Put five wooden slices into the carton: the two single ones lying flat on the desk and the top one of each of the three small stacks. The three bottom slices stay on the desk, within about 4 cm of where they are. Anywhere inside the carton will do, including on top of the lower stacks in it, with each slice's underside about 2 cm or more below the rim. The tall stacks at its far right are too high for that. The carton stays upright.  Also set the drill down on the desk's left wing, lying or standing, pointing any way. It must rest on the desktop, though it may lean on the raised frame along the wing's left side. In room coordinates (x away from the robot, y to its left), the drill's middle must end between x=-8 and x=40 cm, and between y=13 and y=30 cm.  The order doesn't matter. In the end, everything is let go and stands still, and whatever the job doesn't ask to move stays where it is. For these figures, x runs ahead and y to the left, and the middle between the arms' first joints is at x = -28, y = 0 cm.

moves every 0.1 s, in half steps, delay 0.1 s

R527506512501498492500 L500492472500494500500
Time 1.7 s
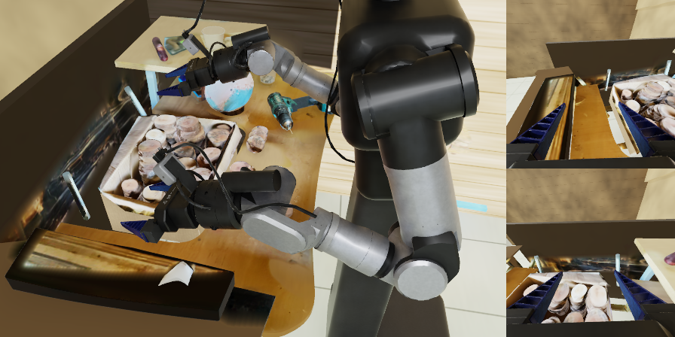C539 R436642517403525505506503600104e566641504 L441647405410527533534499594103e566639365

R553514525502494486500 L502484442500486500500
R560512532502496486500e549482571 L503482434500484500500
R560514532504496484500e549478569 L502482436500482500500e512488473
R561516524504492484500 L503482434500480502500e510488473
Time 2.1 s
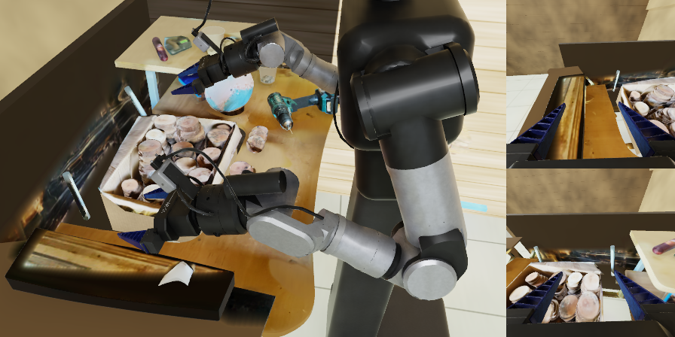C539 R446645522406534502503502600104e573639513 L441644394407527524524498597103e569639365

R559514530504496486500 L504482440498484502500
R560514532504496486500 L502480436498480500500
R563514530502494484500 L501480432498476500500
R560514532504496484500 L502480438500478502500e503496492
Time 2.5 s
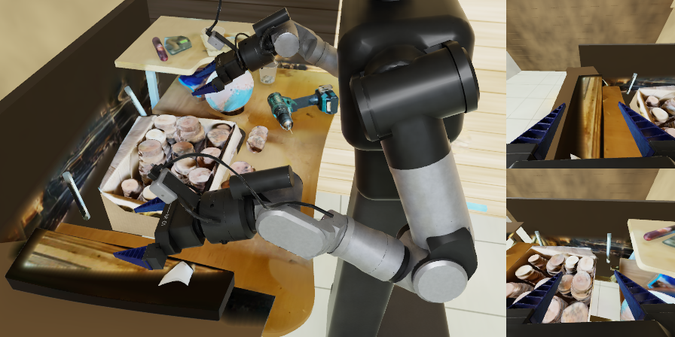C539 R459648527410544498498501600104e582634522 L441640380404527510510500600103e570637362

R560512532504496486463 L502480438500478502500e501494478
R563514530502496486463 L502482438498480500500
R560514532504496484478 L502480438500480502500
R561514530504494484495 L502478436500480502500
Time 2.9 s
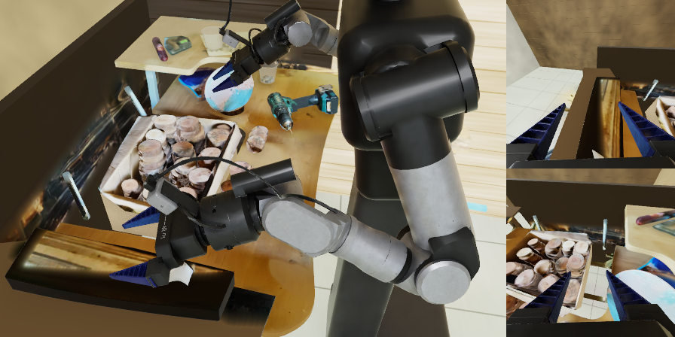C539 R471652533416554496494499600069e592628529 L442636366404527494494500600103e570637361

R562514532502494484500 L502482436500480500500e490492472
R560516532502496486500 L500480437500482502500e489490462
R560516534504498486500 L501482448498488502500
R564518535504496484500 L502486452498490500500
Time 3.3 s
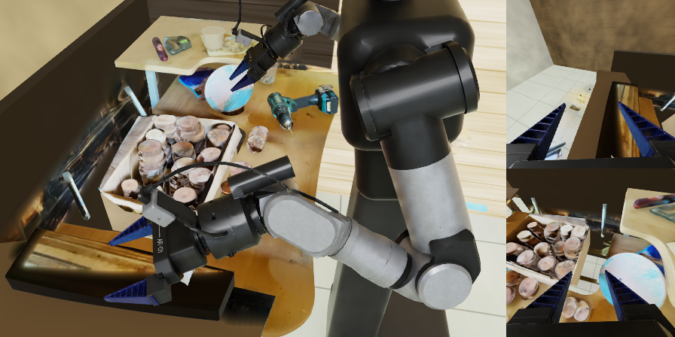C539 R484655538423563493490499599067e600620533 L442633353405526481480500598103e569636358

R560516532502496484500 L502488458500490500500
R560516534502498484500 L499492476e495490475
R562516532504496486500 L499498492e499488474
R560518532504496486500
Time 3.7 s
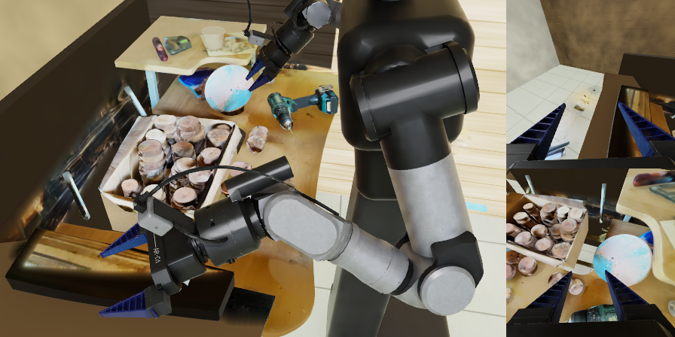C539 R497658544430571491486498599067e606613535 L442630347406525476475500597103e568635355

R562518532502496486500
R562516532502496486500
R560516534502498486500
R560516532502498486500
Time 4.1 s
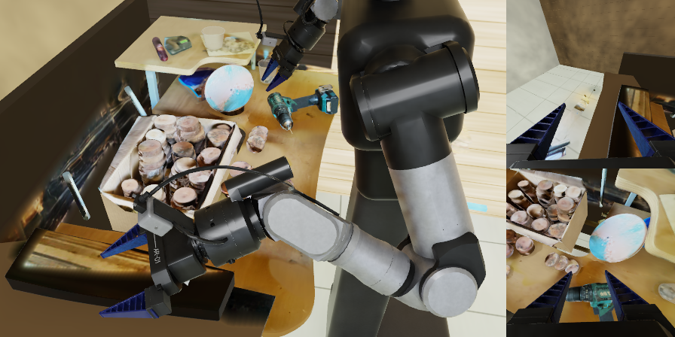C539 R509662550438578490482498598067e612608535 L442630347406526476475500597103e568634353

R564518533502496486500 Le500492486
R560518532502496488500 Le500492484
R560516532502498488500
R562516532502498488500
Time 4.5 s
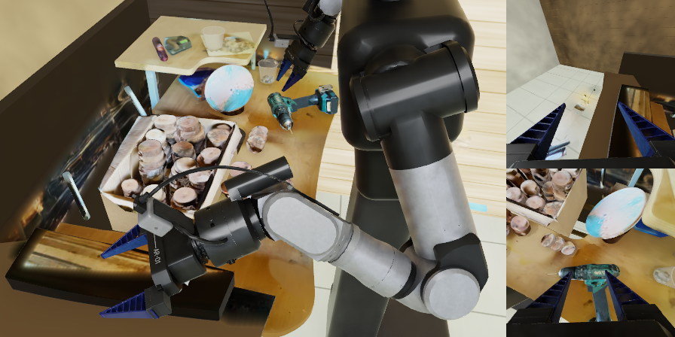C539 R522665556446583489478499598067e616603535 L442631346406526476475500597103e568634352

R560516532501498490500
R561516530501498490500
R555516527501500492500
R547514524501500494500
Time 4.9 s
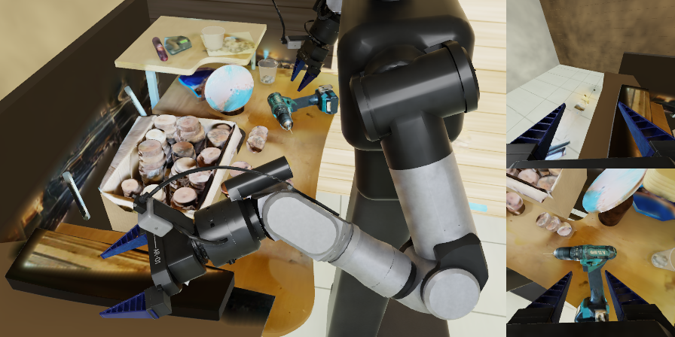C539 R534669562452587489476499597067e619600534 L442631346406526476475500597103e568633352

R538510519501500494500
R530506516
R525506511501500496500
R521506511
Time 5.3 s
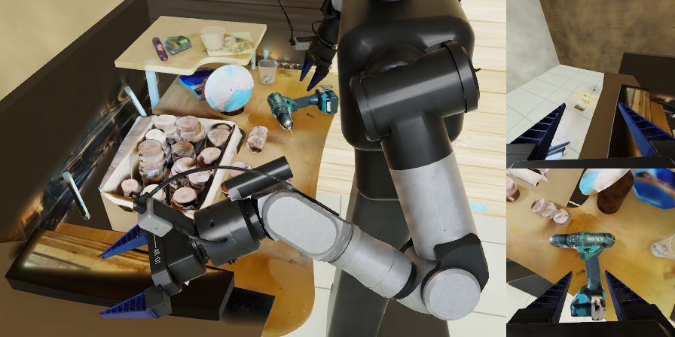C539 R542671566455589489475500597067e621599532 L442631346406526476475500597103e568633351

R517504510
R515502508
R513502506500500498500
R513502506
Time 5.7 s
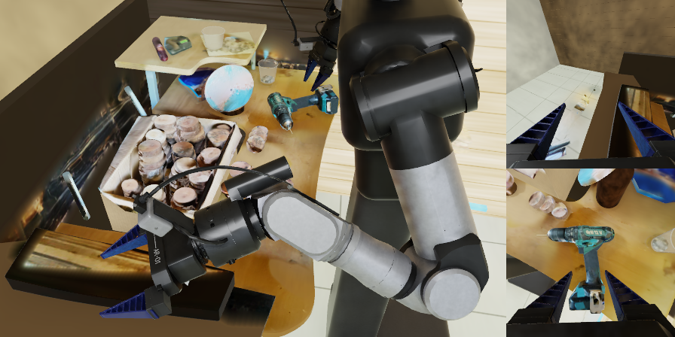C539 R545672568457589489475500597067e622598532 L442631346406526476475500597103e568633351

R513504508 Le499494490
R509502505 Le499494490
R504500503e501488506
Re501488506
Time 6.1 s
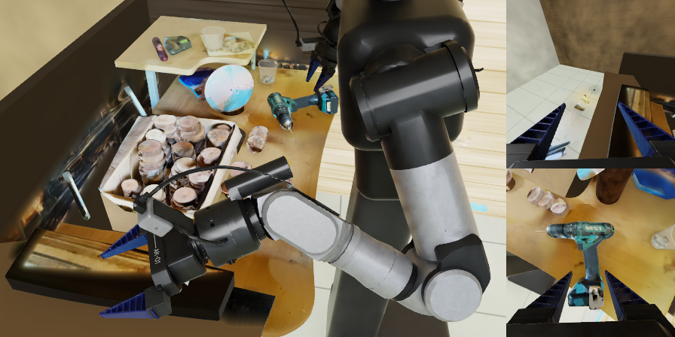C539 R547672569457590489475500597067e622598532 L442631346406526476475500597103e568633350

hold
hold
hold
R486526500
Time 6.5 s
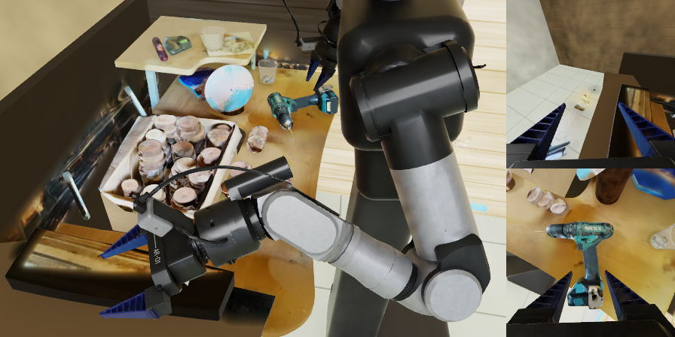C539 R547672569457590489475499597067e622597532 L442631346406526476475500597103e568633350

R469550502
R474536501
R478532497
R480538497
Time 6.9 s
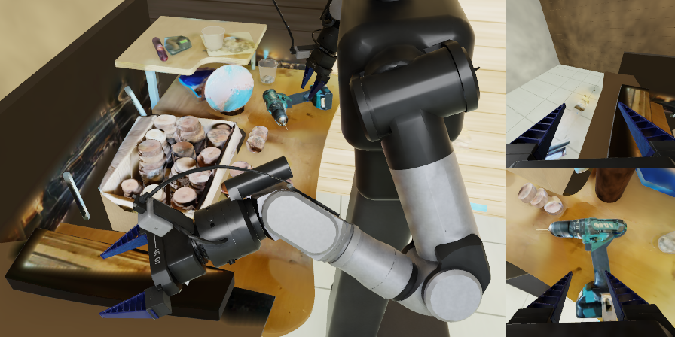C539 R543680569457590489475500597067e619600534 L442631346406526476475500597103e568633350

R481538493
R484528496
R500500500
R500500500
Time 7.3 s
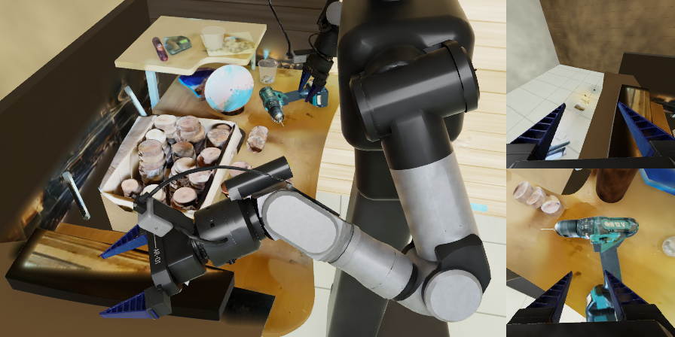C539 R541682568457590489475500597066e617602534 L442631346406526476475500597103e568633350

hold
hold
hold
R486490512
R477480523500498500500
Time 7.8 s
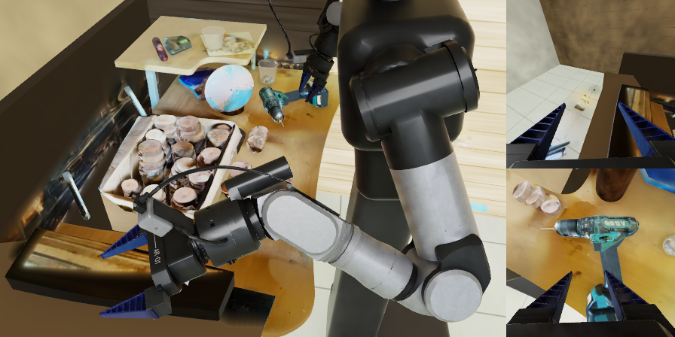C539 R541682568457590489475500597066e617602535 L442631346406526476475500597103e568633350

R474484545500496502500
R476494561
R487500541
R484520516
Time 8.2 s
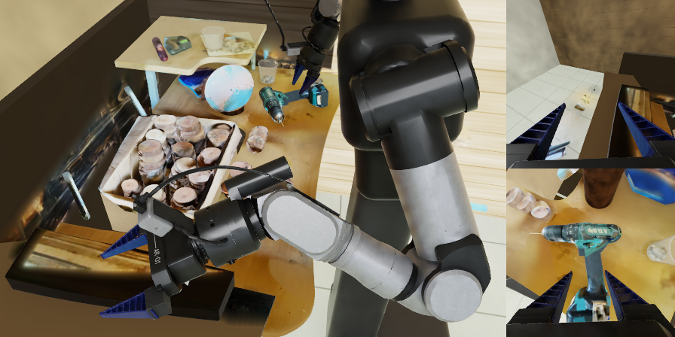C539 R536680577457589489473499596066e611602541 L442631346406526476475500597103e568633350

R479534507
R483526506
R488522500
R490524499e489500507
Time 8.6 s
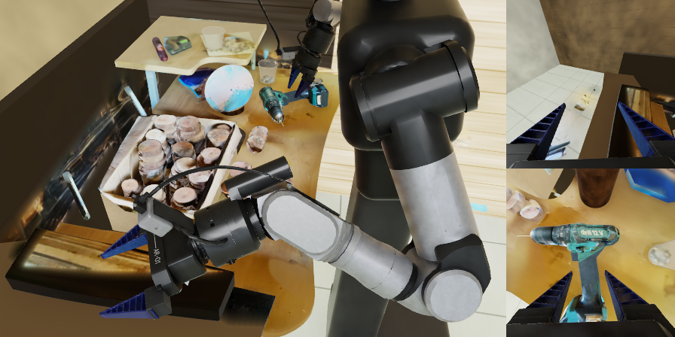C539 R532685579457589488473500596066e606604542 L442631346406526476475500597103e568633350

R490522497e491498507
R494516497
R492514499
R494514499
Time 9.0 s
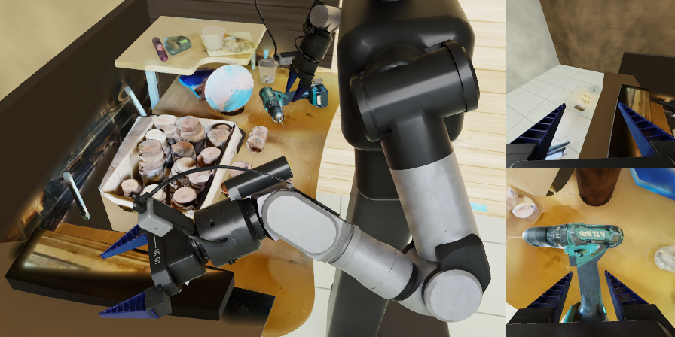C539 R530689578457589488473500596066e605605543 L442631346406526476475500597103e568633350

R494514497
R494514499
R494510499
R498504500500498500460
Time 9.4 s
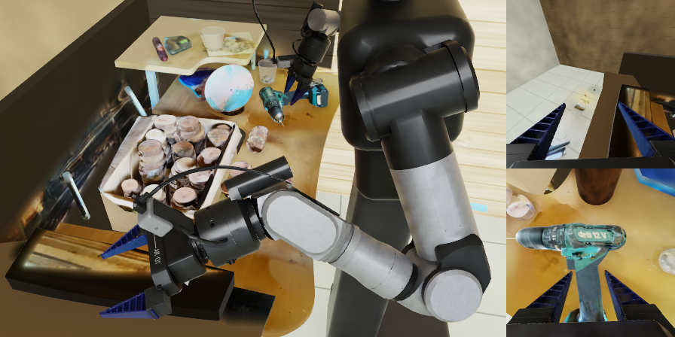C539 R529691578457589488473500596066e603606543 L442631346406526476475500597103e568633350

R500502500500498500460e499492506
R500500500500500500472
R500500500500500500480
R502500500500500500480
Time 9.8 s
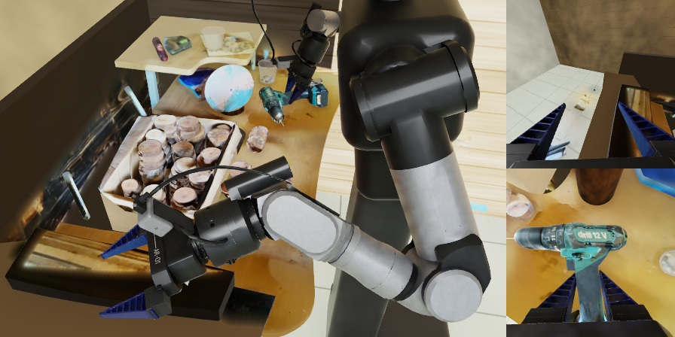C539 R529692578457589488473500596044e603605544 L442631346406526476475500597103e568633350

R502500500500500500480
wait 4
R498478482500496500490
R495456463500490500490
R491426448502484502490
R493408443501482504490
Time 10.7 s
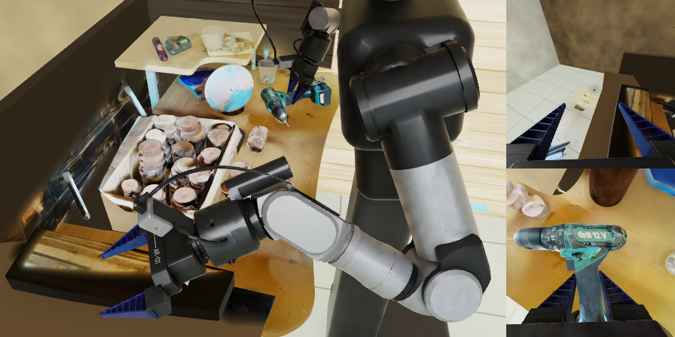C539 R531687572459590485468501595043e607602543 L442631346406526476475500597103e568633350

R500414437502482502490
R500420441504484503490
R491438444501488504490
R484456450501490504490
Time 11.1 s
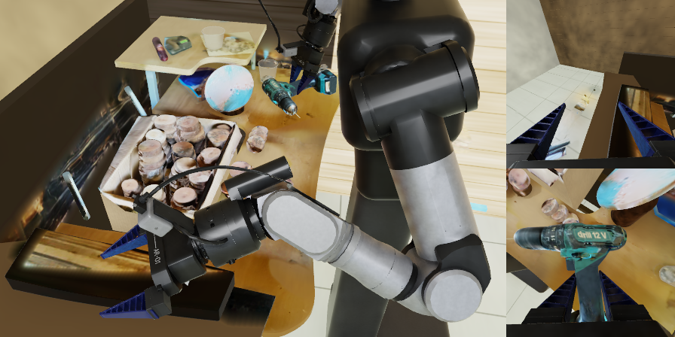C539 R532672559461590481458501591043e614594542 L442631346406526476475500597103e568633350

R477472448501490504490
R469482445502490502490
R461490440500490502490
R454492437499488504490
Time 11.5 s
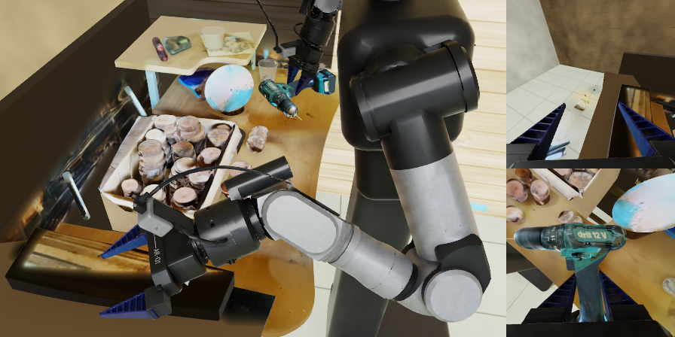C539 R528667548463590479452501588043e614593542 L442631346406526476475500597103e568633350

R450492439501488504490
R465492463501492504490
R465492463499492504490
R456496454500492502490
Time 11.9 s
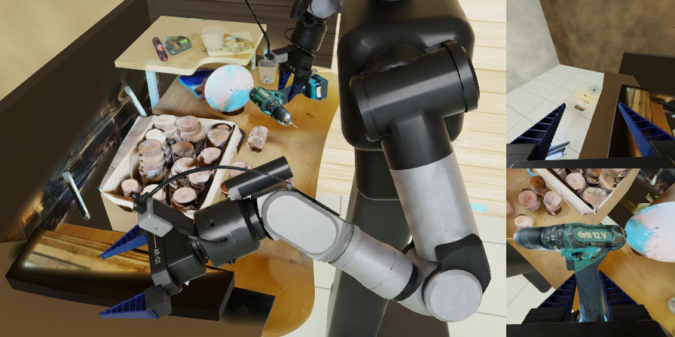C539 R522667538464590477447500585043e609594546 L442631346406526476475500597103e568633350

R446492438499488504490
R463492463501492504490
R460492465501492504490
R449494455499490504490
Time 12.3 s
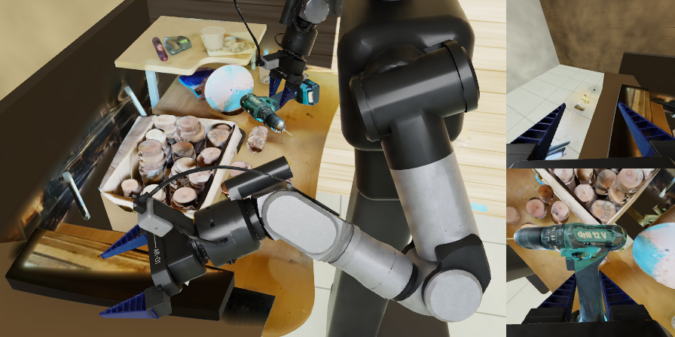C539 R515667529465590475442500582043e601595550 L442631346406526476475500597103e568633350

R441490442499488504490
R462492465499492504490
R463490463499492504490
R452494451500492502490
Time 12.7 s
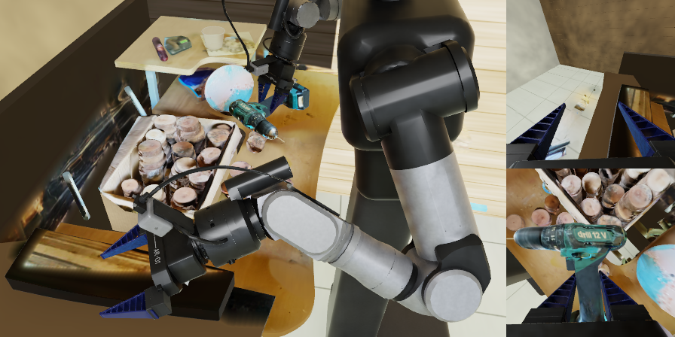C539 R507667520467590473437501578043e591598553 L442631346406526476475500597103e568633350

R441490442499488506490
R460492465499494504490
R465494461499494504490
R458496448501492504490
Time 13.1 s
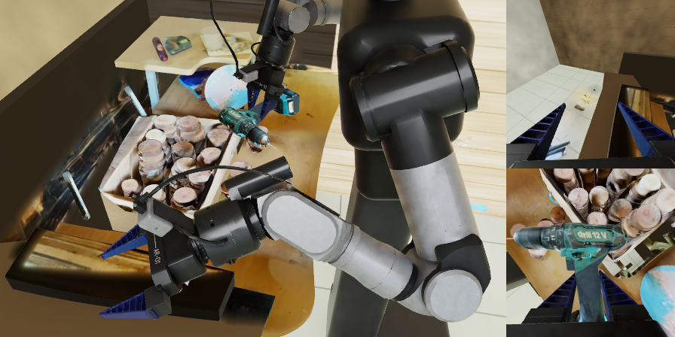C539 R500668512468590471433500574043e580602553 L442631346406526476475500597103e568633350

R453490431497490504490
R467490457497494504490
R471492458499494504490
R469496443502492502490
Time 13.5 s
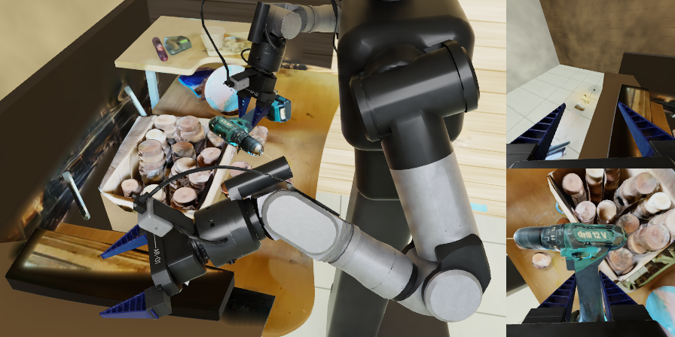C539 R494668502470590470429500571043e569608551 L442631346406526476475500597103e568633350

R464492425497490504490
R474494454497494504490
R480494455499494504490
R478496439499492504490
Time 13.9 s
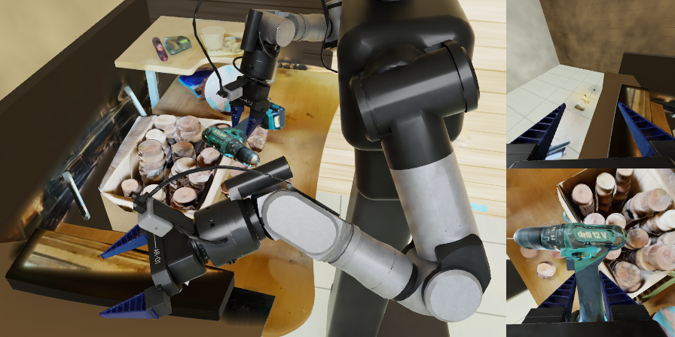C539 R490669491472591468426500567043e560613547 L442631346406526476475500597103e568633350

R476494420497490506490
R482494453499494504490
R484494452498494502490
R482496437500494502490
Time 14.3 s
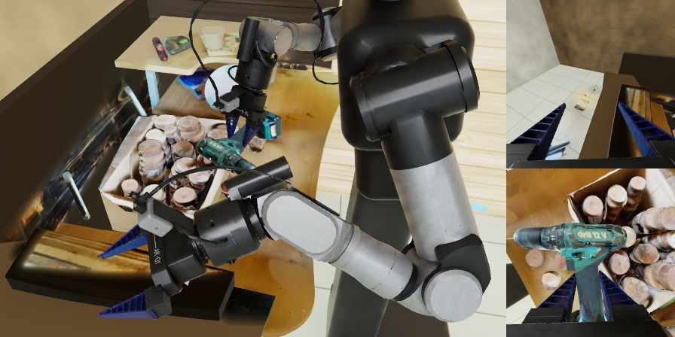C539 R488669480473591467423500563043e552617541 L442631346406526476475500597103e568633350

R480494421497492504490
R484492452497494504490
R484494452497494504490
R482496437499494504490
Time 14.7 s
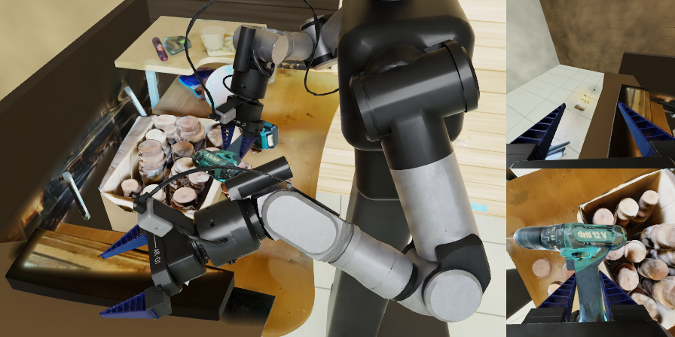C539 R486670469475590466420500560043e545620534 L442631346406526476475500597103e568633350

R482494419497492504490
R484494452
R484494452497496504490e466492479
R482496437499496504490e456492468
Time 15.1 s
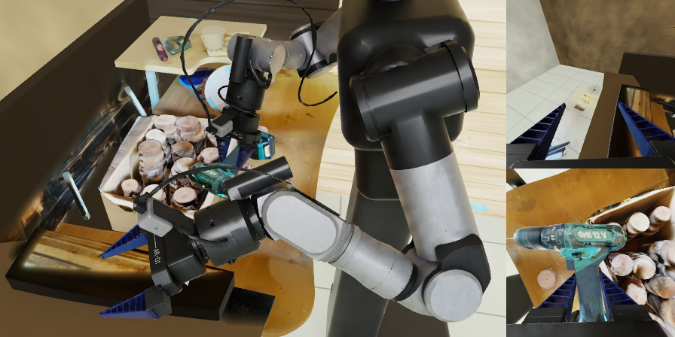C539 R484671457476591465418500557043e538622526 L442631346406526476475500597103e568633350

R480492419497492504490
R486492450498494502490
R484494454497496504490
R482496437497494504490
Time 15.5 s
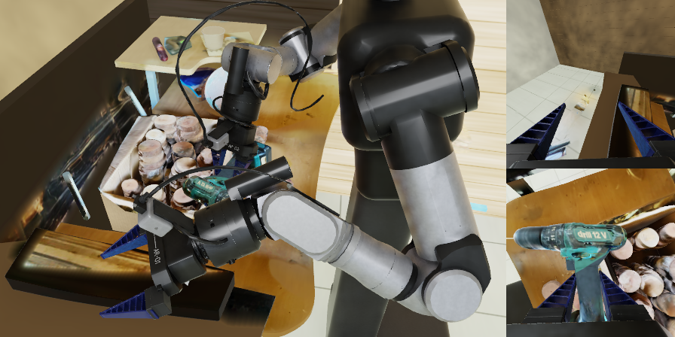C539 R482672446477591464416500554043e531622519 L442631346406526476475500597103e568633350

R483492417497492504490
R484492450
R486494452498498502490
R482496437498496502490e467484457
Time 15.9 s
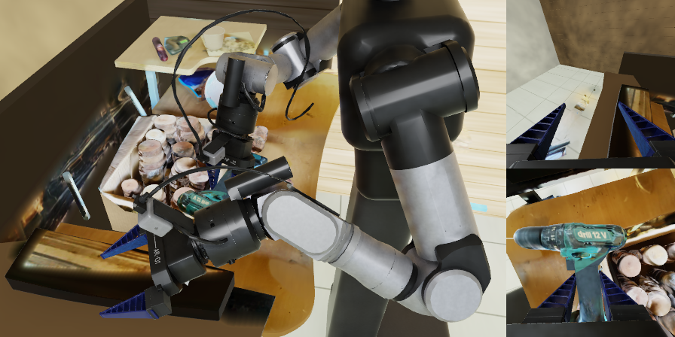C539 R480673435478591464414500551043e526622510 L442631346406526476475500597103e568633350

R484492423496494503490e464478453
R483500431497496504490
R485508431500496502490
R486518440498496502490
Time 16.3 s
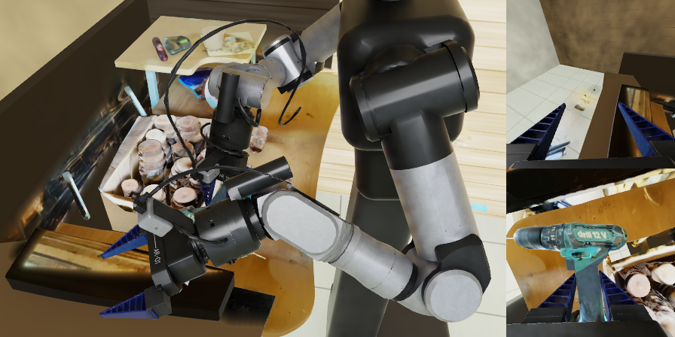C539 R478674422479590463412500548043e521620501 L443631346406526476475500597103e568633350

R484526450497496504490
R488536468e486486482
R493532475498496502490e485484492
R492524485
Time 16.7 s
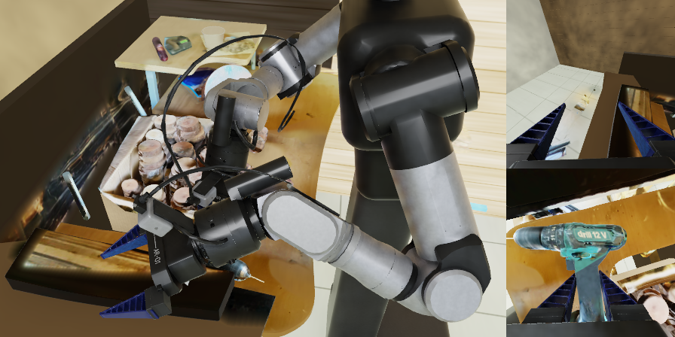C539 R477682413480590462411500546043e520619494 L442631346406526476475500597103e568633350

R491518489
R494514485
R495512489e492490503
R497508490e487484504
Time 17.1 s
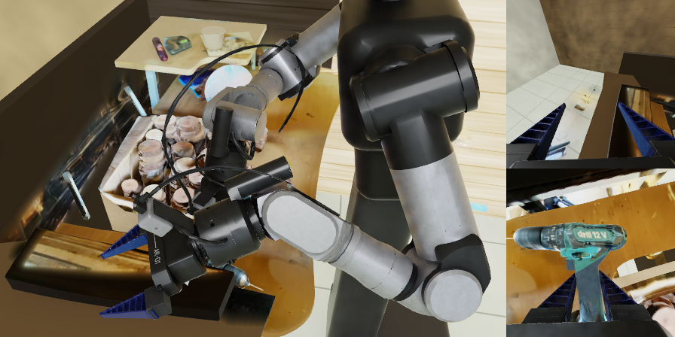C539 R476688413481591462411500546043e519619494 L442631346406526476475500597103e568633350

R493504491
R493504493
R495504489
R498504488
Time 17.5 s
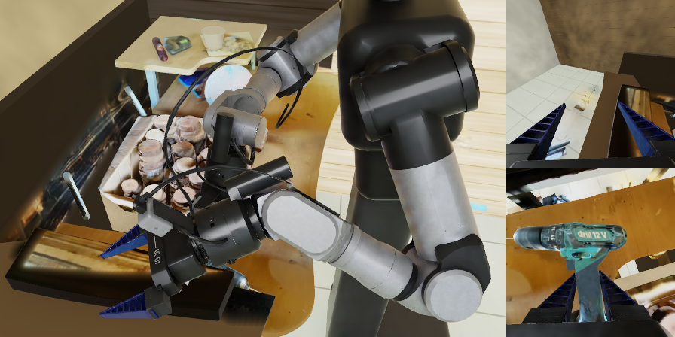C539 R476691413480591463411500546043e518617494 L442631346406526476475500597103e568633350

R497498490e490488501
R495494489e490488503
R497492494498500502518
R497492492498500502518
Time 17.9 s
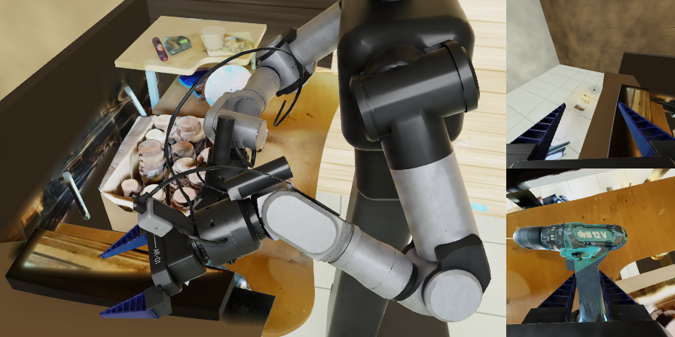C539 R476692413480590462411500546045e518617494 L442631346406526476475500597103e568633350

R497494494498500502513
R496496497
R496498497
hold
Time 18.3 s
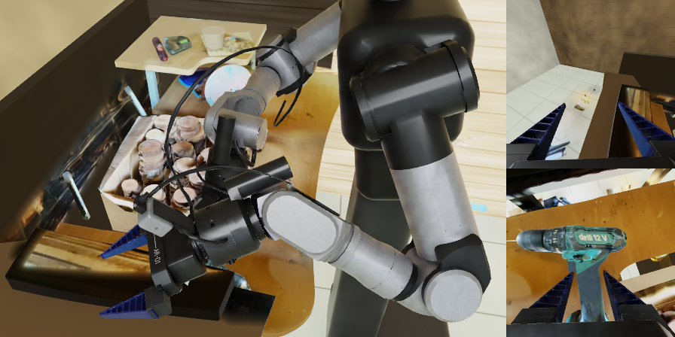C539 R476691412480590461411500546060e517616495 L442631346406526476475500597103e568633350

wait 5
R510460517
R520420535
R528418534503510496513
R538432529505522493513
R541452526506526489507
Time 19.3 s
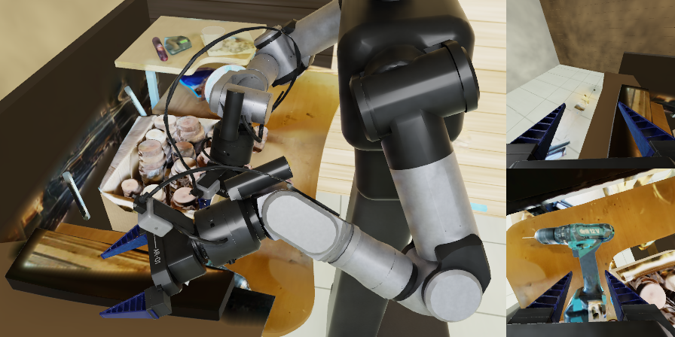C539 R480678418479591464415501552069e516613501 L442631346406526476475500597103e568633350

R539466525506528489500
R541482528508530489500
R543492528508530489500e495490505
R545502528506532487500e493488507
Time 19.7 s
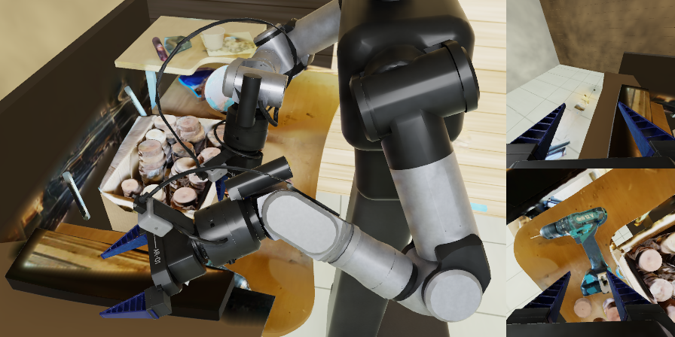C539 R488672424480594474430504571073e515613501 L442631346406526476475500597103e568633350

R542508532508530487500
R540510530508530487500
R543510526508530487500
R543508526508530487500e489482505
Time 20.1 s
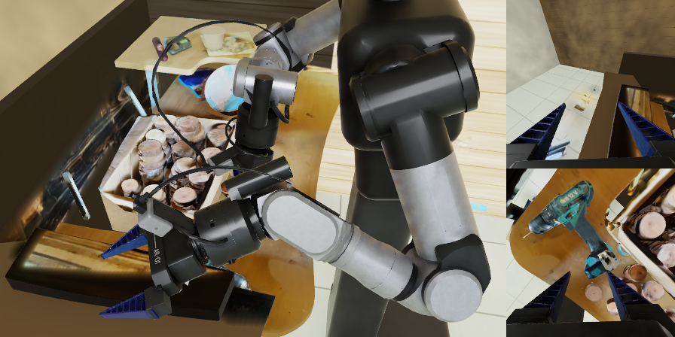C539 R496673431483597484450506586073e515612502 L442631346406526476475500597103e568633350

R543508528508530487500e485474510
R538508533510530489500
R544508532508530487500
R546510530508530487500e498492514
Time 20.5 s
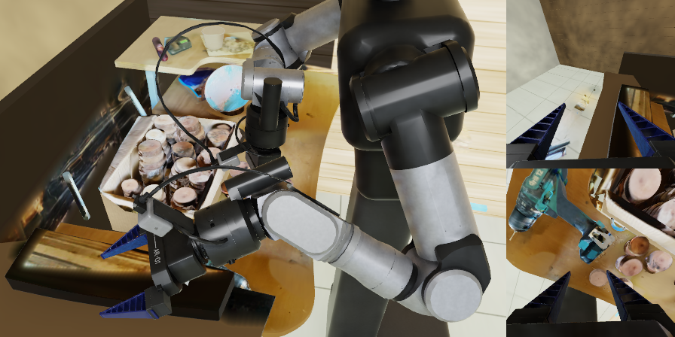C539 R505674436489599492473504596073e514610503 L442631346406526476475500597103e568633350

R541508528506526489500e492482517
R529506526505516493500
R526506520505512493500
R526506518503510494500e490480511
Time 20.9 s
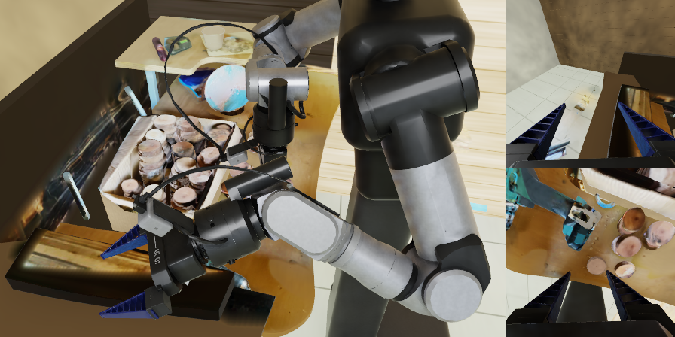C539 R512675441495600497491502600073e514609506 L442631346406526476475500597103e568633350

R522506515503508496500e484468512
R514504516504504497500
R515504512503504496500
R515504512503506496500
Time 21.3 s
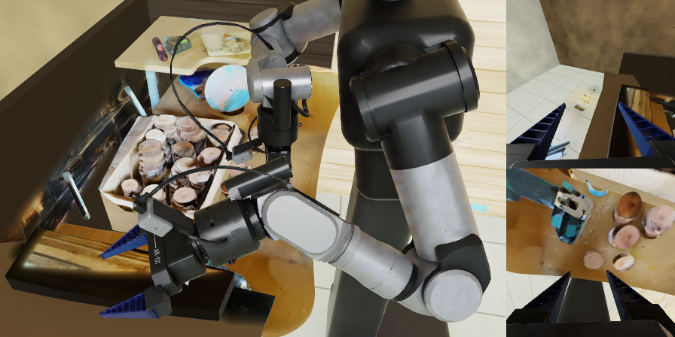C539 R515676443498600499497501600073e512605508 L442631346406526476475500597103e568633350

R517504512503506496500e489476507
R515504510503506496500e487470506
R505502511
R505502505
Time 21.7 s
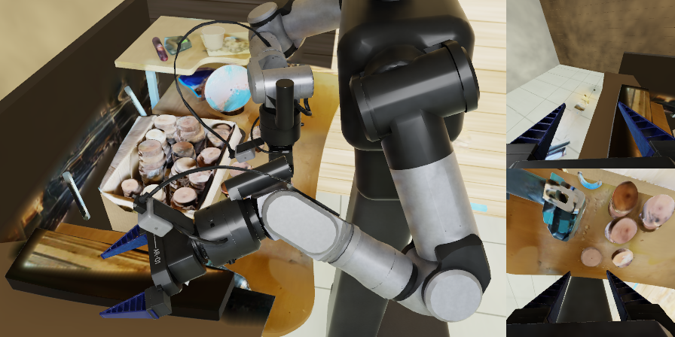C539 R517676445499600500502500600073e511602509 L442631346406526476475500597103e568633350

R504502503
R504502503
R504502503
R504502503
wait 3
R503530504
R505552509
R507554511
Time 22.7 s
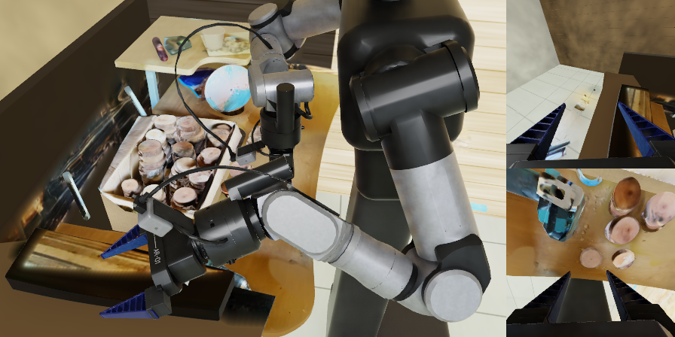C539 R518680446499600500501500600073e512604509 L443631346406526476475500597103e568633350

R505544509
R503536506
R502528502
R500522500
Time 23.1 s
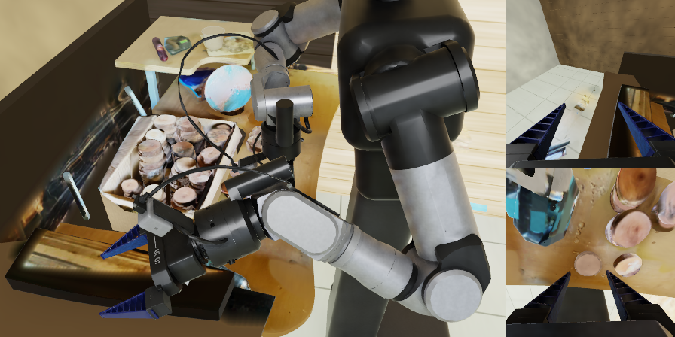C539 R519689447500600500501500600073e514607510 L443631346406526476475500597103e568633350

R500518502
R500516502
R502516502
R502516500
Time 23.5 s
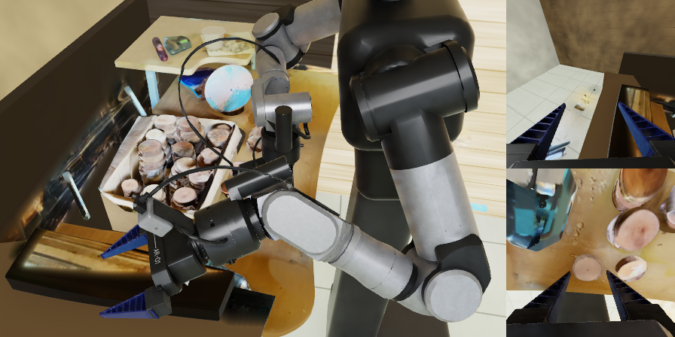C539 R519692447500600500501500600073e515609510 L443631346406526476475500597103e568633350

R500516500
R500510500
R500504500500500500469
R500502500500500500469
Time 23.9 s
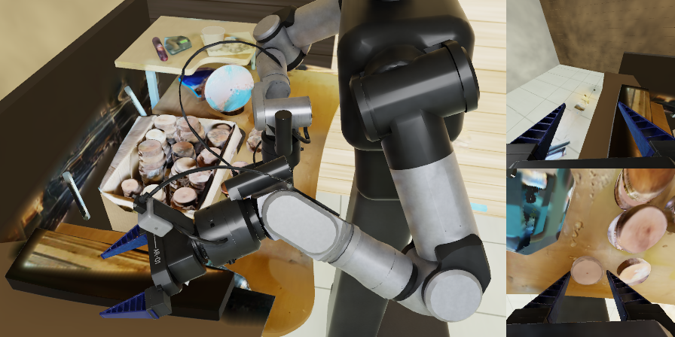C539 R519695447500600501501499600067e516610510 L443631346406526476475500597103e568633350

R500502500500500500482
R500502500500500500487
R500502500500500500487
R500502500500500500487
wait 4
R496466501
R494432503
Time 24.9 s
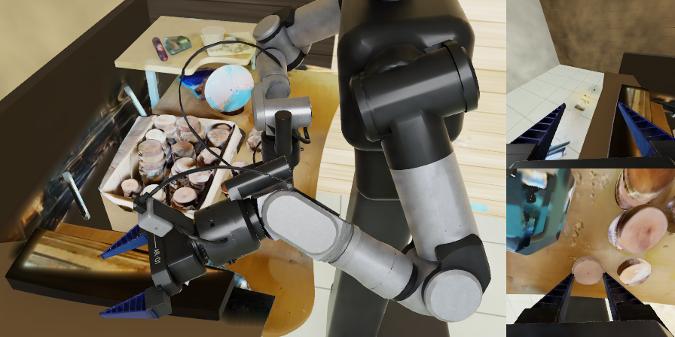C539 R519694448500600501501499600056e515609510 L443631346406526476475500597103e568633350

R462414509498504502490
R439416520498506502490
R430428523499508504490
R439438520500506502490
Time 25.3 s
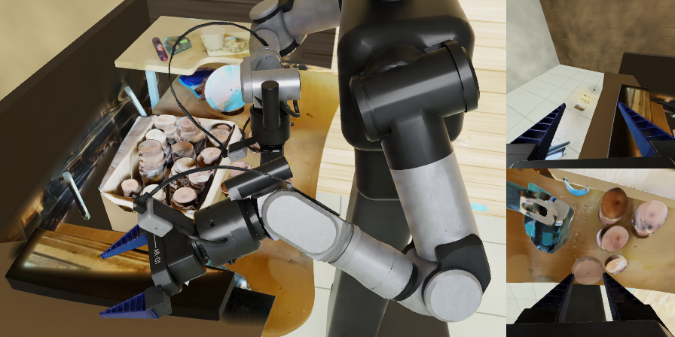C539 R512678451501600500504499600056e512601514 L443631346406526476475500597103e568633350

R443458521500506502490
R443474521500506502490
R441486522500506500490
R432494525500508502490
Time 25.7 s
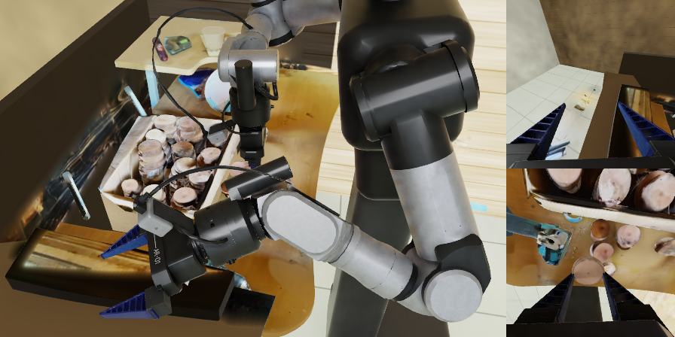C539 R500671455500600501507499600056e511595517 L443631346406526476475500597103e568633350

R445496521500506502490
R447496521500506500490e496480503
R438496524500506500490e494482499
R429498531502508502490
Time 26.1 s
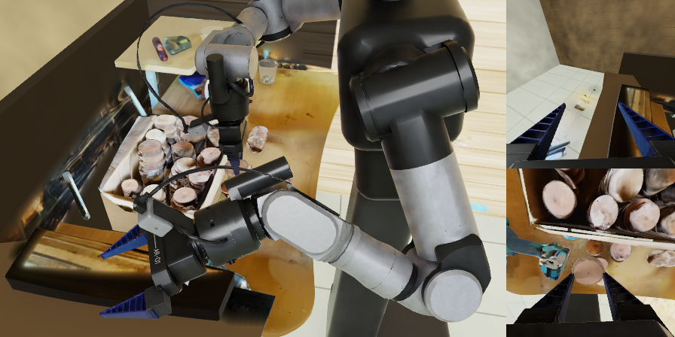C539 R489670460500600500511500599056e510592518 L443631346406526476475500597103e568633350

R459498517500506500490
R460496513498506500490
R443496519
R441496522500506502490
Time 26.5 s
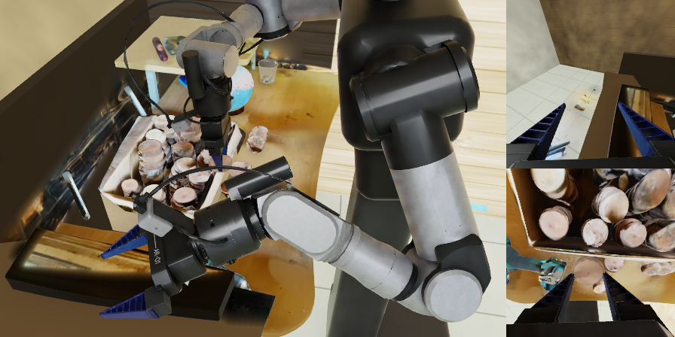C539 R478671465500600500514499599056e509591517 L443631346406526476475500597103e568633350

R451504518500506502490
R454512516500504500490
R462524513
R475530509500504500490
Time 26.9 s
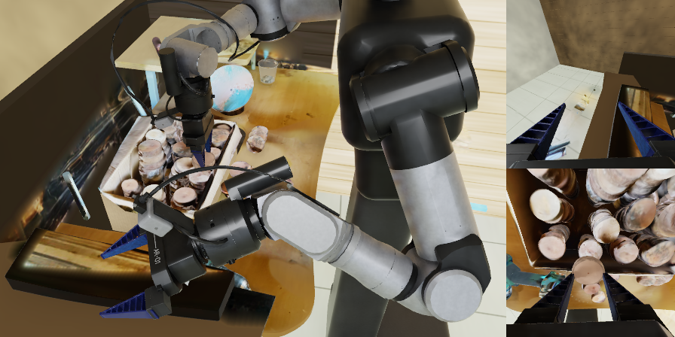C539 R468673469500600501516499599056e508591514 L443631346406526476475500597103e568633350

R485530508
R493526505
R497524504
R500520502
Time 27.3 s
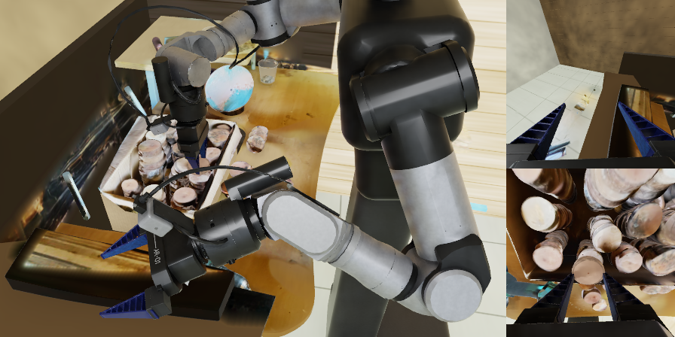C539 R465678470500600501518500598056e508593511 L443631346406526476475500597103e568633350

R498516502
R498514500
R500514502
R500516502
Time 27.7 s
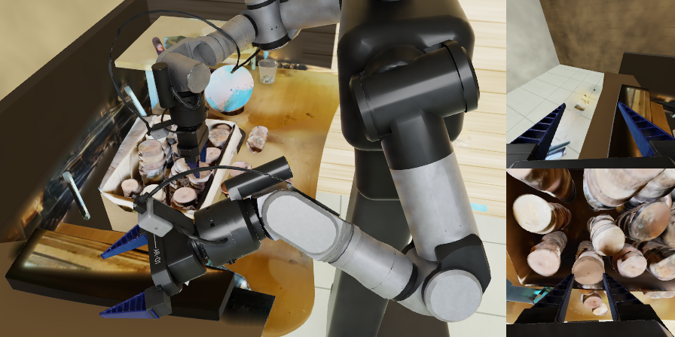C539 R465682470500600501518499598056e508595510 L443631346406526476475500597103e568633350

R500514502
R500506500
hold
R498500500500502500514
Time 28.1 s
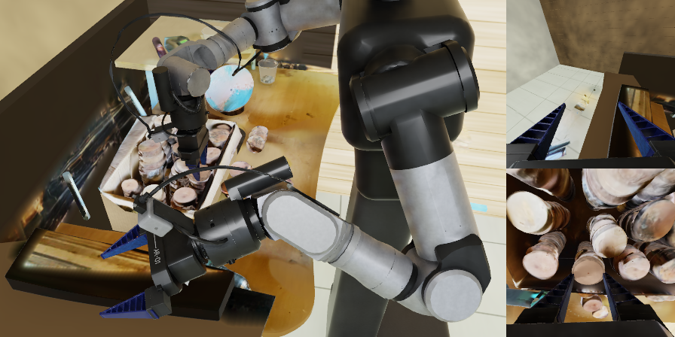C539 R465684470500600501518499598056e508596509 L443631346406526476475500597103e568633350

R498500502500502500511
R500500500500500500507
hold
hold
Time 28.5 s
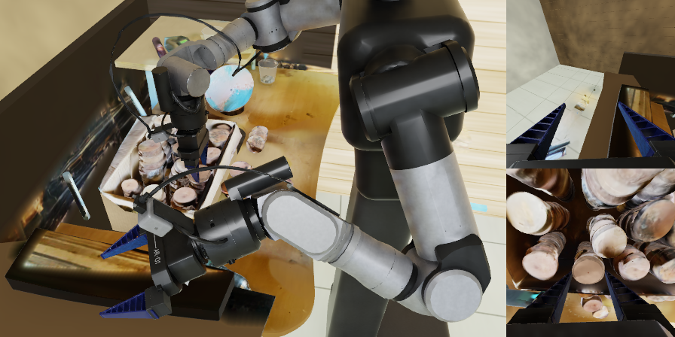C539 R465684470500600501518499598066e508595510 L443631346406526476475500597103e568633350

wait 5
R502458500
R506416501
R527438492499500508509
R556484485500500512509
R556506489501496506500
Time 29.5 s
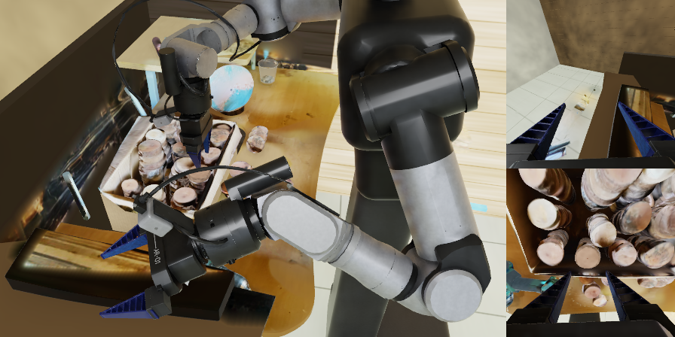C539 R469673470496600501520500598072e509591516 L443631346406526476475500597103e568633350

R554506491501496506500
R562506492502500512500
R576508488502496512500e524524529
R576508488503496510500e523528523
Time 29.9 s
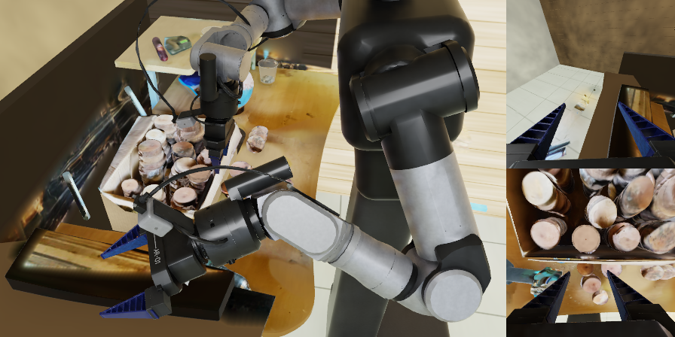C539 R481674468488599503520499598075e513593523 L443631346406526476475500597103e568633350

R568506487501498510500
R560506490501498510500
R549506494501498506500
R541504495501498504500
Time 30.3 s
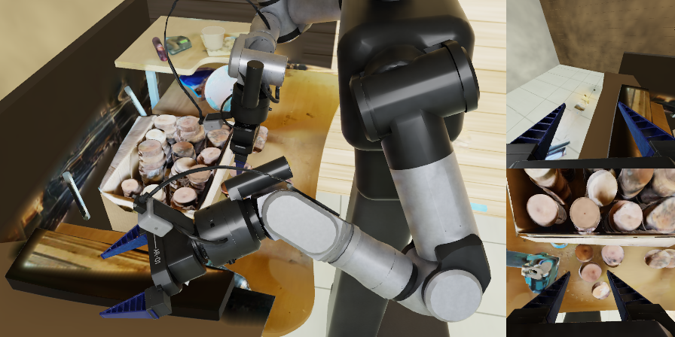C539 R493675465480598504520500598075e516597526 L443631346406526476475500597103e568633350

R531504498
R527504497502498502500
R520504499
R519504496e494492497
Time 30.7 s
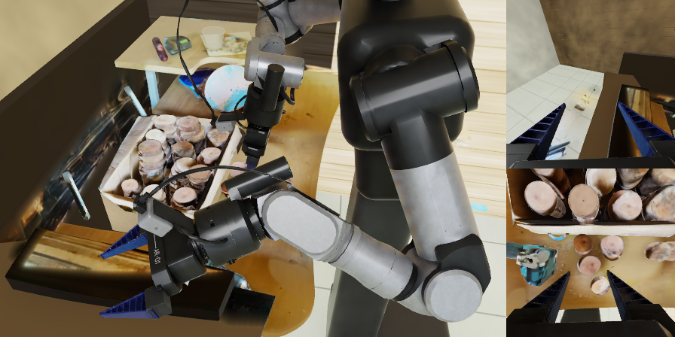C539 R499676465477597505519500598075e517598526 L443631346406526476475500597103e568633350

R516502498e492488497
R516500500502498502500
R516502500
R512502498
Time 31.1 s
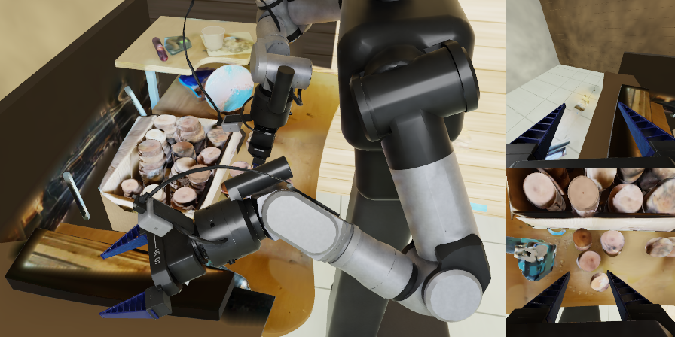C539 R502676464477597505519500598075e516598525 L443631346406526476475500597103e568633350

R506502499
Re496490499
Re496490501
hold
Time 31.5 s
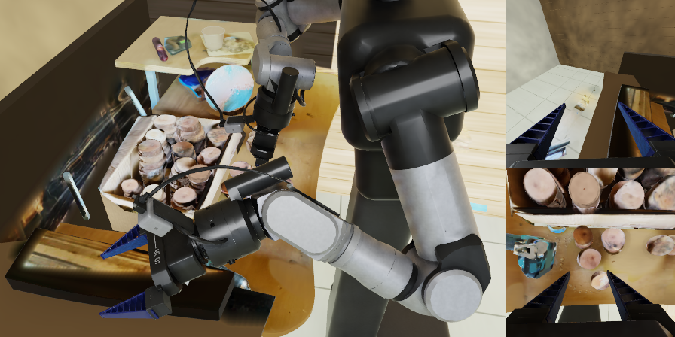C539 R503676464476597505518500598075e516597525 L443631346406526476475500597103e568633350

hold
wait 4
R494524503
R489542505
R491546505
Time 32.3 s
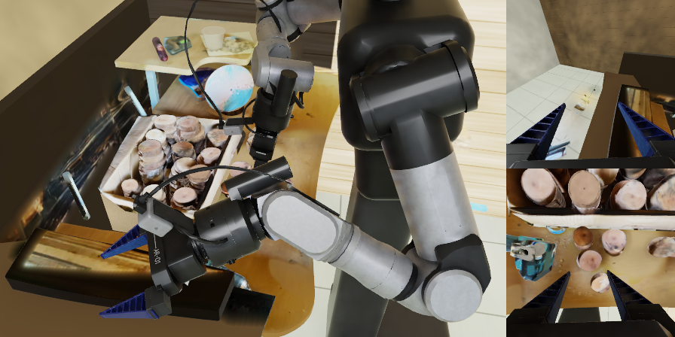C539 R502679464476597505518500598075e516598525 L443631346406526476475500597103e568633350

R494538501
R498520502
R498516502
R496518499
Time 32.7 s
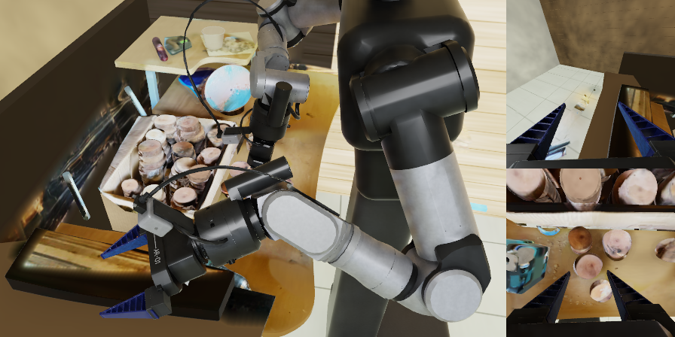C539 R501685465477597505519499598075e517601524 L443631346406526476475500597103e568633350

R496520501
R496518501
R498516502
R498514500
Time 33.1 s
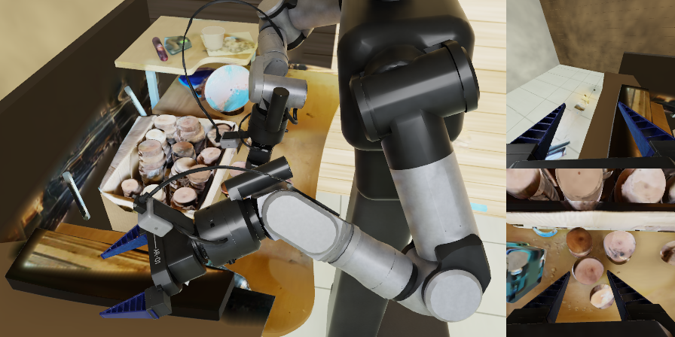C539 R500689465477597505519499598075e518602524 L443631346406526476475500597103e568633350

R496516499
R498512500
R500506500500500502467
R500502498500500502467
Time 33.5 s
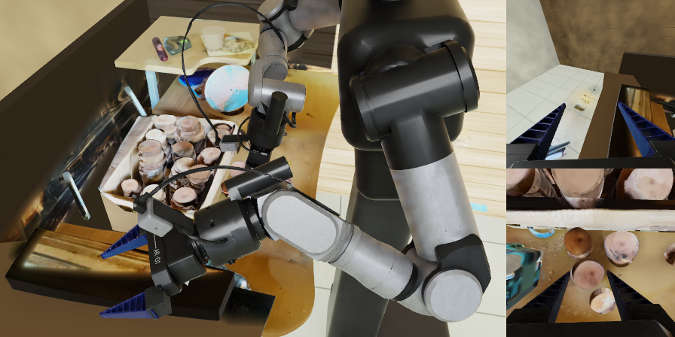C539 R499691466476597505519499598068e518603524 L443631346406526476475500597103e568633350

R502502498500500500481
R502502498500500500486
R502502498500500500485
R502500498500500500485
R502500500
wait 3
R500466500
R500430500
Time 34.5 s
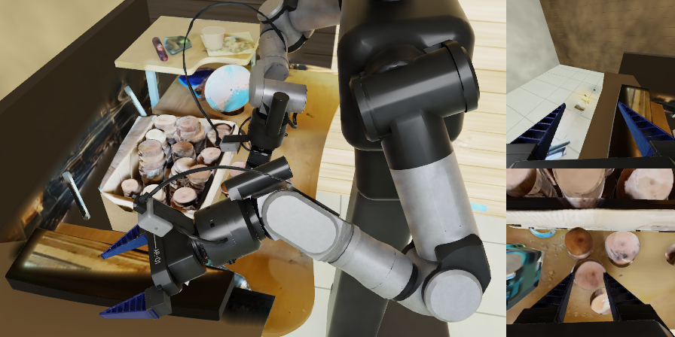C539 R500690466476597505519499598057e518602524 L443631346406526476475500597103e568633350

R478416499
R469422504
R448454513
R431482519
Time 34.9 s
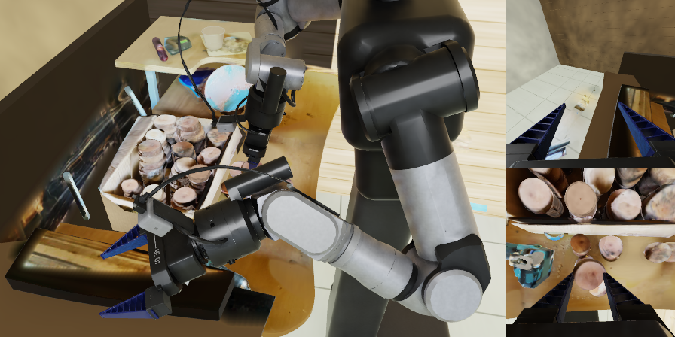C539 R497677467477597505518499598057e516595526 L443631346406526476475500597103e568633350

R439494522
R439494522e503498506
R432494523e503500504
R428496525
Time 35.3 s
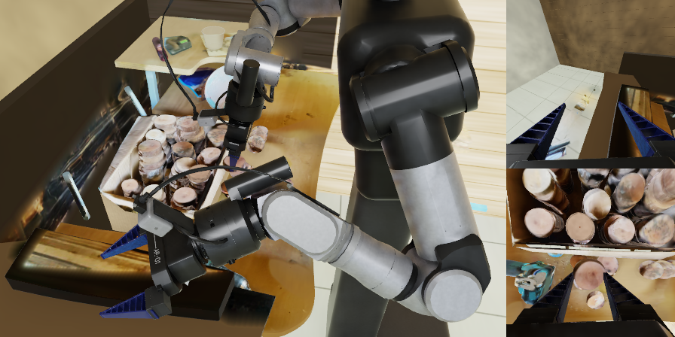C539 R485676471476597505517499598057e516593528 L443631346406526476475500597103e568633350

R454496514
R454494516
R439494520
R424492526
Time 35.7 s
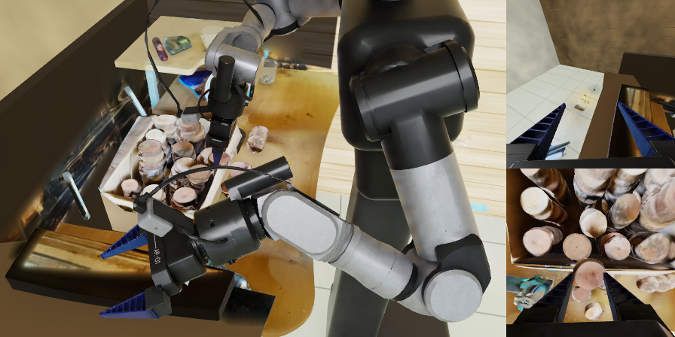C539 R474676475477597505518499598057e516592528 L443631346406526476475500597103e568633350

R454492514
R454494514
R441496516
R443492519
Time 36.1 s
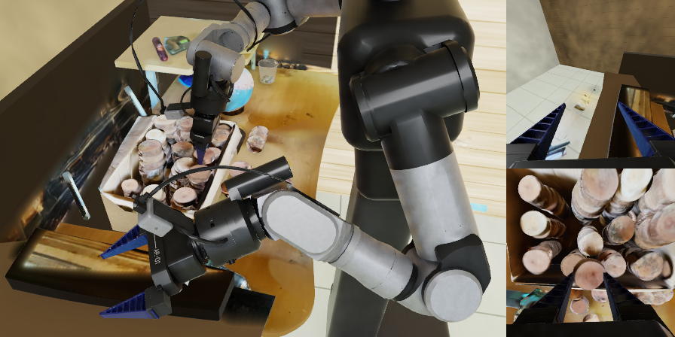C539 R464676479477597505518499598057e514591526 L443631346406526476475500597103e568633350

R456502512e494510485
R462510509e496516483
R470512510
R481504506
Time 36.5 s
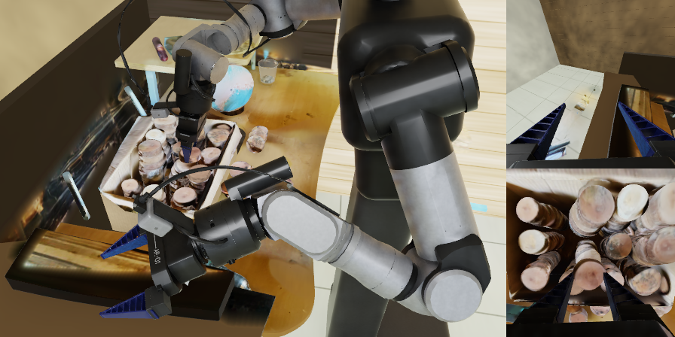C539 R456678482476597505518499598057e513593523 L443631346406526476475500597103e568633350

R490506503
R492512499
R494514501
R496512501
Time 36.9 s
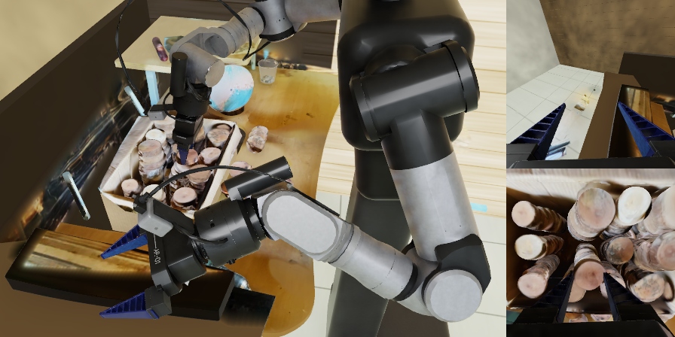C539 R454680482476597505519500598057e513594522 L443631346406526476475500597103e568633350

R496512503
R494512501
R496512501
R496506501
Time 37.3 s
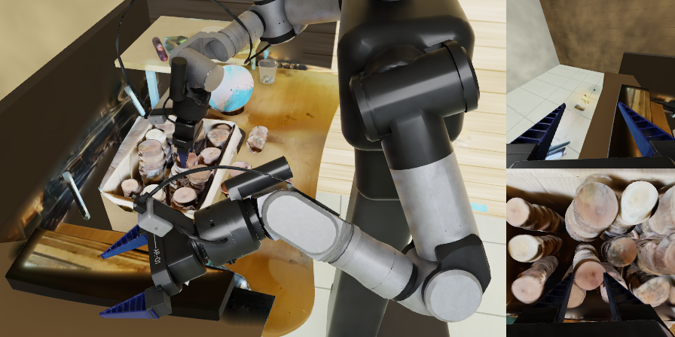C539 R453683482476597505519500598057e513595521 L443631346406526476475500597103e568633350

hold
R496498499500500500514
R496498499500500500511
R496496499500500500507
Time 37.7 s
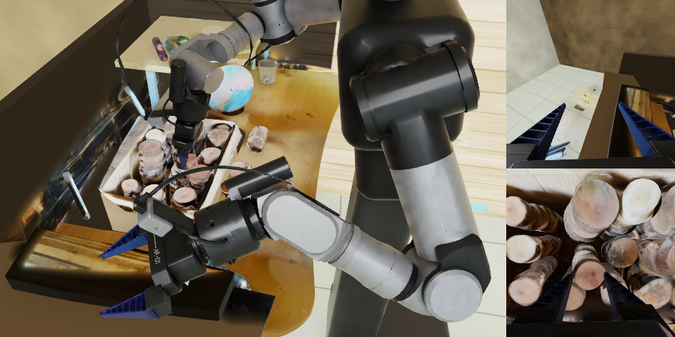C539 R453684483476597505519499598064e513596520 L443631346406526476475500597103e568633350

R498496500
R498496498
hold
hold
hold
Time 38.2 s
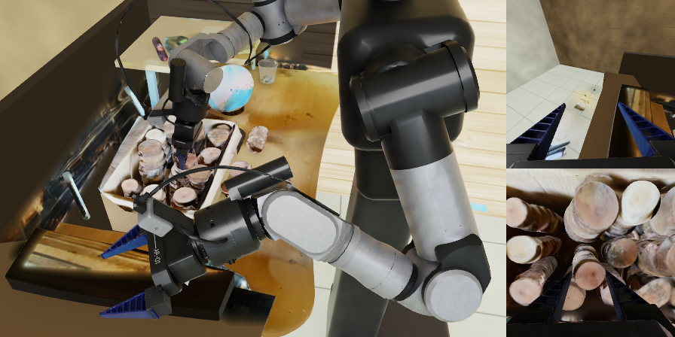C539 R453684483476597505519499598067e513595521 L443631346406526476475500597103e568633350

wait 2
R510456499
R523412497
R533432482
R551474468
R561502466
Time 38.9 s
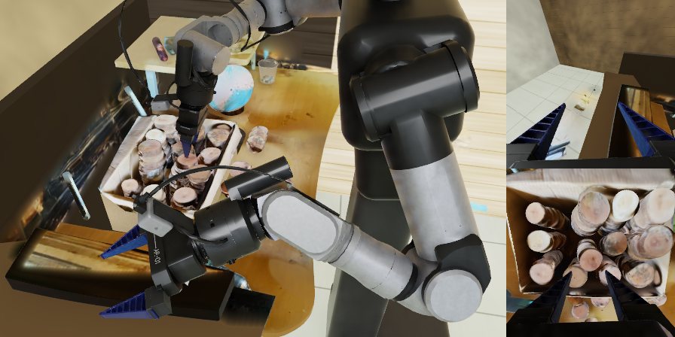C539 R459672480476597505520500598067e513591525 L443631346406526476475500597103e568633350

R563512468
R565516468e512528504
R539510481e510524501
R539510477
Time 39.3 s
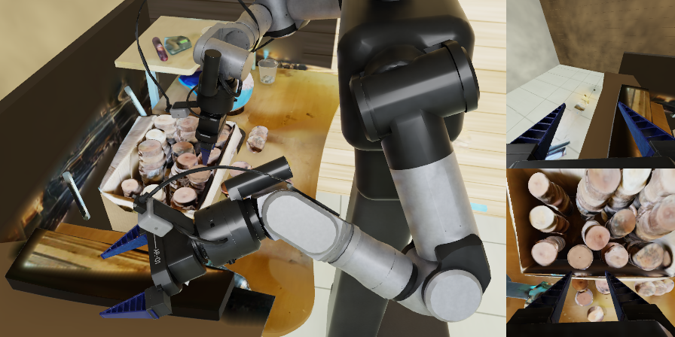C539 R471673474476597505519499598067e515593526 L443631346406526476475500597103e568633350

R546510476
R552514471
R541510479
R534508484
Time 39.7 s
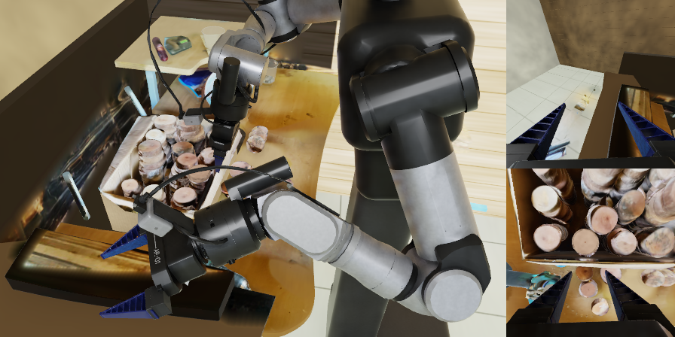C539 R479674468476597505519500598067e515596525 L443631346406526476475500597103e568633350

R528508488
R524508489
R519506492
R515506494
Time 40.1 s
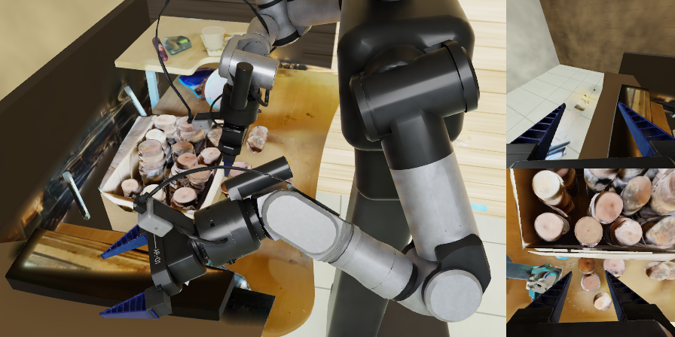C539 R484675466476597505519500598067e515598524 L443631346406526476475500597103e568633350

R515506494
R515506494
R515506494
R511504495
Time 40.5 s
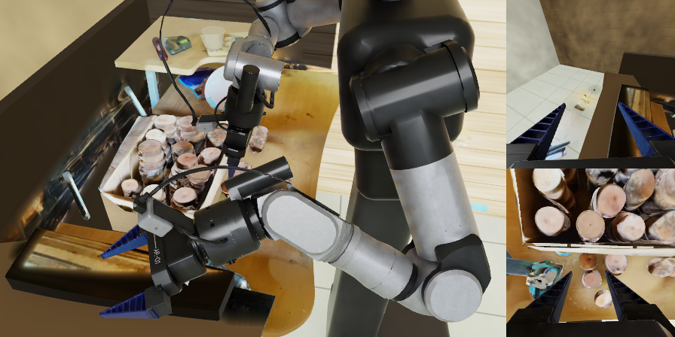C539 R487676464476597505519500598067e515599523 L443631346406526476475500597103e568633350

R506504499
R504504503e498492502
R504502503e498492502
hold
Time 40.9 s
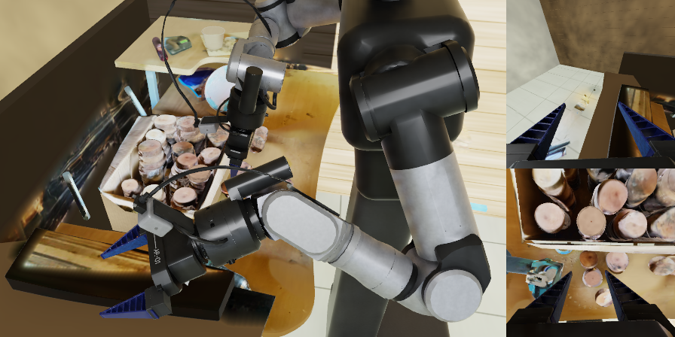C539 R488676463476597505519500598067e515599522 L443631346406526476475500597103e568633350

hold
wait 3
R494526501
R488544502
R491546505
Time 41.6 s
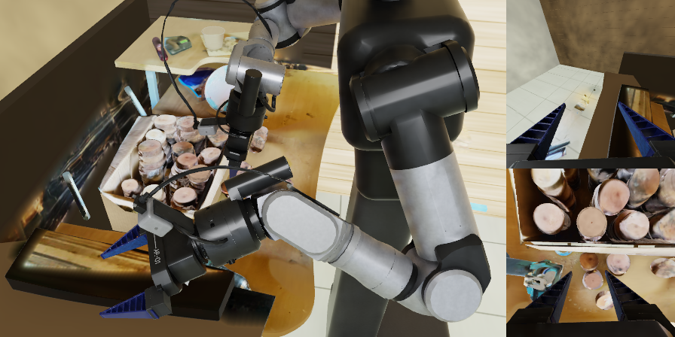C539 R487679464476597505519500598067e515599522 L443631346406526476475500597103e568633350

R494536503
R498522502
R498518502
R496520499
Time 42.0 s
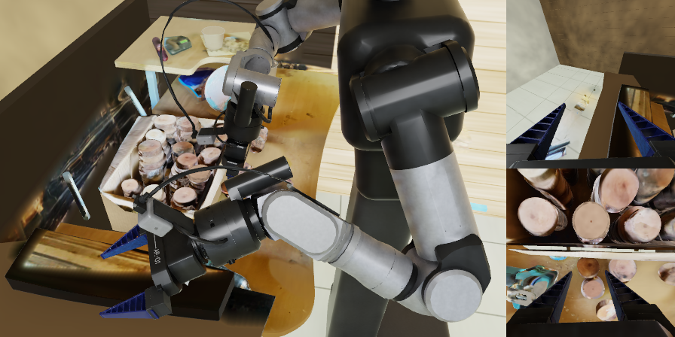C539 R485686464476597505519500598067e516602521 L443631346406526476475500597103e568633350

R498520502
R498516502
R498516502
R498516502
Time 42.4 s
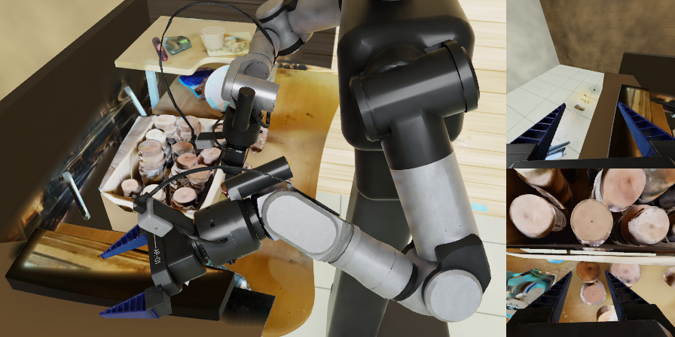C539 R485689464476597505519500598067e517604521 L443631346406526476475500597103e568633350

R498516502
R498512500
R500506500500500500463
R500502500500500500463
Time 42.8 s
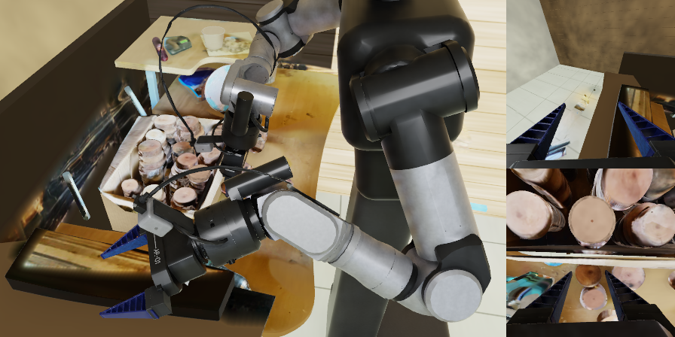C539 R484691464476597505519500598060e517605520 L443631346406526476475500597103e568633350

R500502500500500500478
R500502500500500500483
R500502502500500500483
R500500502500500500483
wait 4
R512486498
R525472495
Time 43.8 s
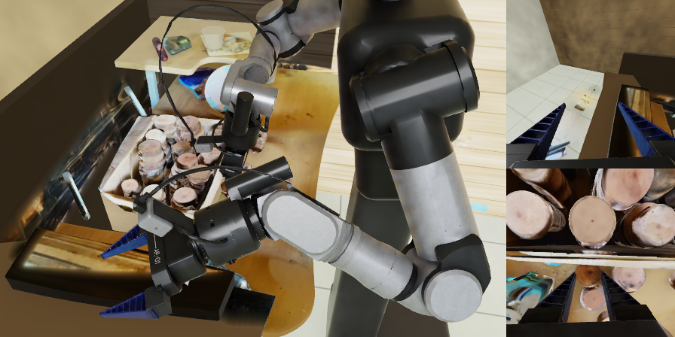C539 R485691464476597505519500598049e517604521 L443631346406526476475500597103e568633350

R515440494
R498412498
R480428514
R474458529
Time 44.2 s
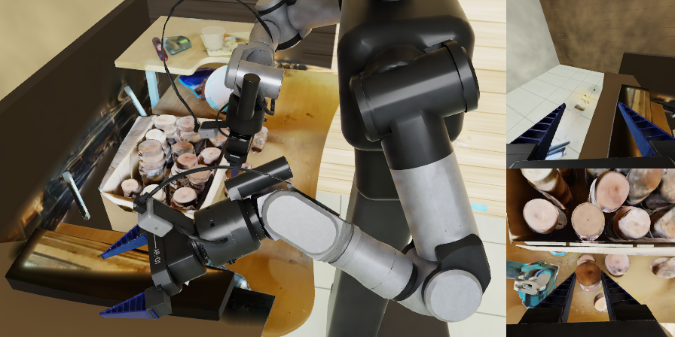C539 R487679465477597505519499598049e516599524 L443631346406526476475500597103e568633350

R470480546
R465488552
R475494537
R477498537
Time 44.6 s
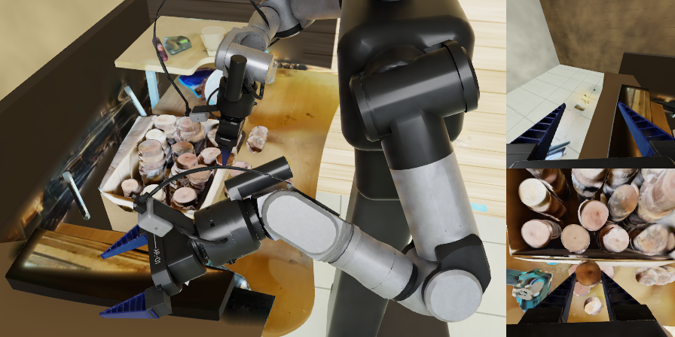C539 R481675475476597505519499598049e518595530 L443631346406526476475500597103e568633350

R469498548
R467498554e519498525
R470498546e518502518
R472500543
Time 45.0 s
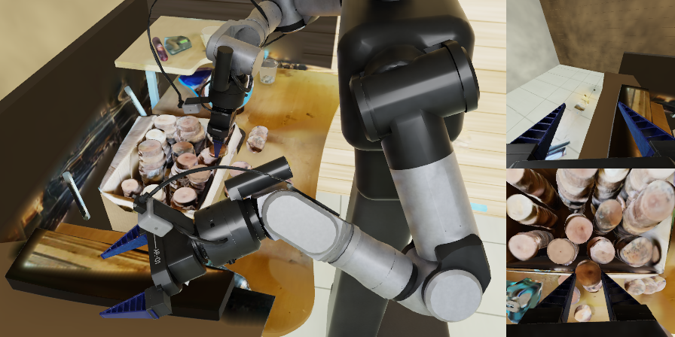C539 R475675485476597505518499598049e522593535 L443631346406526476475500597103e568633350

R480500528
R487508519
R488516517
R487516521
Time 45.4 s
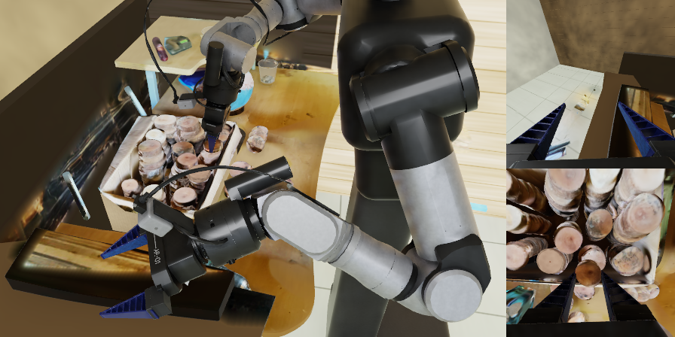C539 R471677491476597505519500598049e524593537 L443631346406526476475500597103e568633350

R492508511
R497510504
R500516500
R500518498
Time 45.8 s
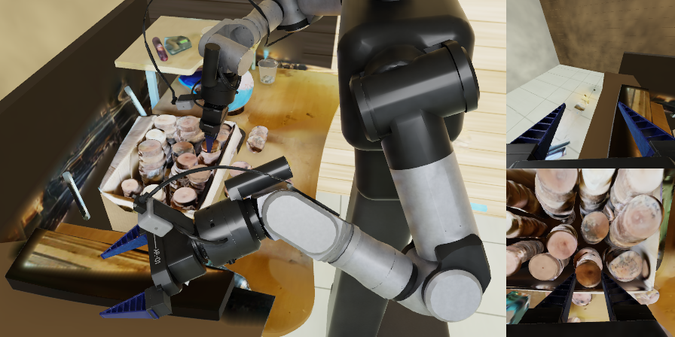C539 R470679494476597505519500598049e524594537 L443631346406526476475500597103e568633350

R498514498
R498512498
R500514500
R500512498
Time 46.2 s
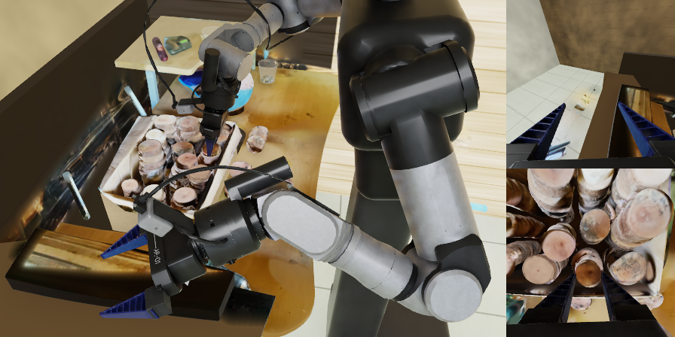C539 R470683494476597505519500598049e524595537 L443631346406526476475500597103e568633350

R500506498
hold
R498500498500498500514
R498498498500498500511
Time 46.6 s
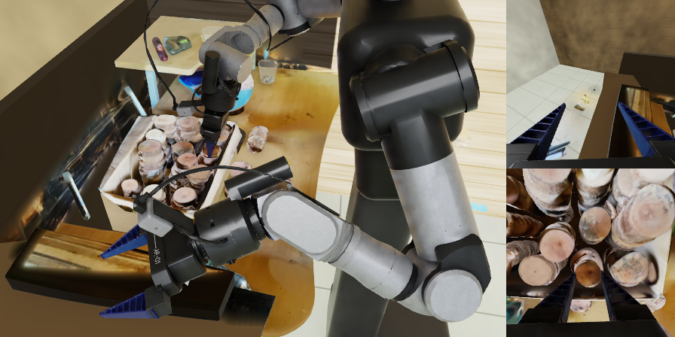C539 R470684494476597505519500598050e525596537 L443631346406526476475500597103e568633350

R499498496500500500507
hold
hold
hold
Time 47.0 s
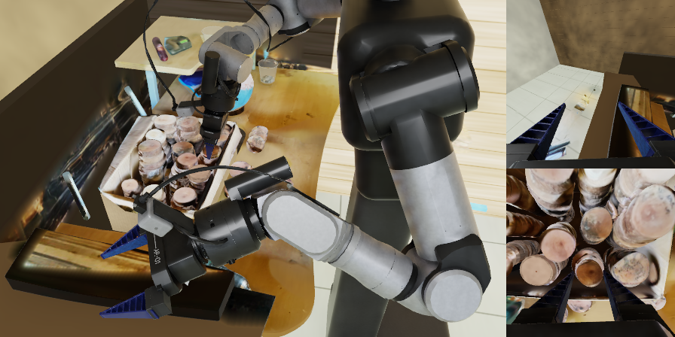C539 R470684493476597505519500598059e524596537 L443631346406526476475500597103e568633350

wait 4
R512462498
R523422497
R531440482498498500513
R546480470498498498513
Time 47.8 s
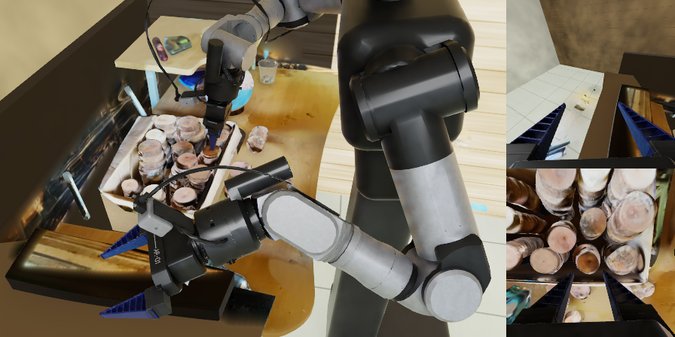C539 R473675493477597505519499598062e525592539 L443631346406526476475500597103e568633350

R563500468497500494507
R565504468497498492500
R558504471499498492500
R559506469499498490500e505524493
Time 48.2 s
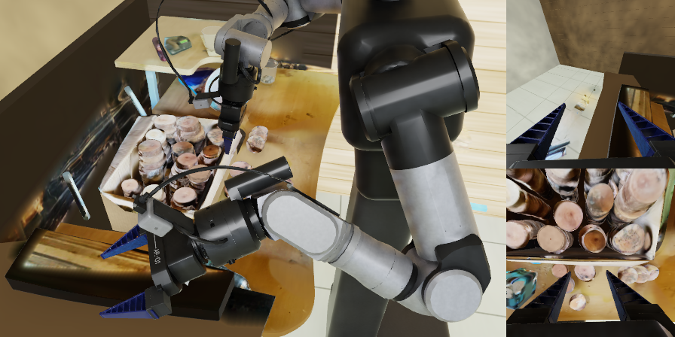C539 R485674487481598504519500598072e526593539 L443631346406526476475500597103e568633350

R563506468497498490500e505528493
R555504469497500492500
R557504469497500492500
R563506468497500490500
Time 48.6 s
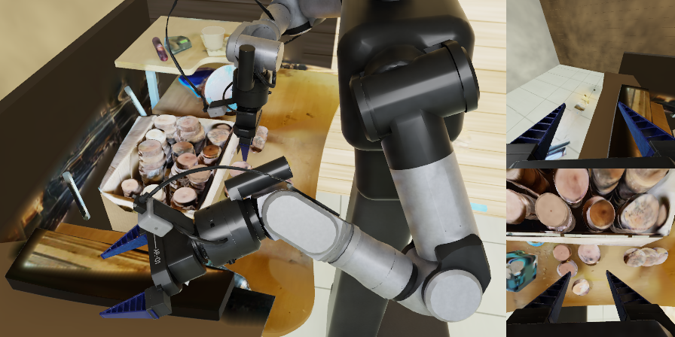C539 R497675481488599503519499598072e526597538 L443631346406526476475500597103e568633350

R560504472497498490500
R556504471497498492500
R554504473499500494500
R546504476499498494500
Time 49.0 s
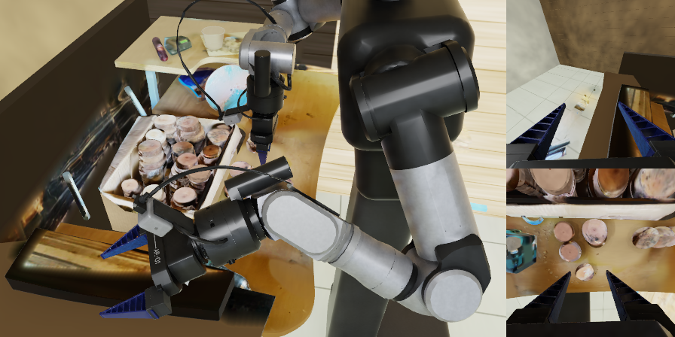C539 R509676475495600501519500598072e525599536 L443631346406526476475500597103e568633350

R535504480e491496493
R519502490e490488499
R517500494498498498500
R519502492
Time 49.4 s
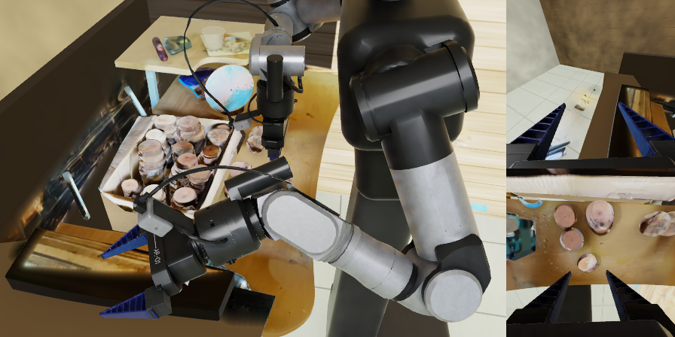C539 R515676471497600501518500598072e524600534 L443631346406526476475500597103e568633350

R519502490500500498500
R515502492
R513500492498500498500e492490497
R515500492e490488497
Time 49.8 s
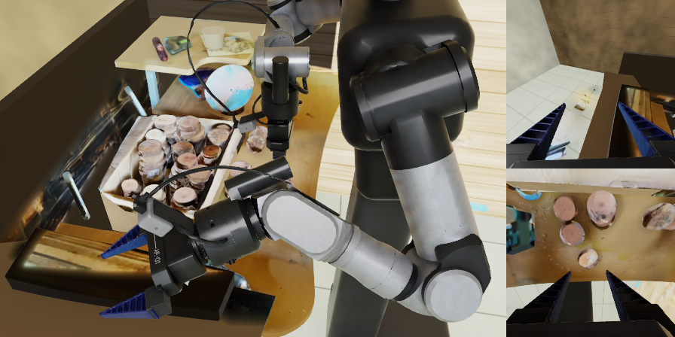C539 R519677470499600501519500598072e524601533 L443631346406526476475500597103e568633350

R511500495
R511502495
R504500497
hold
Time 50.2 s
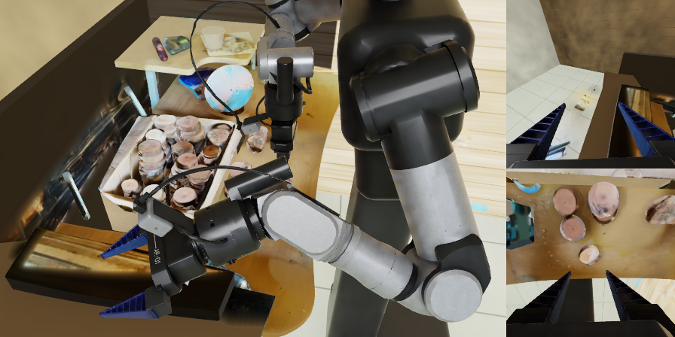C539 R521677469499600500519500598072e523600533 L443631346406526476475500597103e568633350

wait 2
R500530500
R498554502
R501554506
R499542506
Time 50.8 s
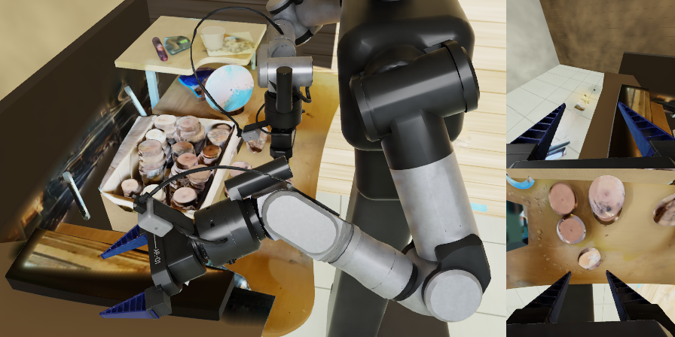C539 R520683469499600500519500598072e524602532 L443631346406526476475500597103e568633350

R499536504
R502530502
R502522500
R500518500
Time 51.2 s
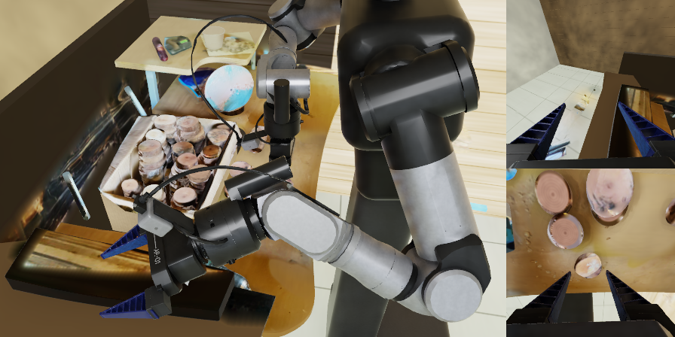C539 R520690469499600500519500598072e526605532 L443631346406526476475500597103e568633350

R500516500
R500516500
R500516500
R500516502
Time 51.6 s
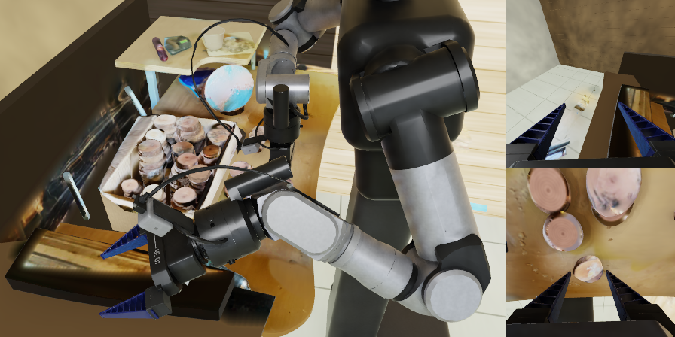C539 R520693469499600500519500598072e526607532 L443631346406526476475500597103e568633350

R502510502
R502504500500500498468
R500502500500500498468
R498500500500500500481
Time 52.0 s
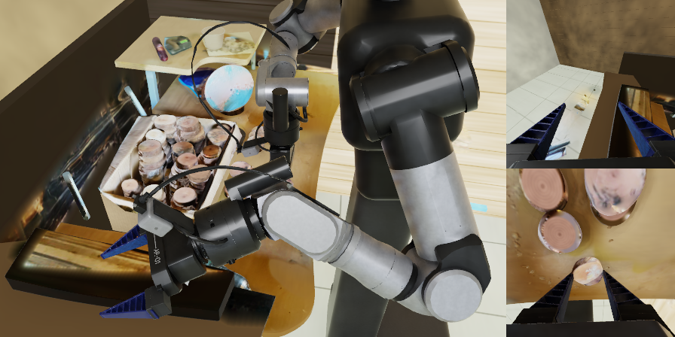C539 R521695470500600500519500598056e527607531 L443631346406526476475500597103e568633350

R498500500500500500486
R498500500500500500486
R498500500500500500486
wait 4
R496466501500504500490
R493432505500506500490
R471416520500514502490
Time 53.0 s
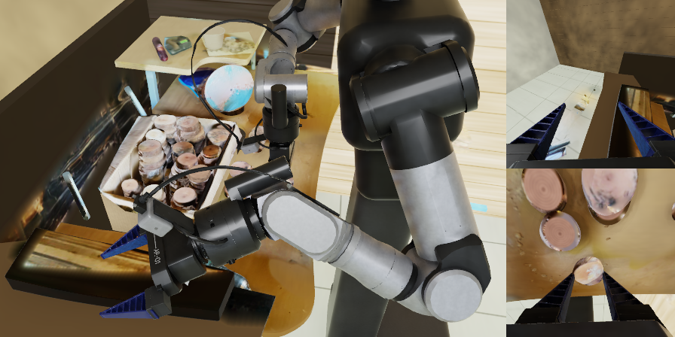C539 R520691470501600501521499598054e526605533 L443631346406526476475500597103e568633350

R455418538500524502490
R450436542499524504490
R457456535500520502490
R461474535500520500490
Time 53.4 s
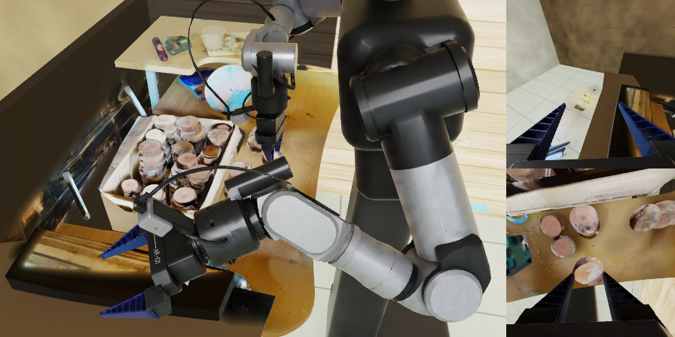C539 R513676477500600500535499594054e527596539 L443631346406526476475500597103e568633350

R457484539500520502490
R454492544500522500490e520494519
R449498548500526500490e520498517
R456500547500526500490
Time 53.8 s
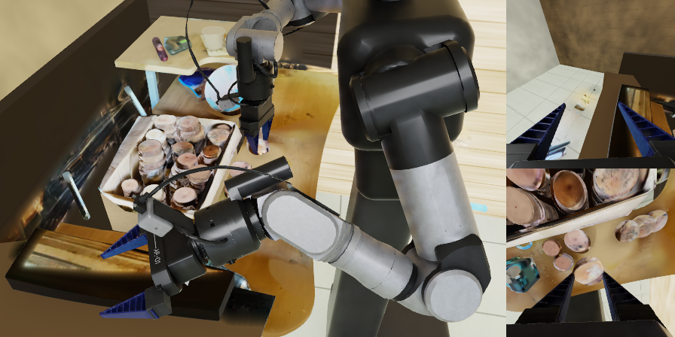C539 R503673486500600500549500587054e529592543 L443631346406526476475500597103e568633350

R456500545500524500490
R451500548500524500490
R451500550500526500490
R451500550500526500490
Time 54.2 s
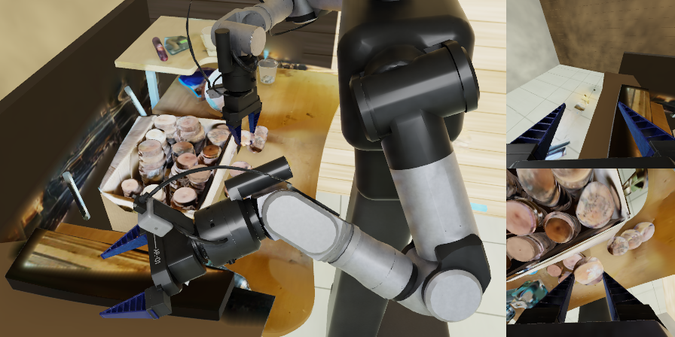C539 R493673495500600500564500577054e531591545 L443631346406526476475500597103e568633350

R449500550500524500490
R449498550500522500490
R450500546500520500490
R454502542500518500490
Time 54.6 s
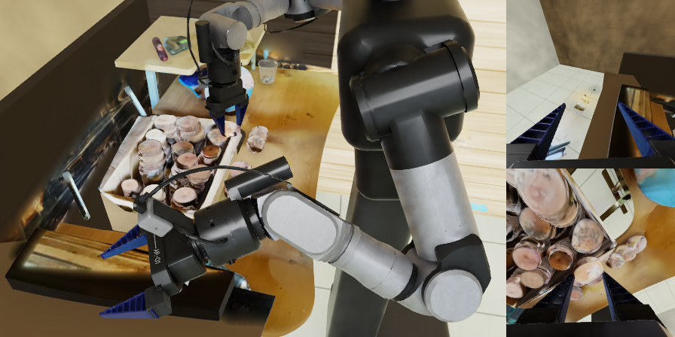C539 R483674506500600501576499565054e531590545 L443631346406526476475500597103e568633350

R471500524500512500490
R480510517500508500490
R482520514498508500490e497520492
R484522518500508500490e497520492
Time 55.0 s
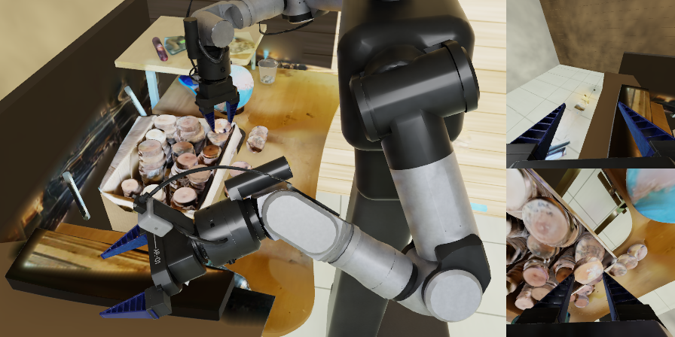C539 R476675511500600500581500559054e529591543 L443631346406526476475500597103e568633350

R493514509
R497512504
R500518500
R502520502
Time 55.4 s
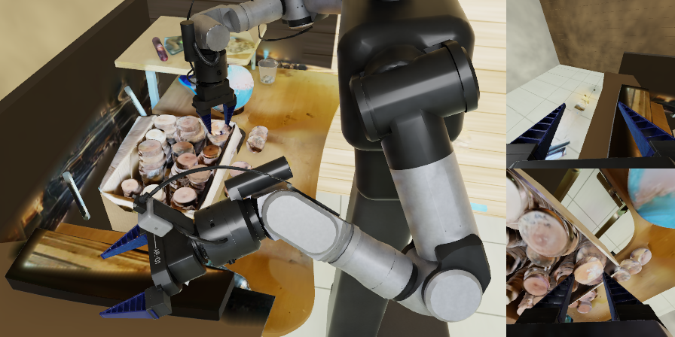C539 R474678513500600500583500556054e529593542 L443631346406526476475500597103e568633350

R502518502
R502516502
R502516500
R502516502
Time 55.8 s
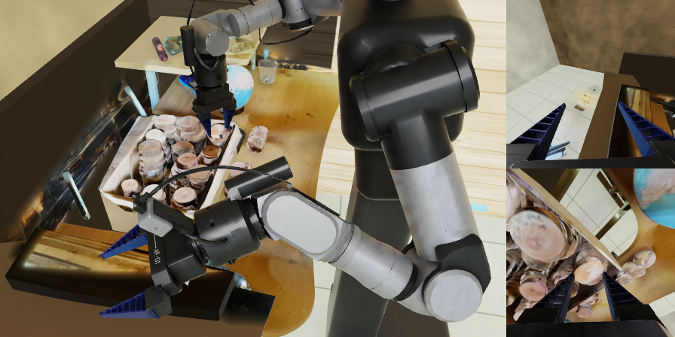C539 R474681513500600500583500556054e529595541 L443631346406526476475500597103e568633350

R504510503
R504504501
R502502500500500500514
R502502500500500500511
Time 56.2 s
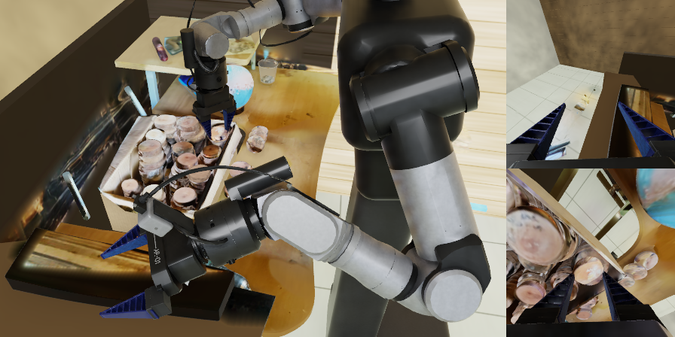C539 R474683513500600500583500556056e528595541 L443631346406526476475500597103e568633350

R504502501500500500507
hold
hold
hold
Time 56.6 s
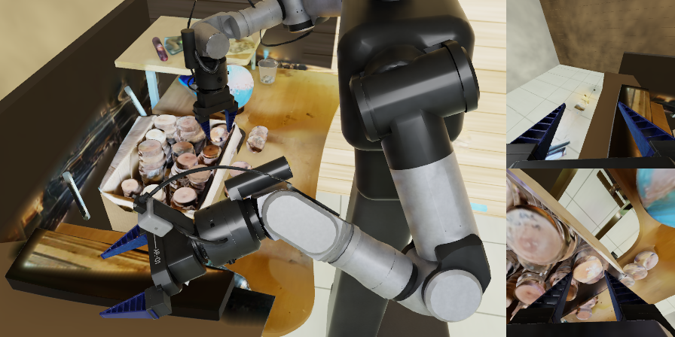C539 R474683513500600500583500556065e529595541 L443631346406526476475500597103e568633350

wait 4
R500460500
R500420500
R503434476501494504512
R520468454503486506512
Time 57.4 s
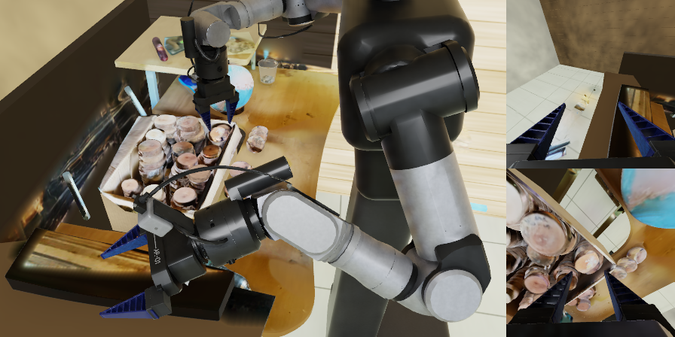C539 R475674513500600501583499556067e529592543 L443631346406526476475500597103e568633350

R534494444507478507507
R538506442509476509500
R533508452505480507500
R531508452507478507500
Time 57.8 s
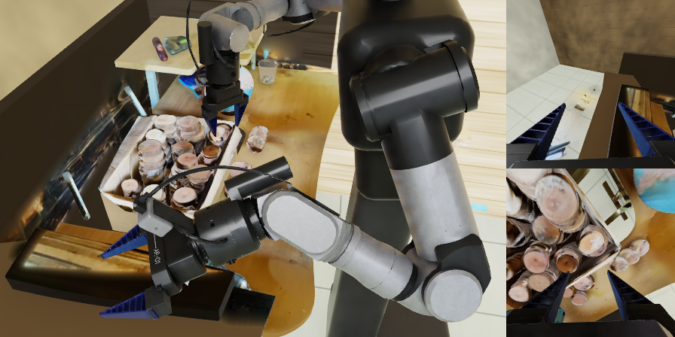C539 R481673503494600506574501567077e530591544 L443631346406526476475500597103e568633350

R534510444509476509500
R528506455505480505500e494520487
R523504465505484505500e494520487
R521506460505484507500
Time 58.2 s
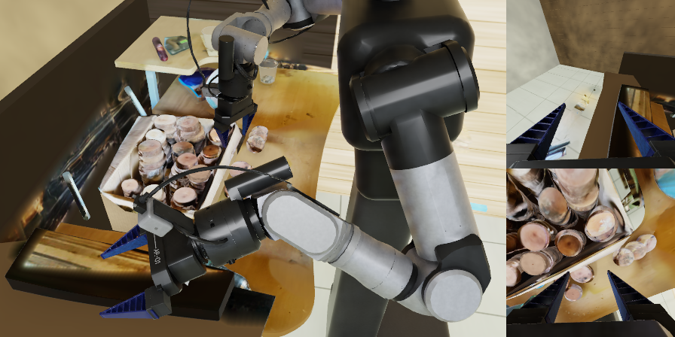C539 R486674494487599510564501577077e529594541 L443631346406526476475500597103e568633350

R526508457503482504500
R520506470503488504500
R515502476504492503500
R513502479504492503500
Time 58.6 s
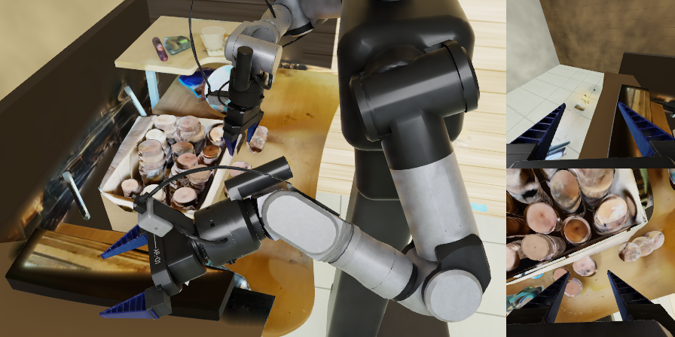C539 R491676487482598512557500582077e527597539 L443631346406526476475500597103e568633350

R508502483502494502500
R510502485502496500500e489490492
R506500487502496502500e487488492
R506500487502494502500
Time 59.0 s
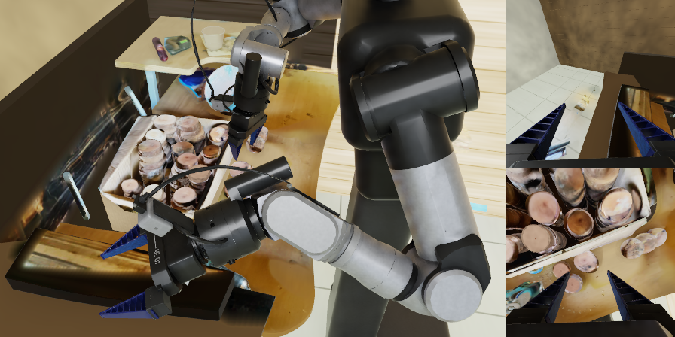C539 R493676484481597513554500584077e525598536 L443631346406526476475500597103e568633350

R506500487
R506500489500496500500
R503500494
hold
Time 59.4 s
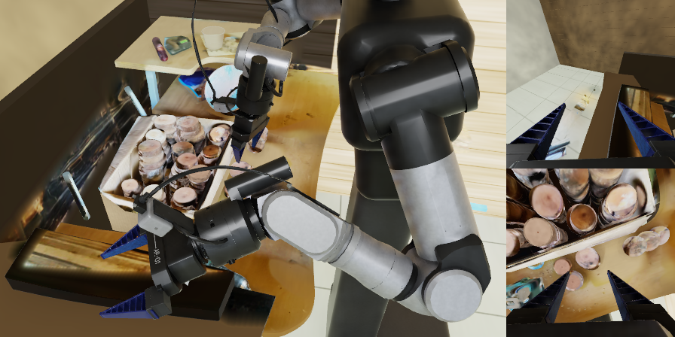C539 R494677482480597513552500585077e524598535 L443631346406526476475500597103e568633350

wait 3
R494522499
R488542502
R493546507
R495536507
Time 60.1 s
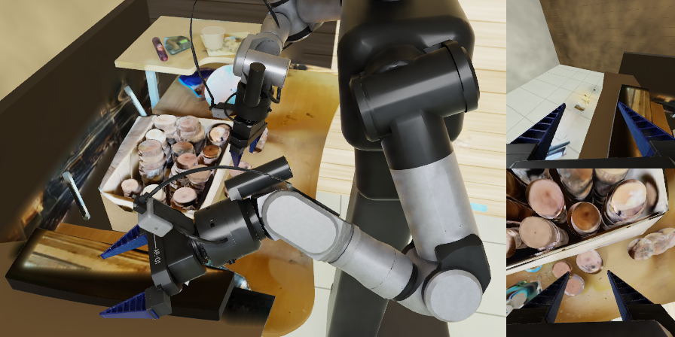C539 R492682482479597512551500586077e524600535 L443631346406526476475500597103e568633350

R497520504
R497516504
R497520504
R499520504
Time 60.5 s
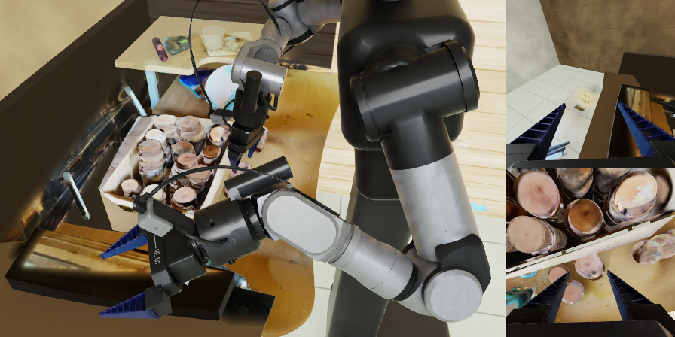C539 R491686482479597512551500586077e525602534 L443631346406526476475500597103e568633350

R497516504
R497516504
R499516504
R500516502
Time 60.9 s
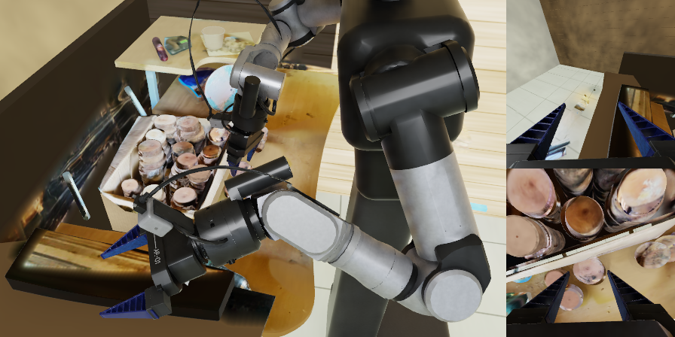C539 R491690483479597512551500586077e525603534 L443631346406526476475500597103e568633350

R498512502
R500506502502500500467
R502502502502500500467
R502500502500502500481
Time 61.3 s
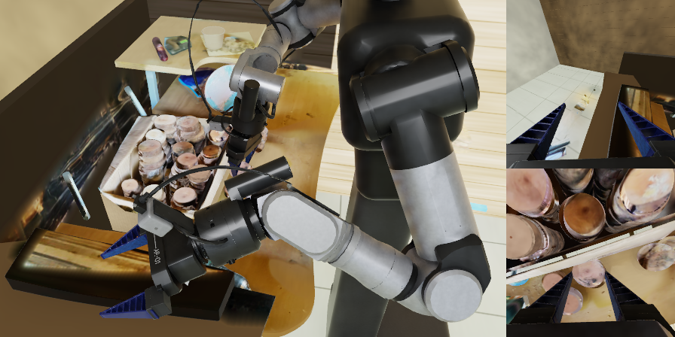C539 R491691483479597513551500586060e526604533 L443631346406526476475500597103e568633350

R500500500500502500488
R500500500500500500488
R500500500500500500488
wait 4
R508480499
R516460498
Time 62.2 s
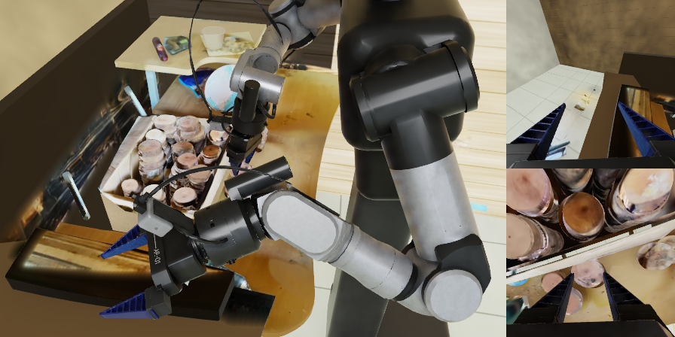C539 R491691483479597513551499586057e525603533 L443631346406526476475500597103e568633350

R506428497500504502490
R498404498500510502490
R473426505498510502490
R454460512498510502490
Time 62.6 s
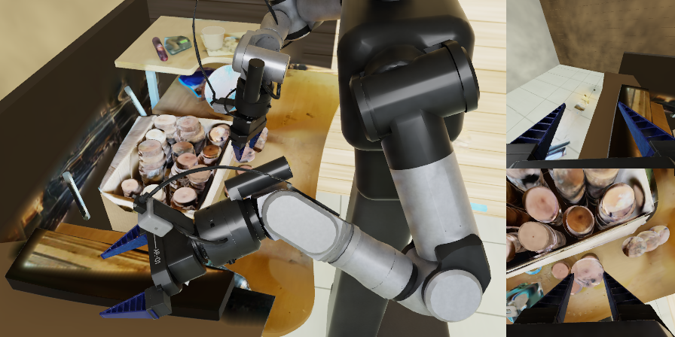C539 R493677483480597514555499583057e524598535 L443631346406526476475500597103e568633350

R440484524500512502490
R432494525502512500490
R434498528502514500490
R434496524500514502490
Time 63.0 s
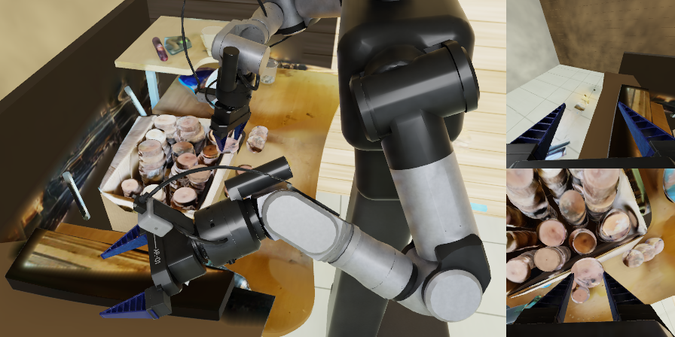C539 R481674488481597516562499578057e522595534 L443631346406526476475500597103e568633350

R434498526500514500490
R434498526500514500490
R434496526500514500490
R432496525500514500490
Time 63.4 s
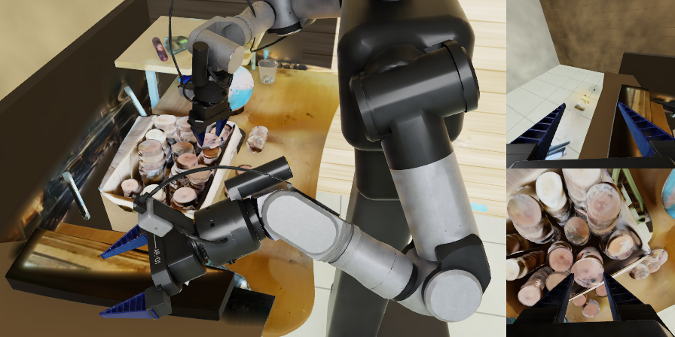C539 R467674493483597518569499572057e518594531 L443631346406526476475500597103e568633350

R436498524500514502490
R445502523500512502490
R449506519500508500490
R460518515500508500490
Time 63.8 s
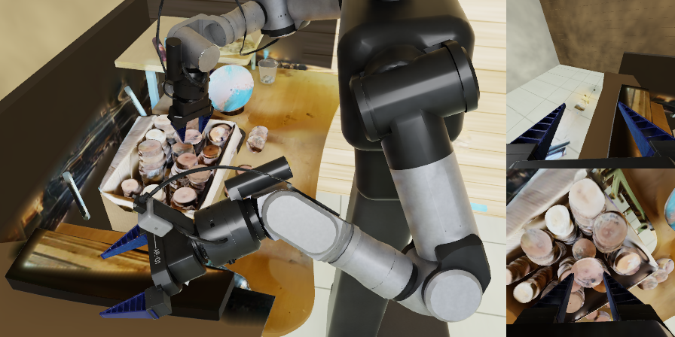C539 R455674498484597519575499566057e515593525 L443631346406526476475500597103e568633350

R472526510498506500490
R483524508500504500490
R491524507
R498522502
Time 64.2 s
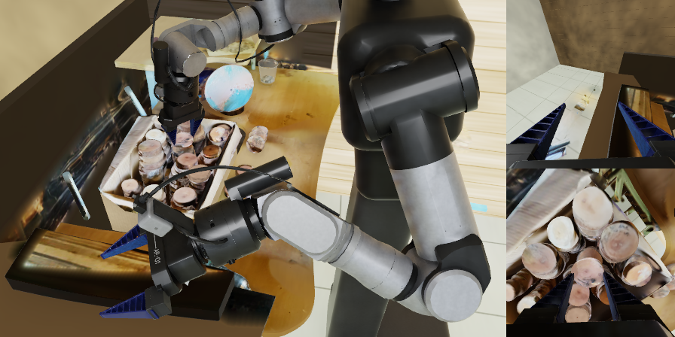C539 R449679500485597519577500563057e512595520 L443631346406526476475500597103e568633350

R502518502
R500516502
R500516502
R500516502
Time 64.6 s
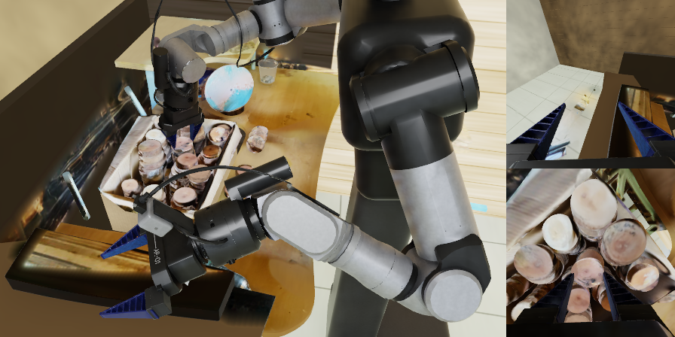C539 R449682500485597519578500563057e512596519 L443631346406526476475500597103e568633350

R500516502
R500510502
R502504502
hold
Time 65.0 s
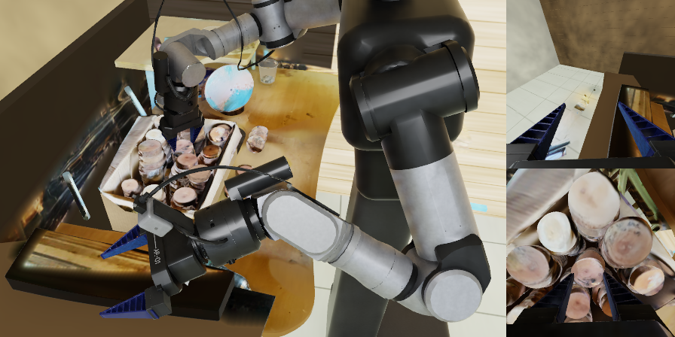C539 R449684500485597519578500563057e512597518 L443631346406526476475500597103e568633350

R500502500500500500514
R500500502500500500511
R500500502500500500507
hold
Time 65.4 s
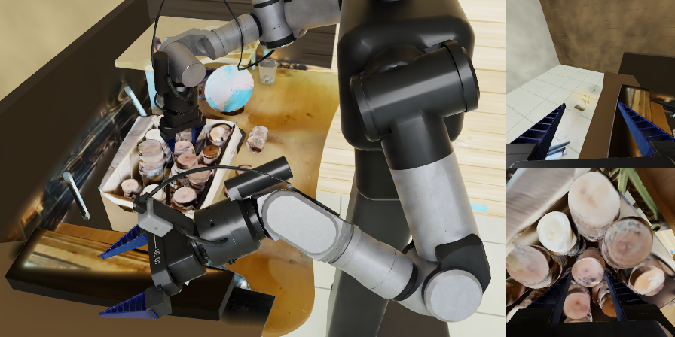C539 R449685500485597519578500563067e512597519 L443631346406526476475500597103e568633350

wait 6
R504456499
R508412499
R522396489
R547406482
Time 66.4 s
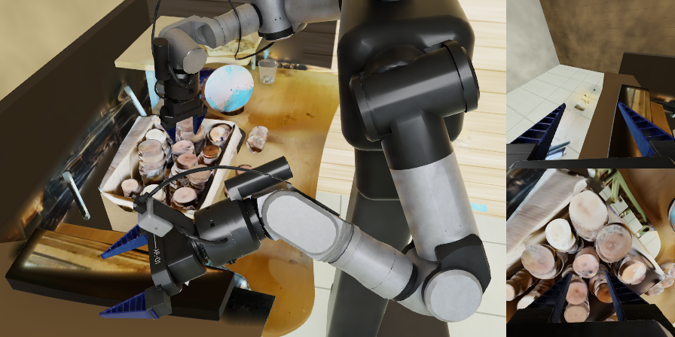C539 R452674501486597519578499562067e513593523 L443631346406526476475500597103e568633350

R553424483
R545434484
R524462489
R503486494
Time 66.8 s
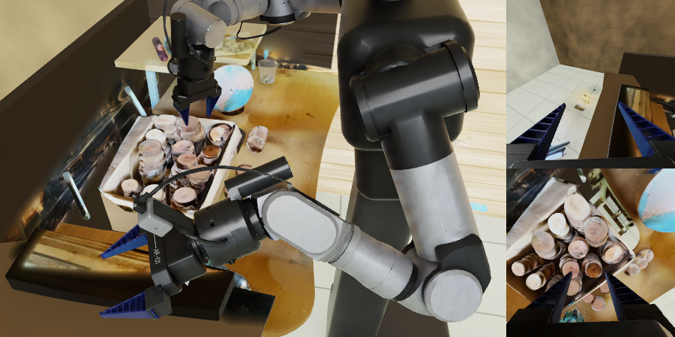C539 R461660498485597519578499563067e516587531 L443631346406526476475500597103e568633350

R498496498
R498496498
hold
hold
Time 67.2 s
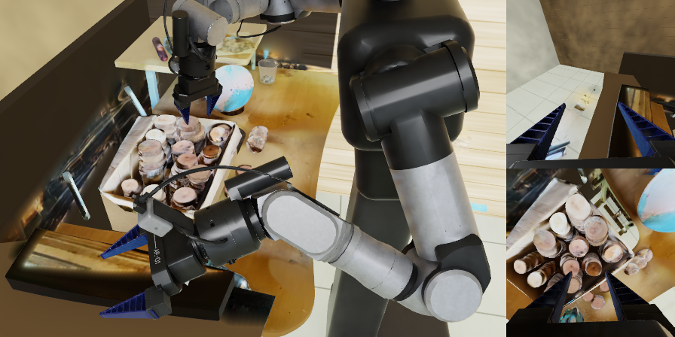C539 R462659498485597519577500563067e516586531 L443631346406526476475500597103e568633350

hold
hold
hold
hold
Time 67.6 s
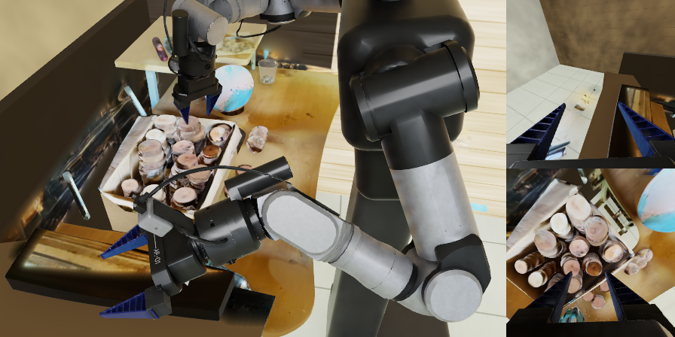C539 R462658498485597519578500563067e516586531 L443631346406526476475500597103e568633350

hold
hold
hold
hold
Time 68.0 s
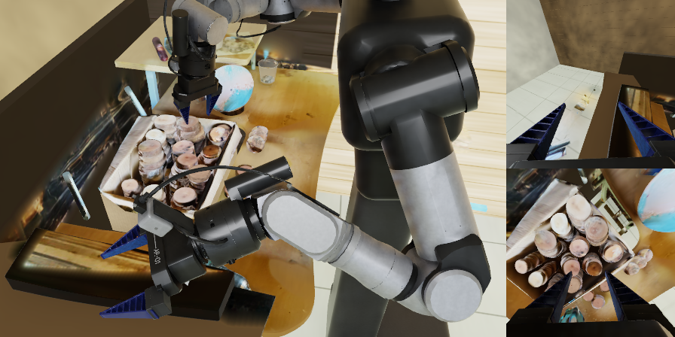C539 R462658498485597519578500563067e516586531 L443631346406526476475500597103e568633350

done
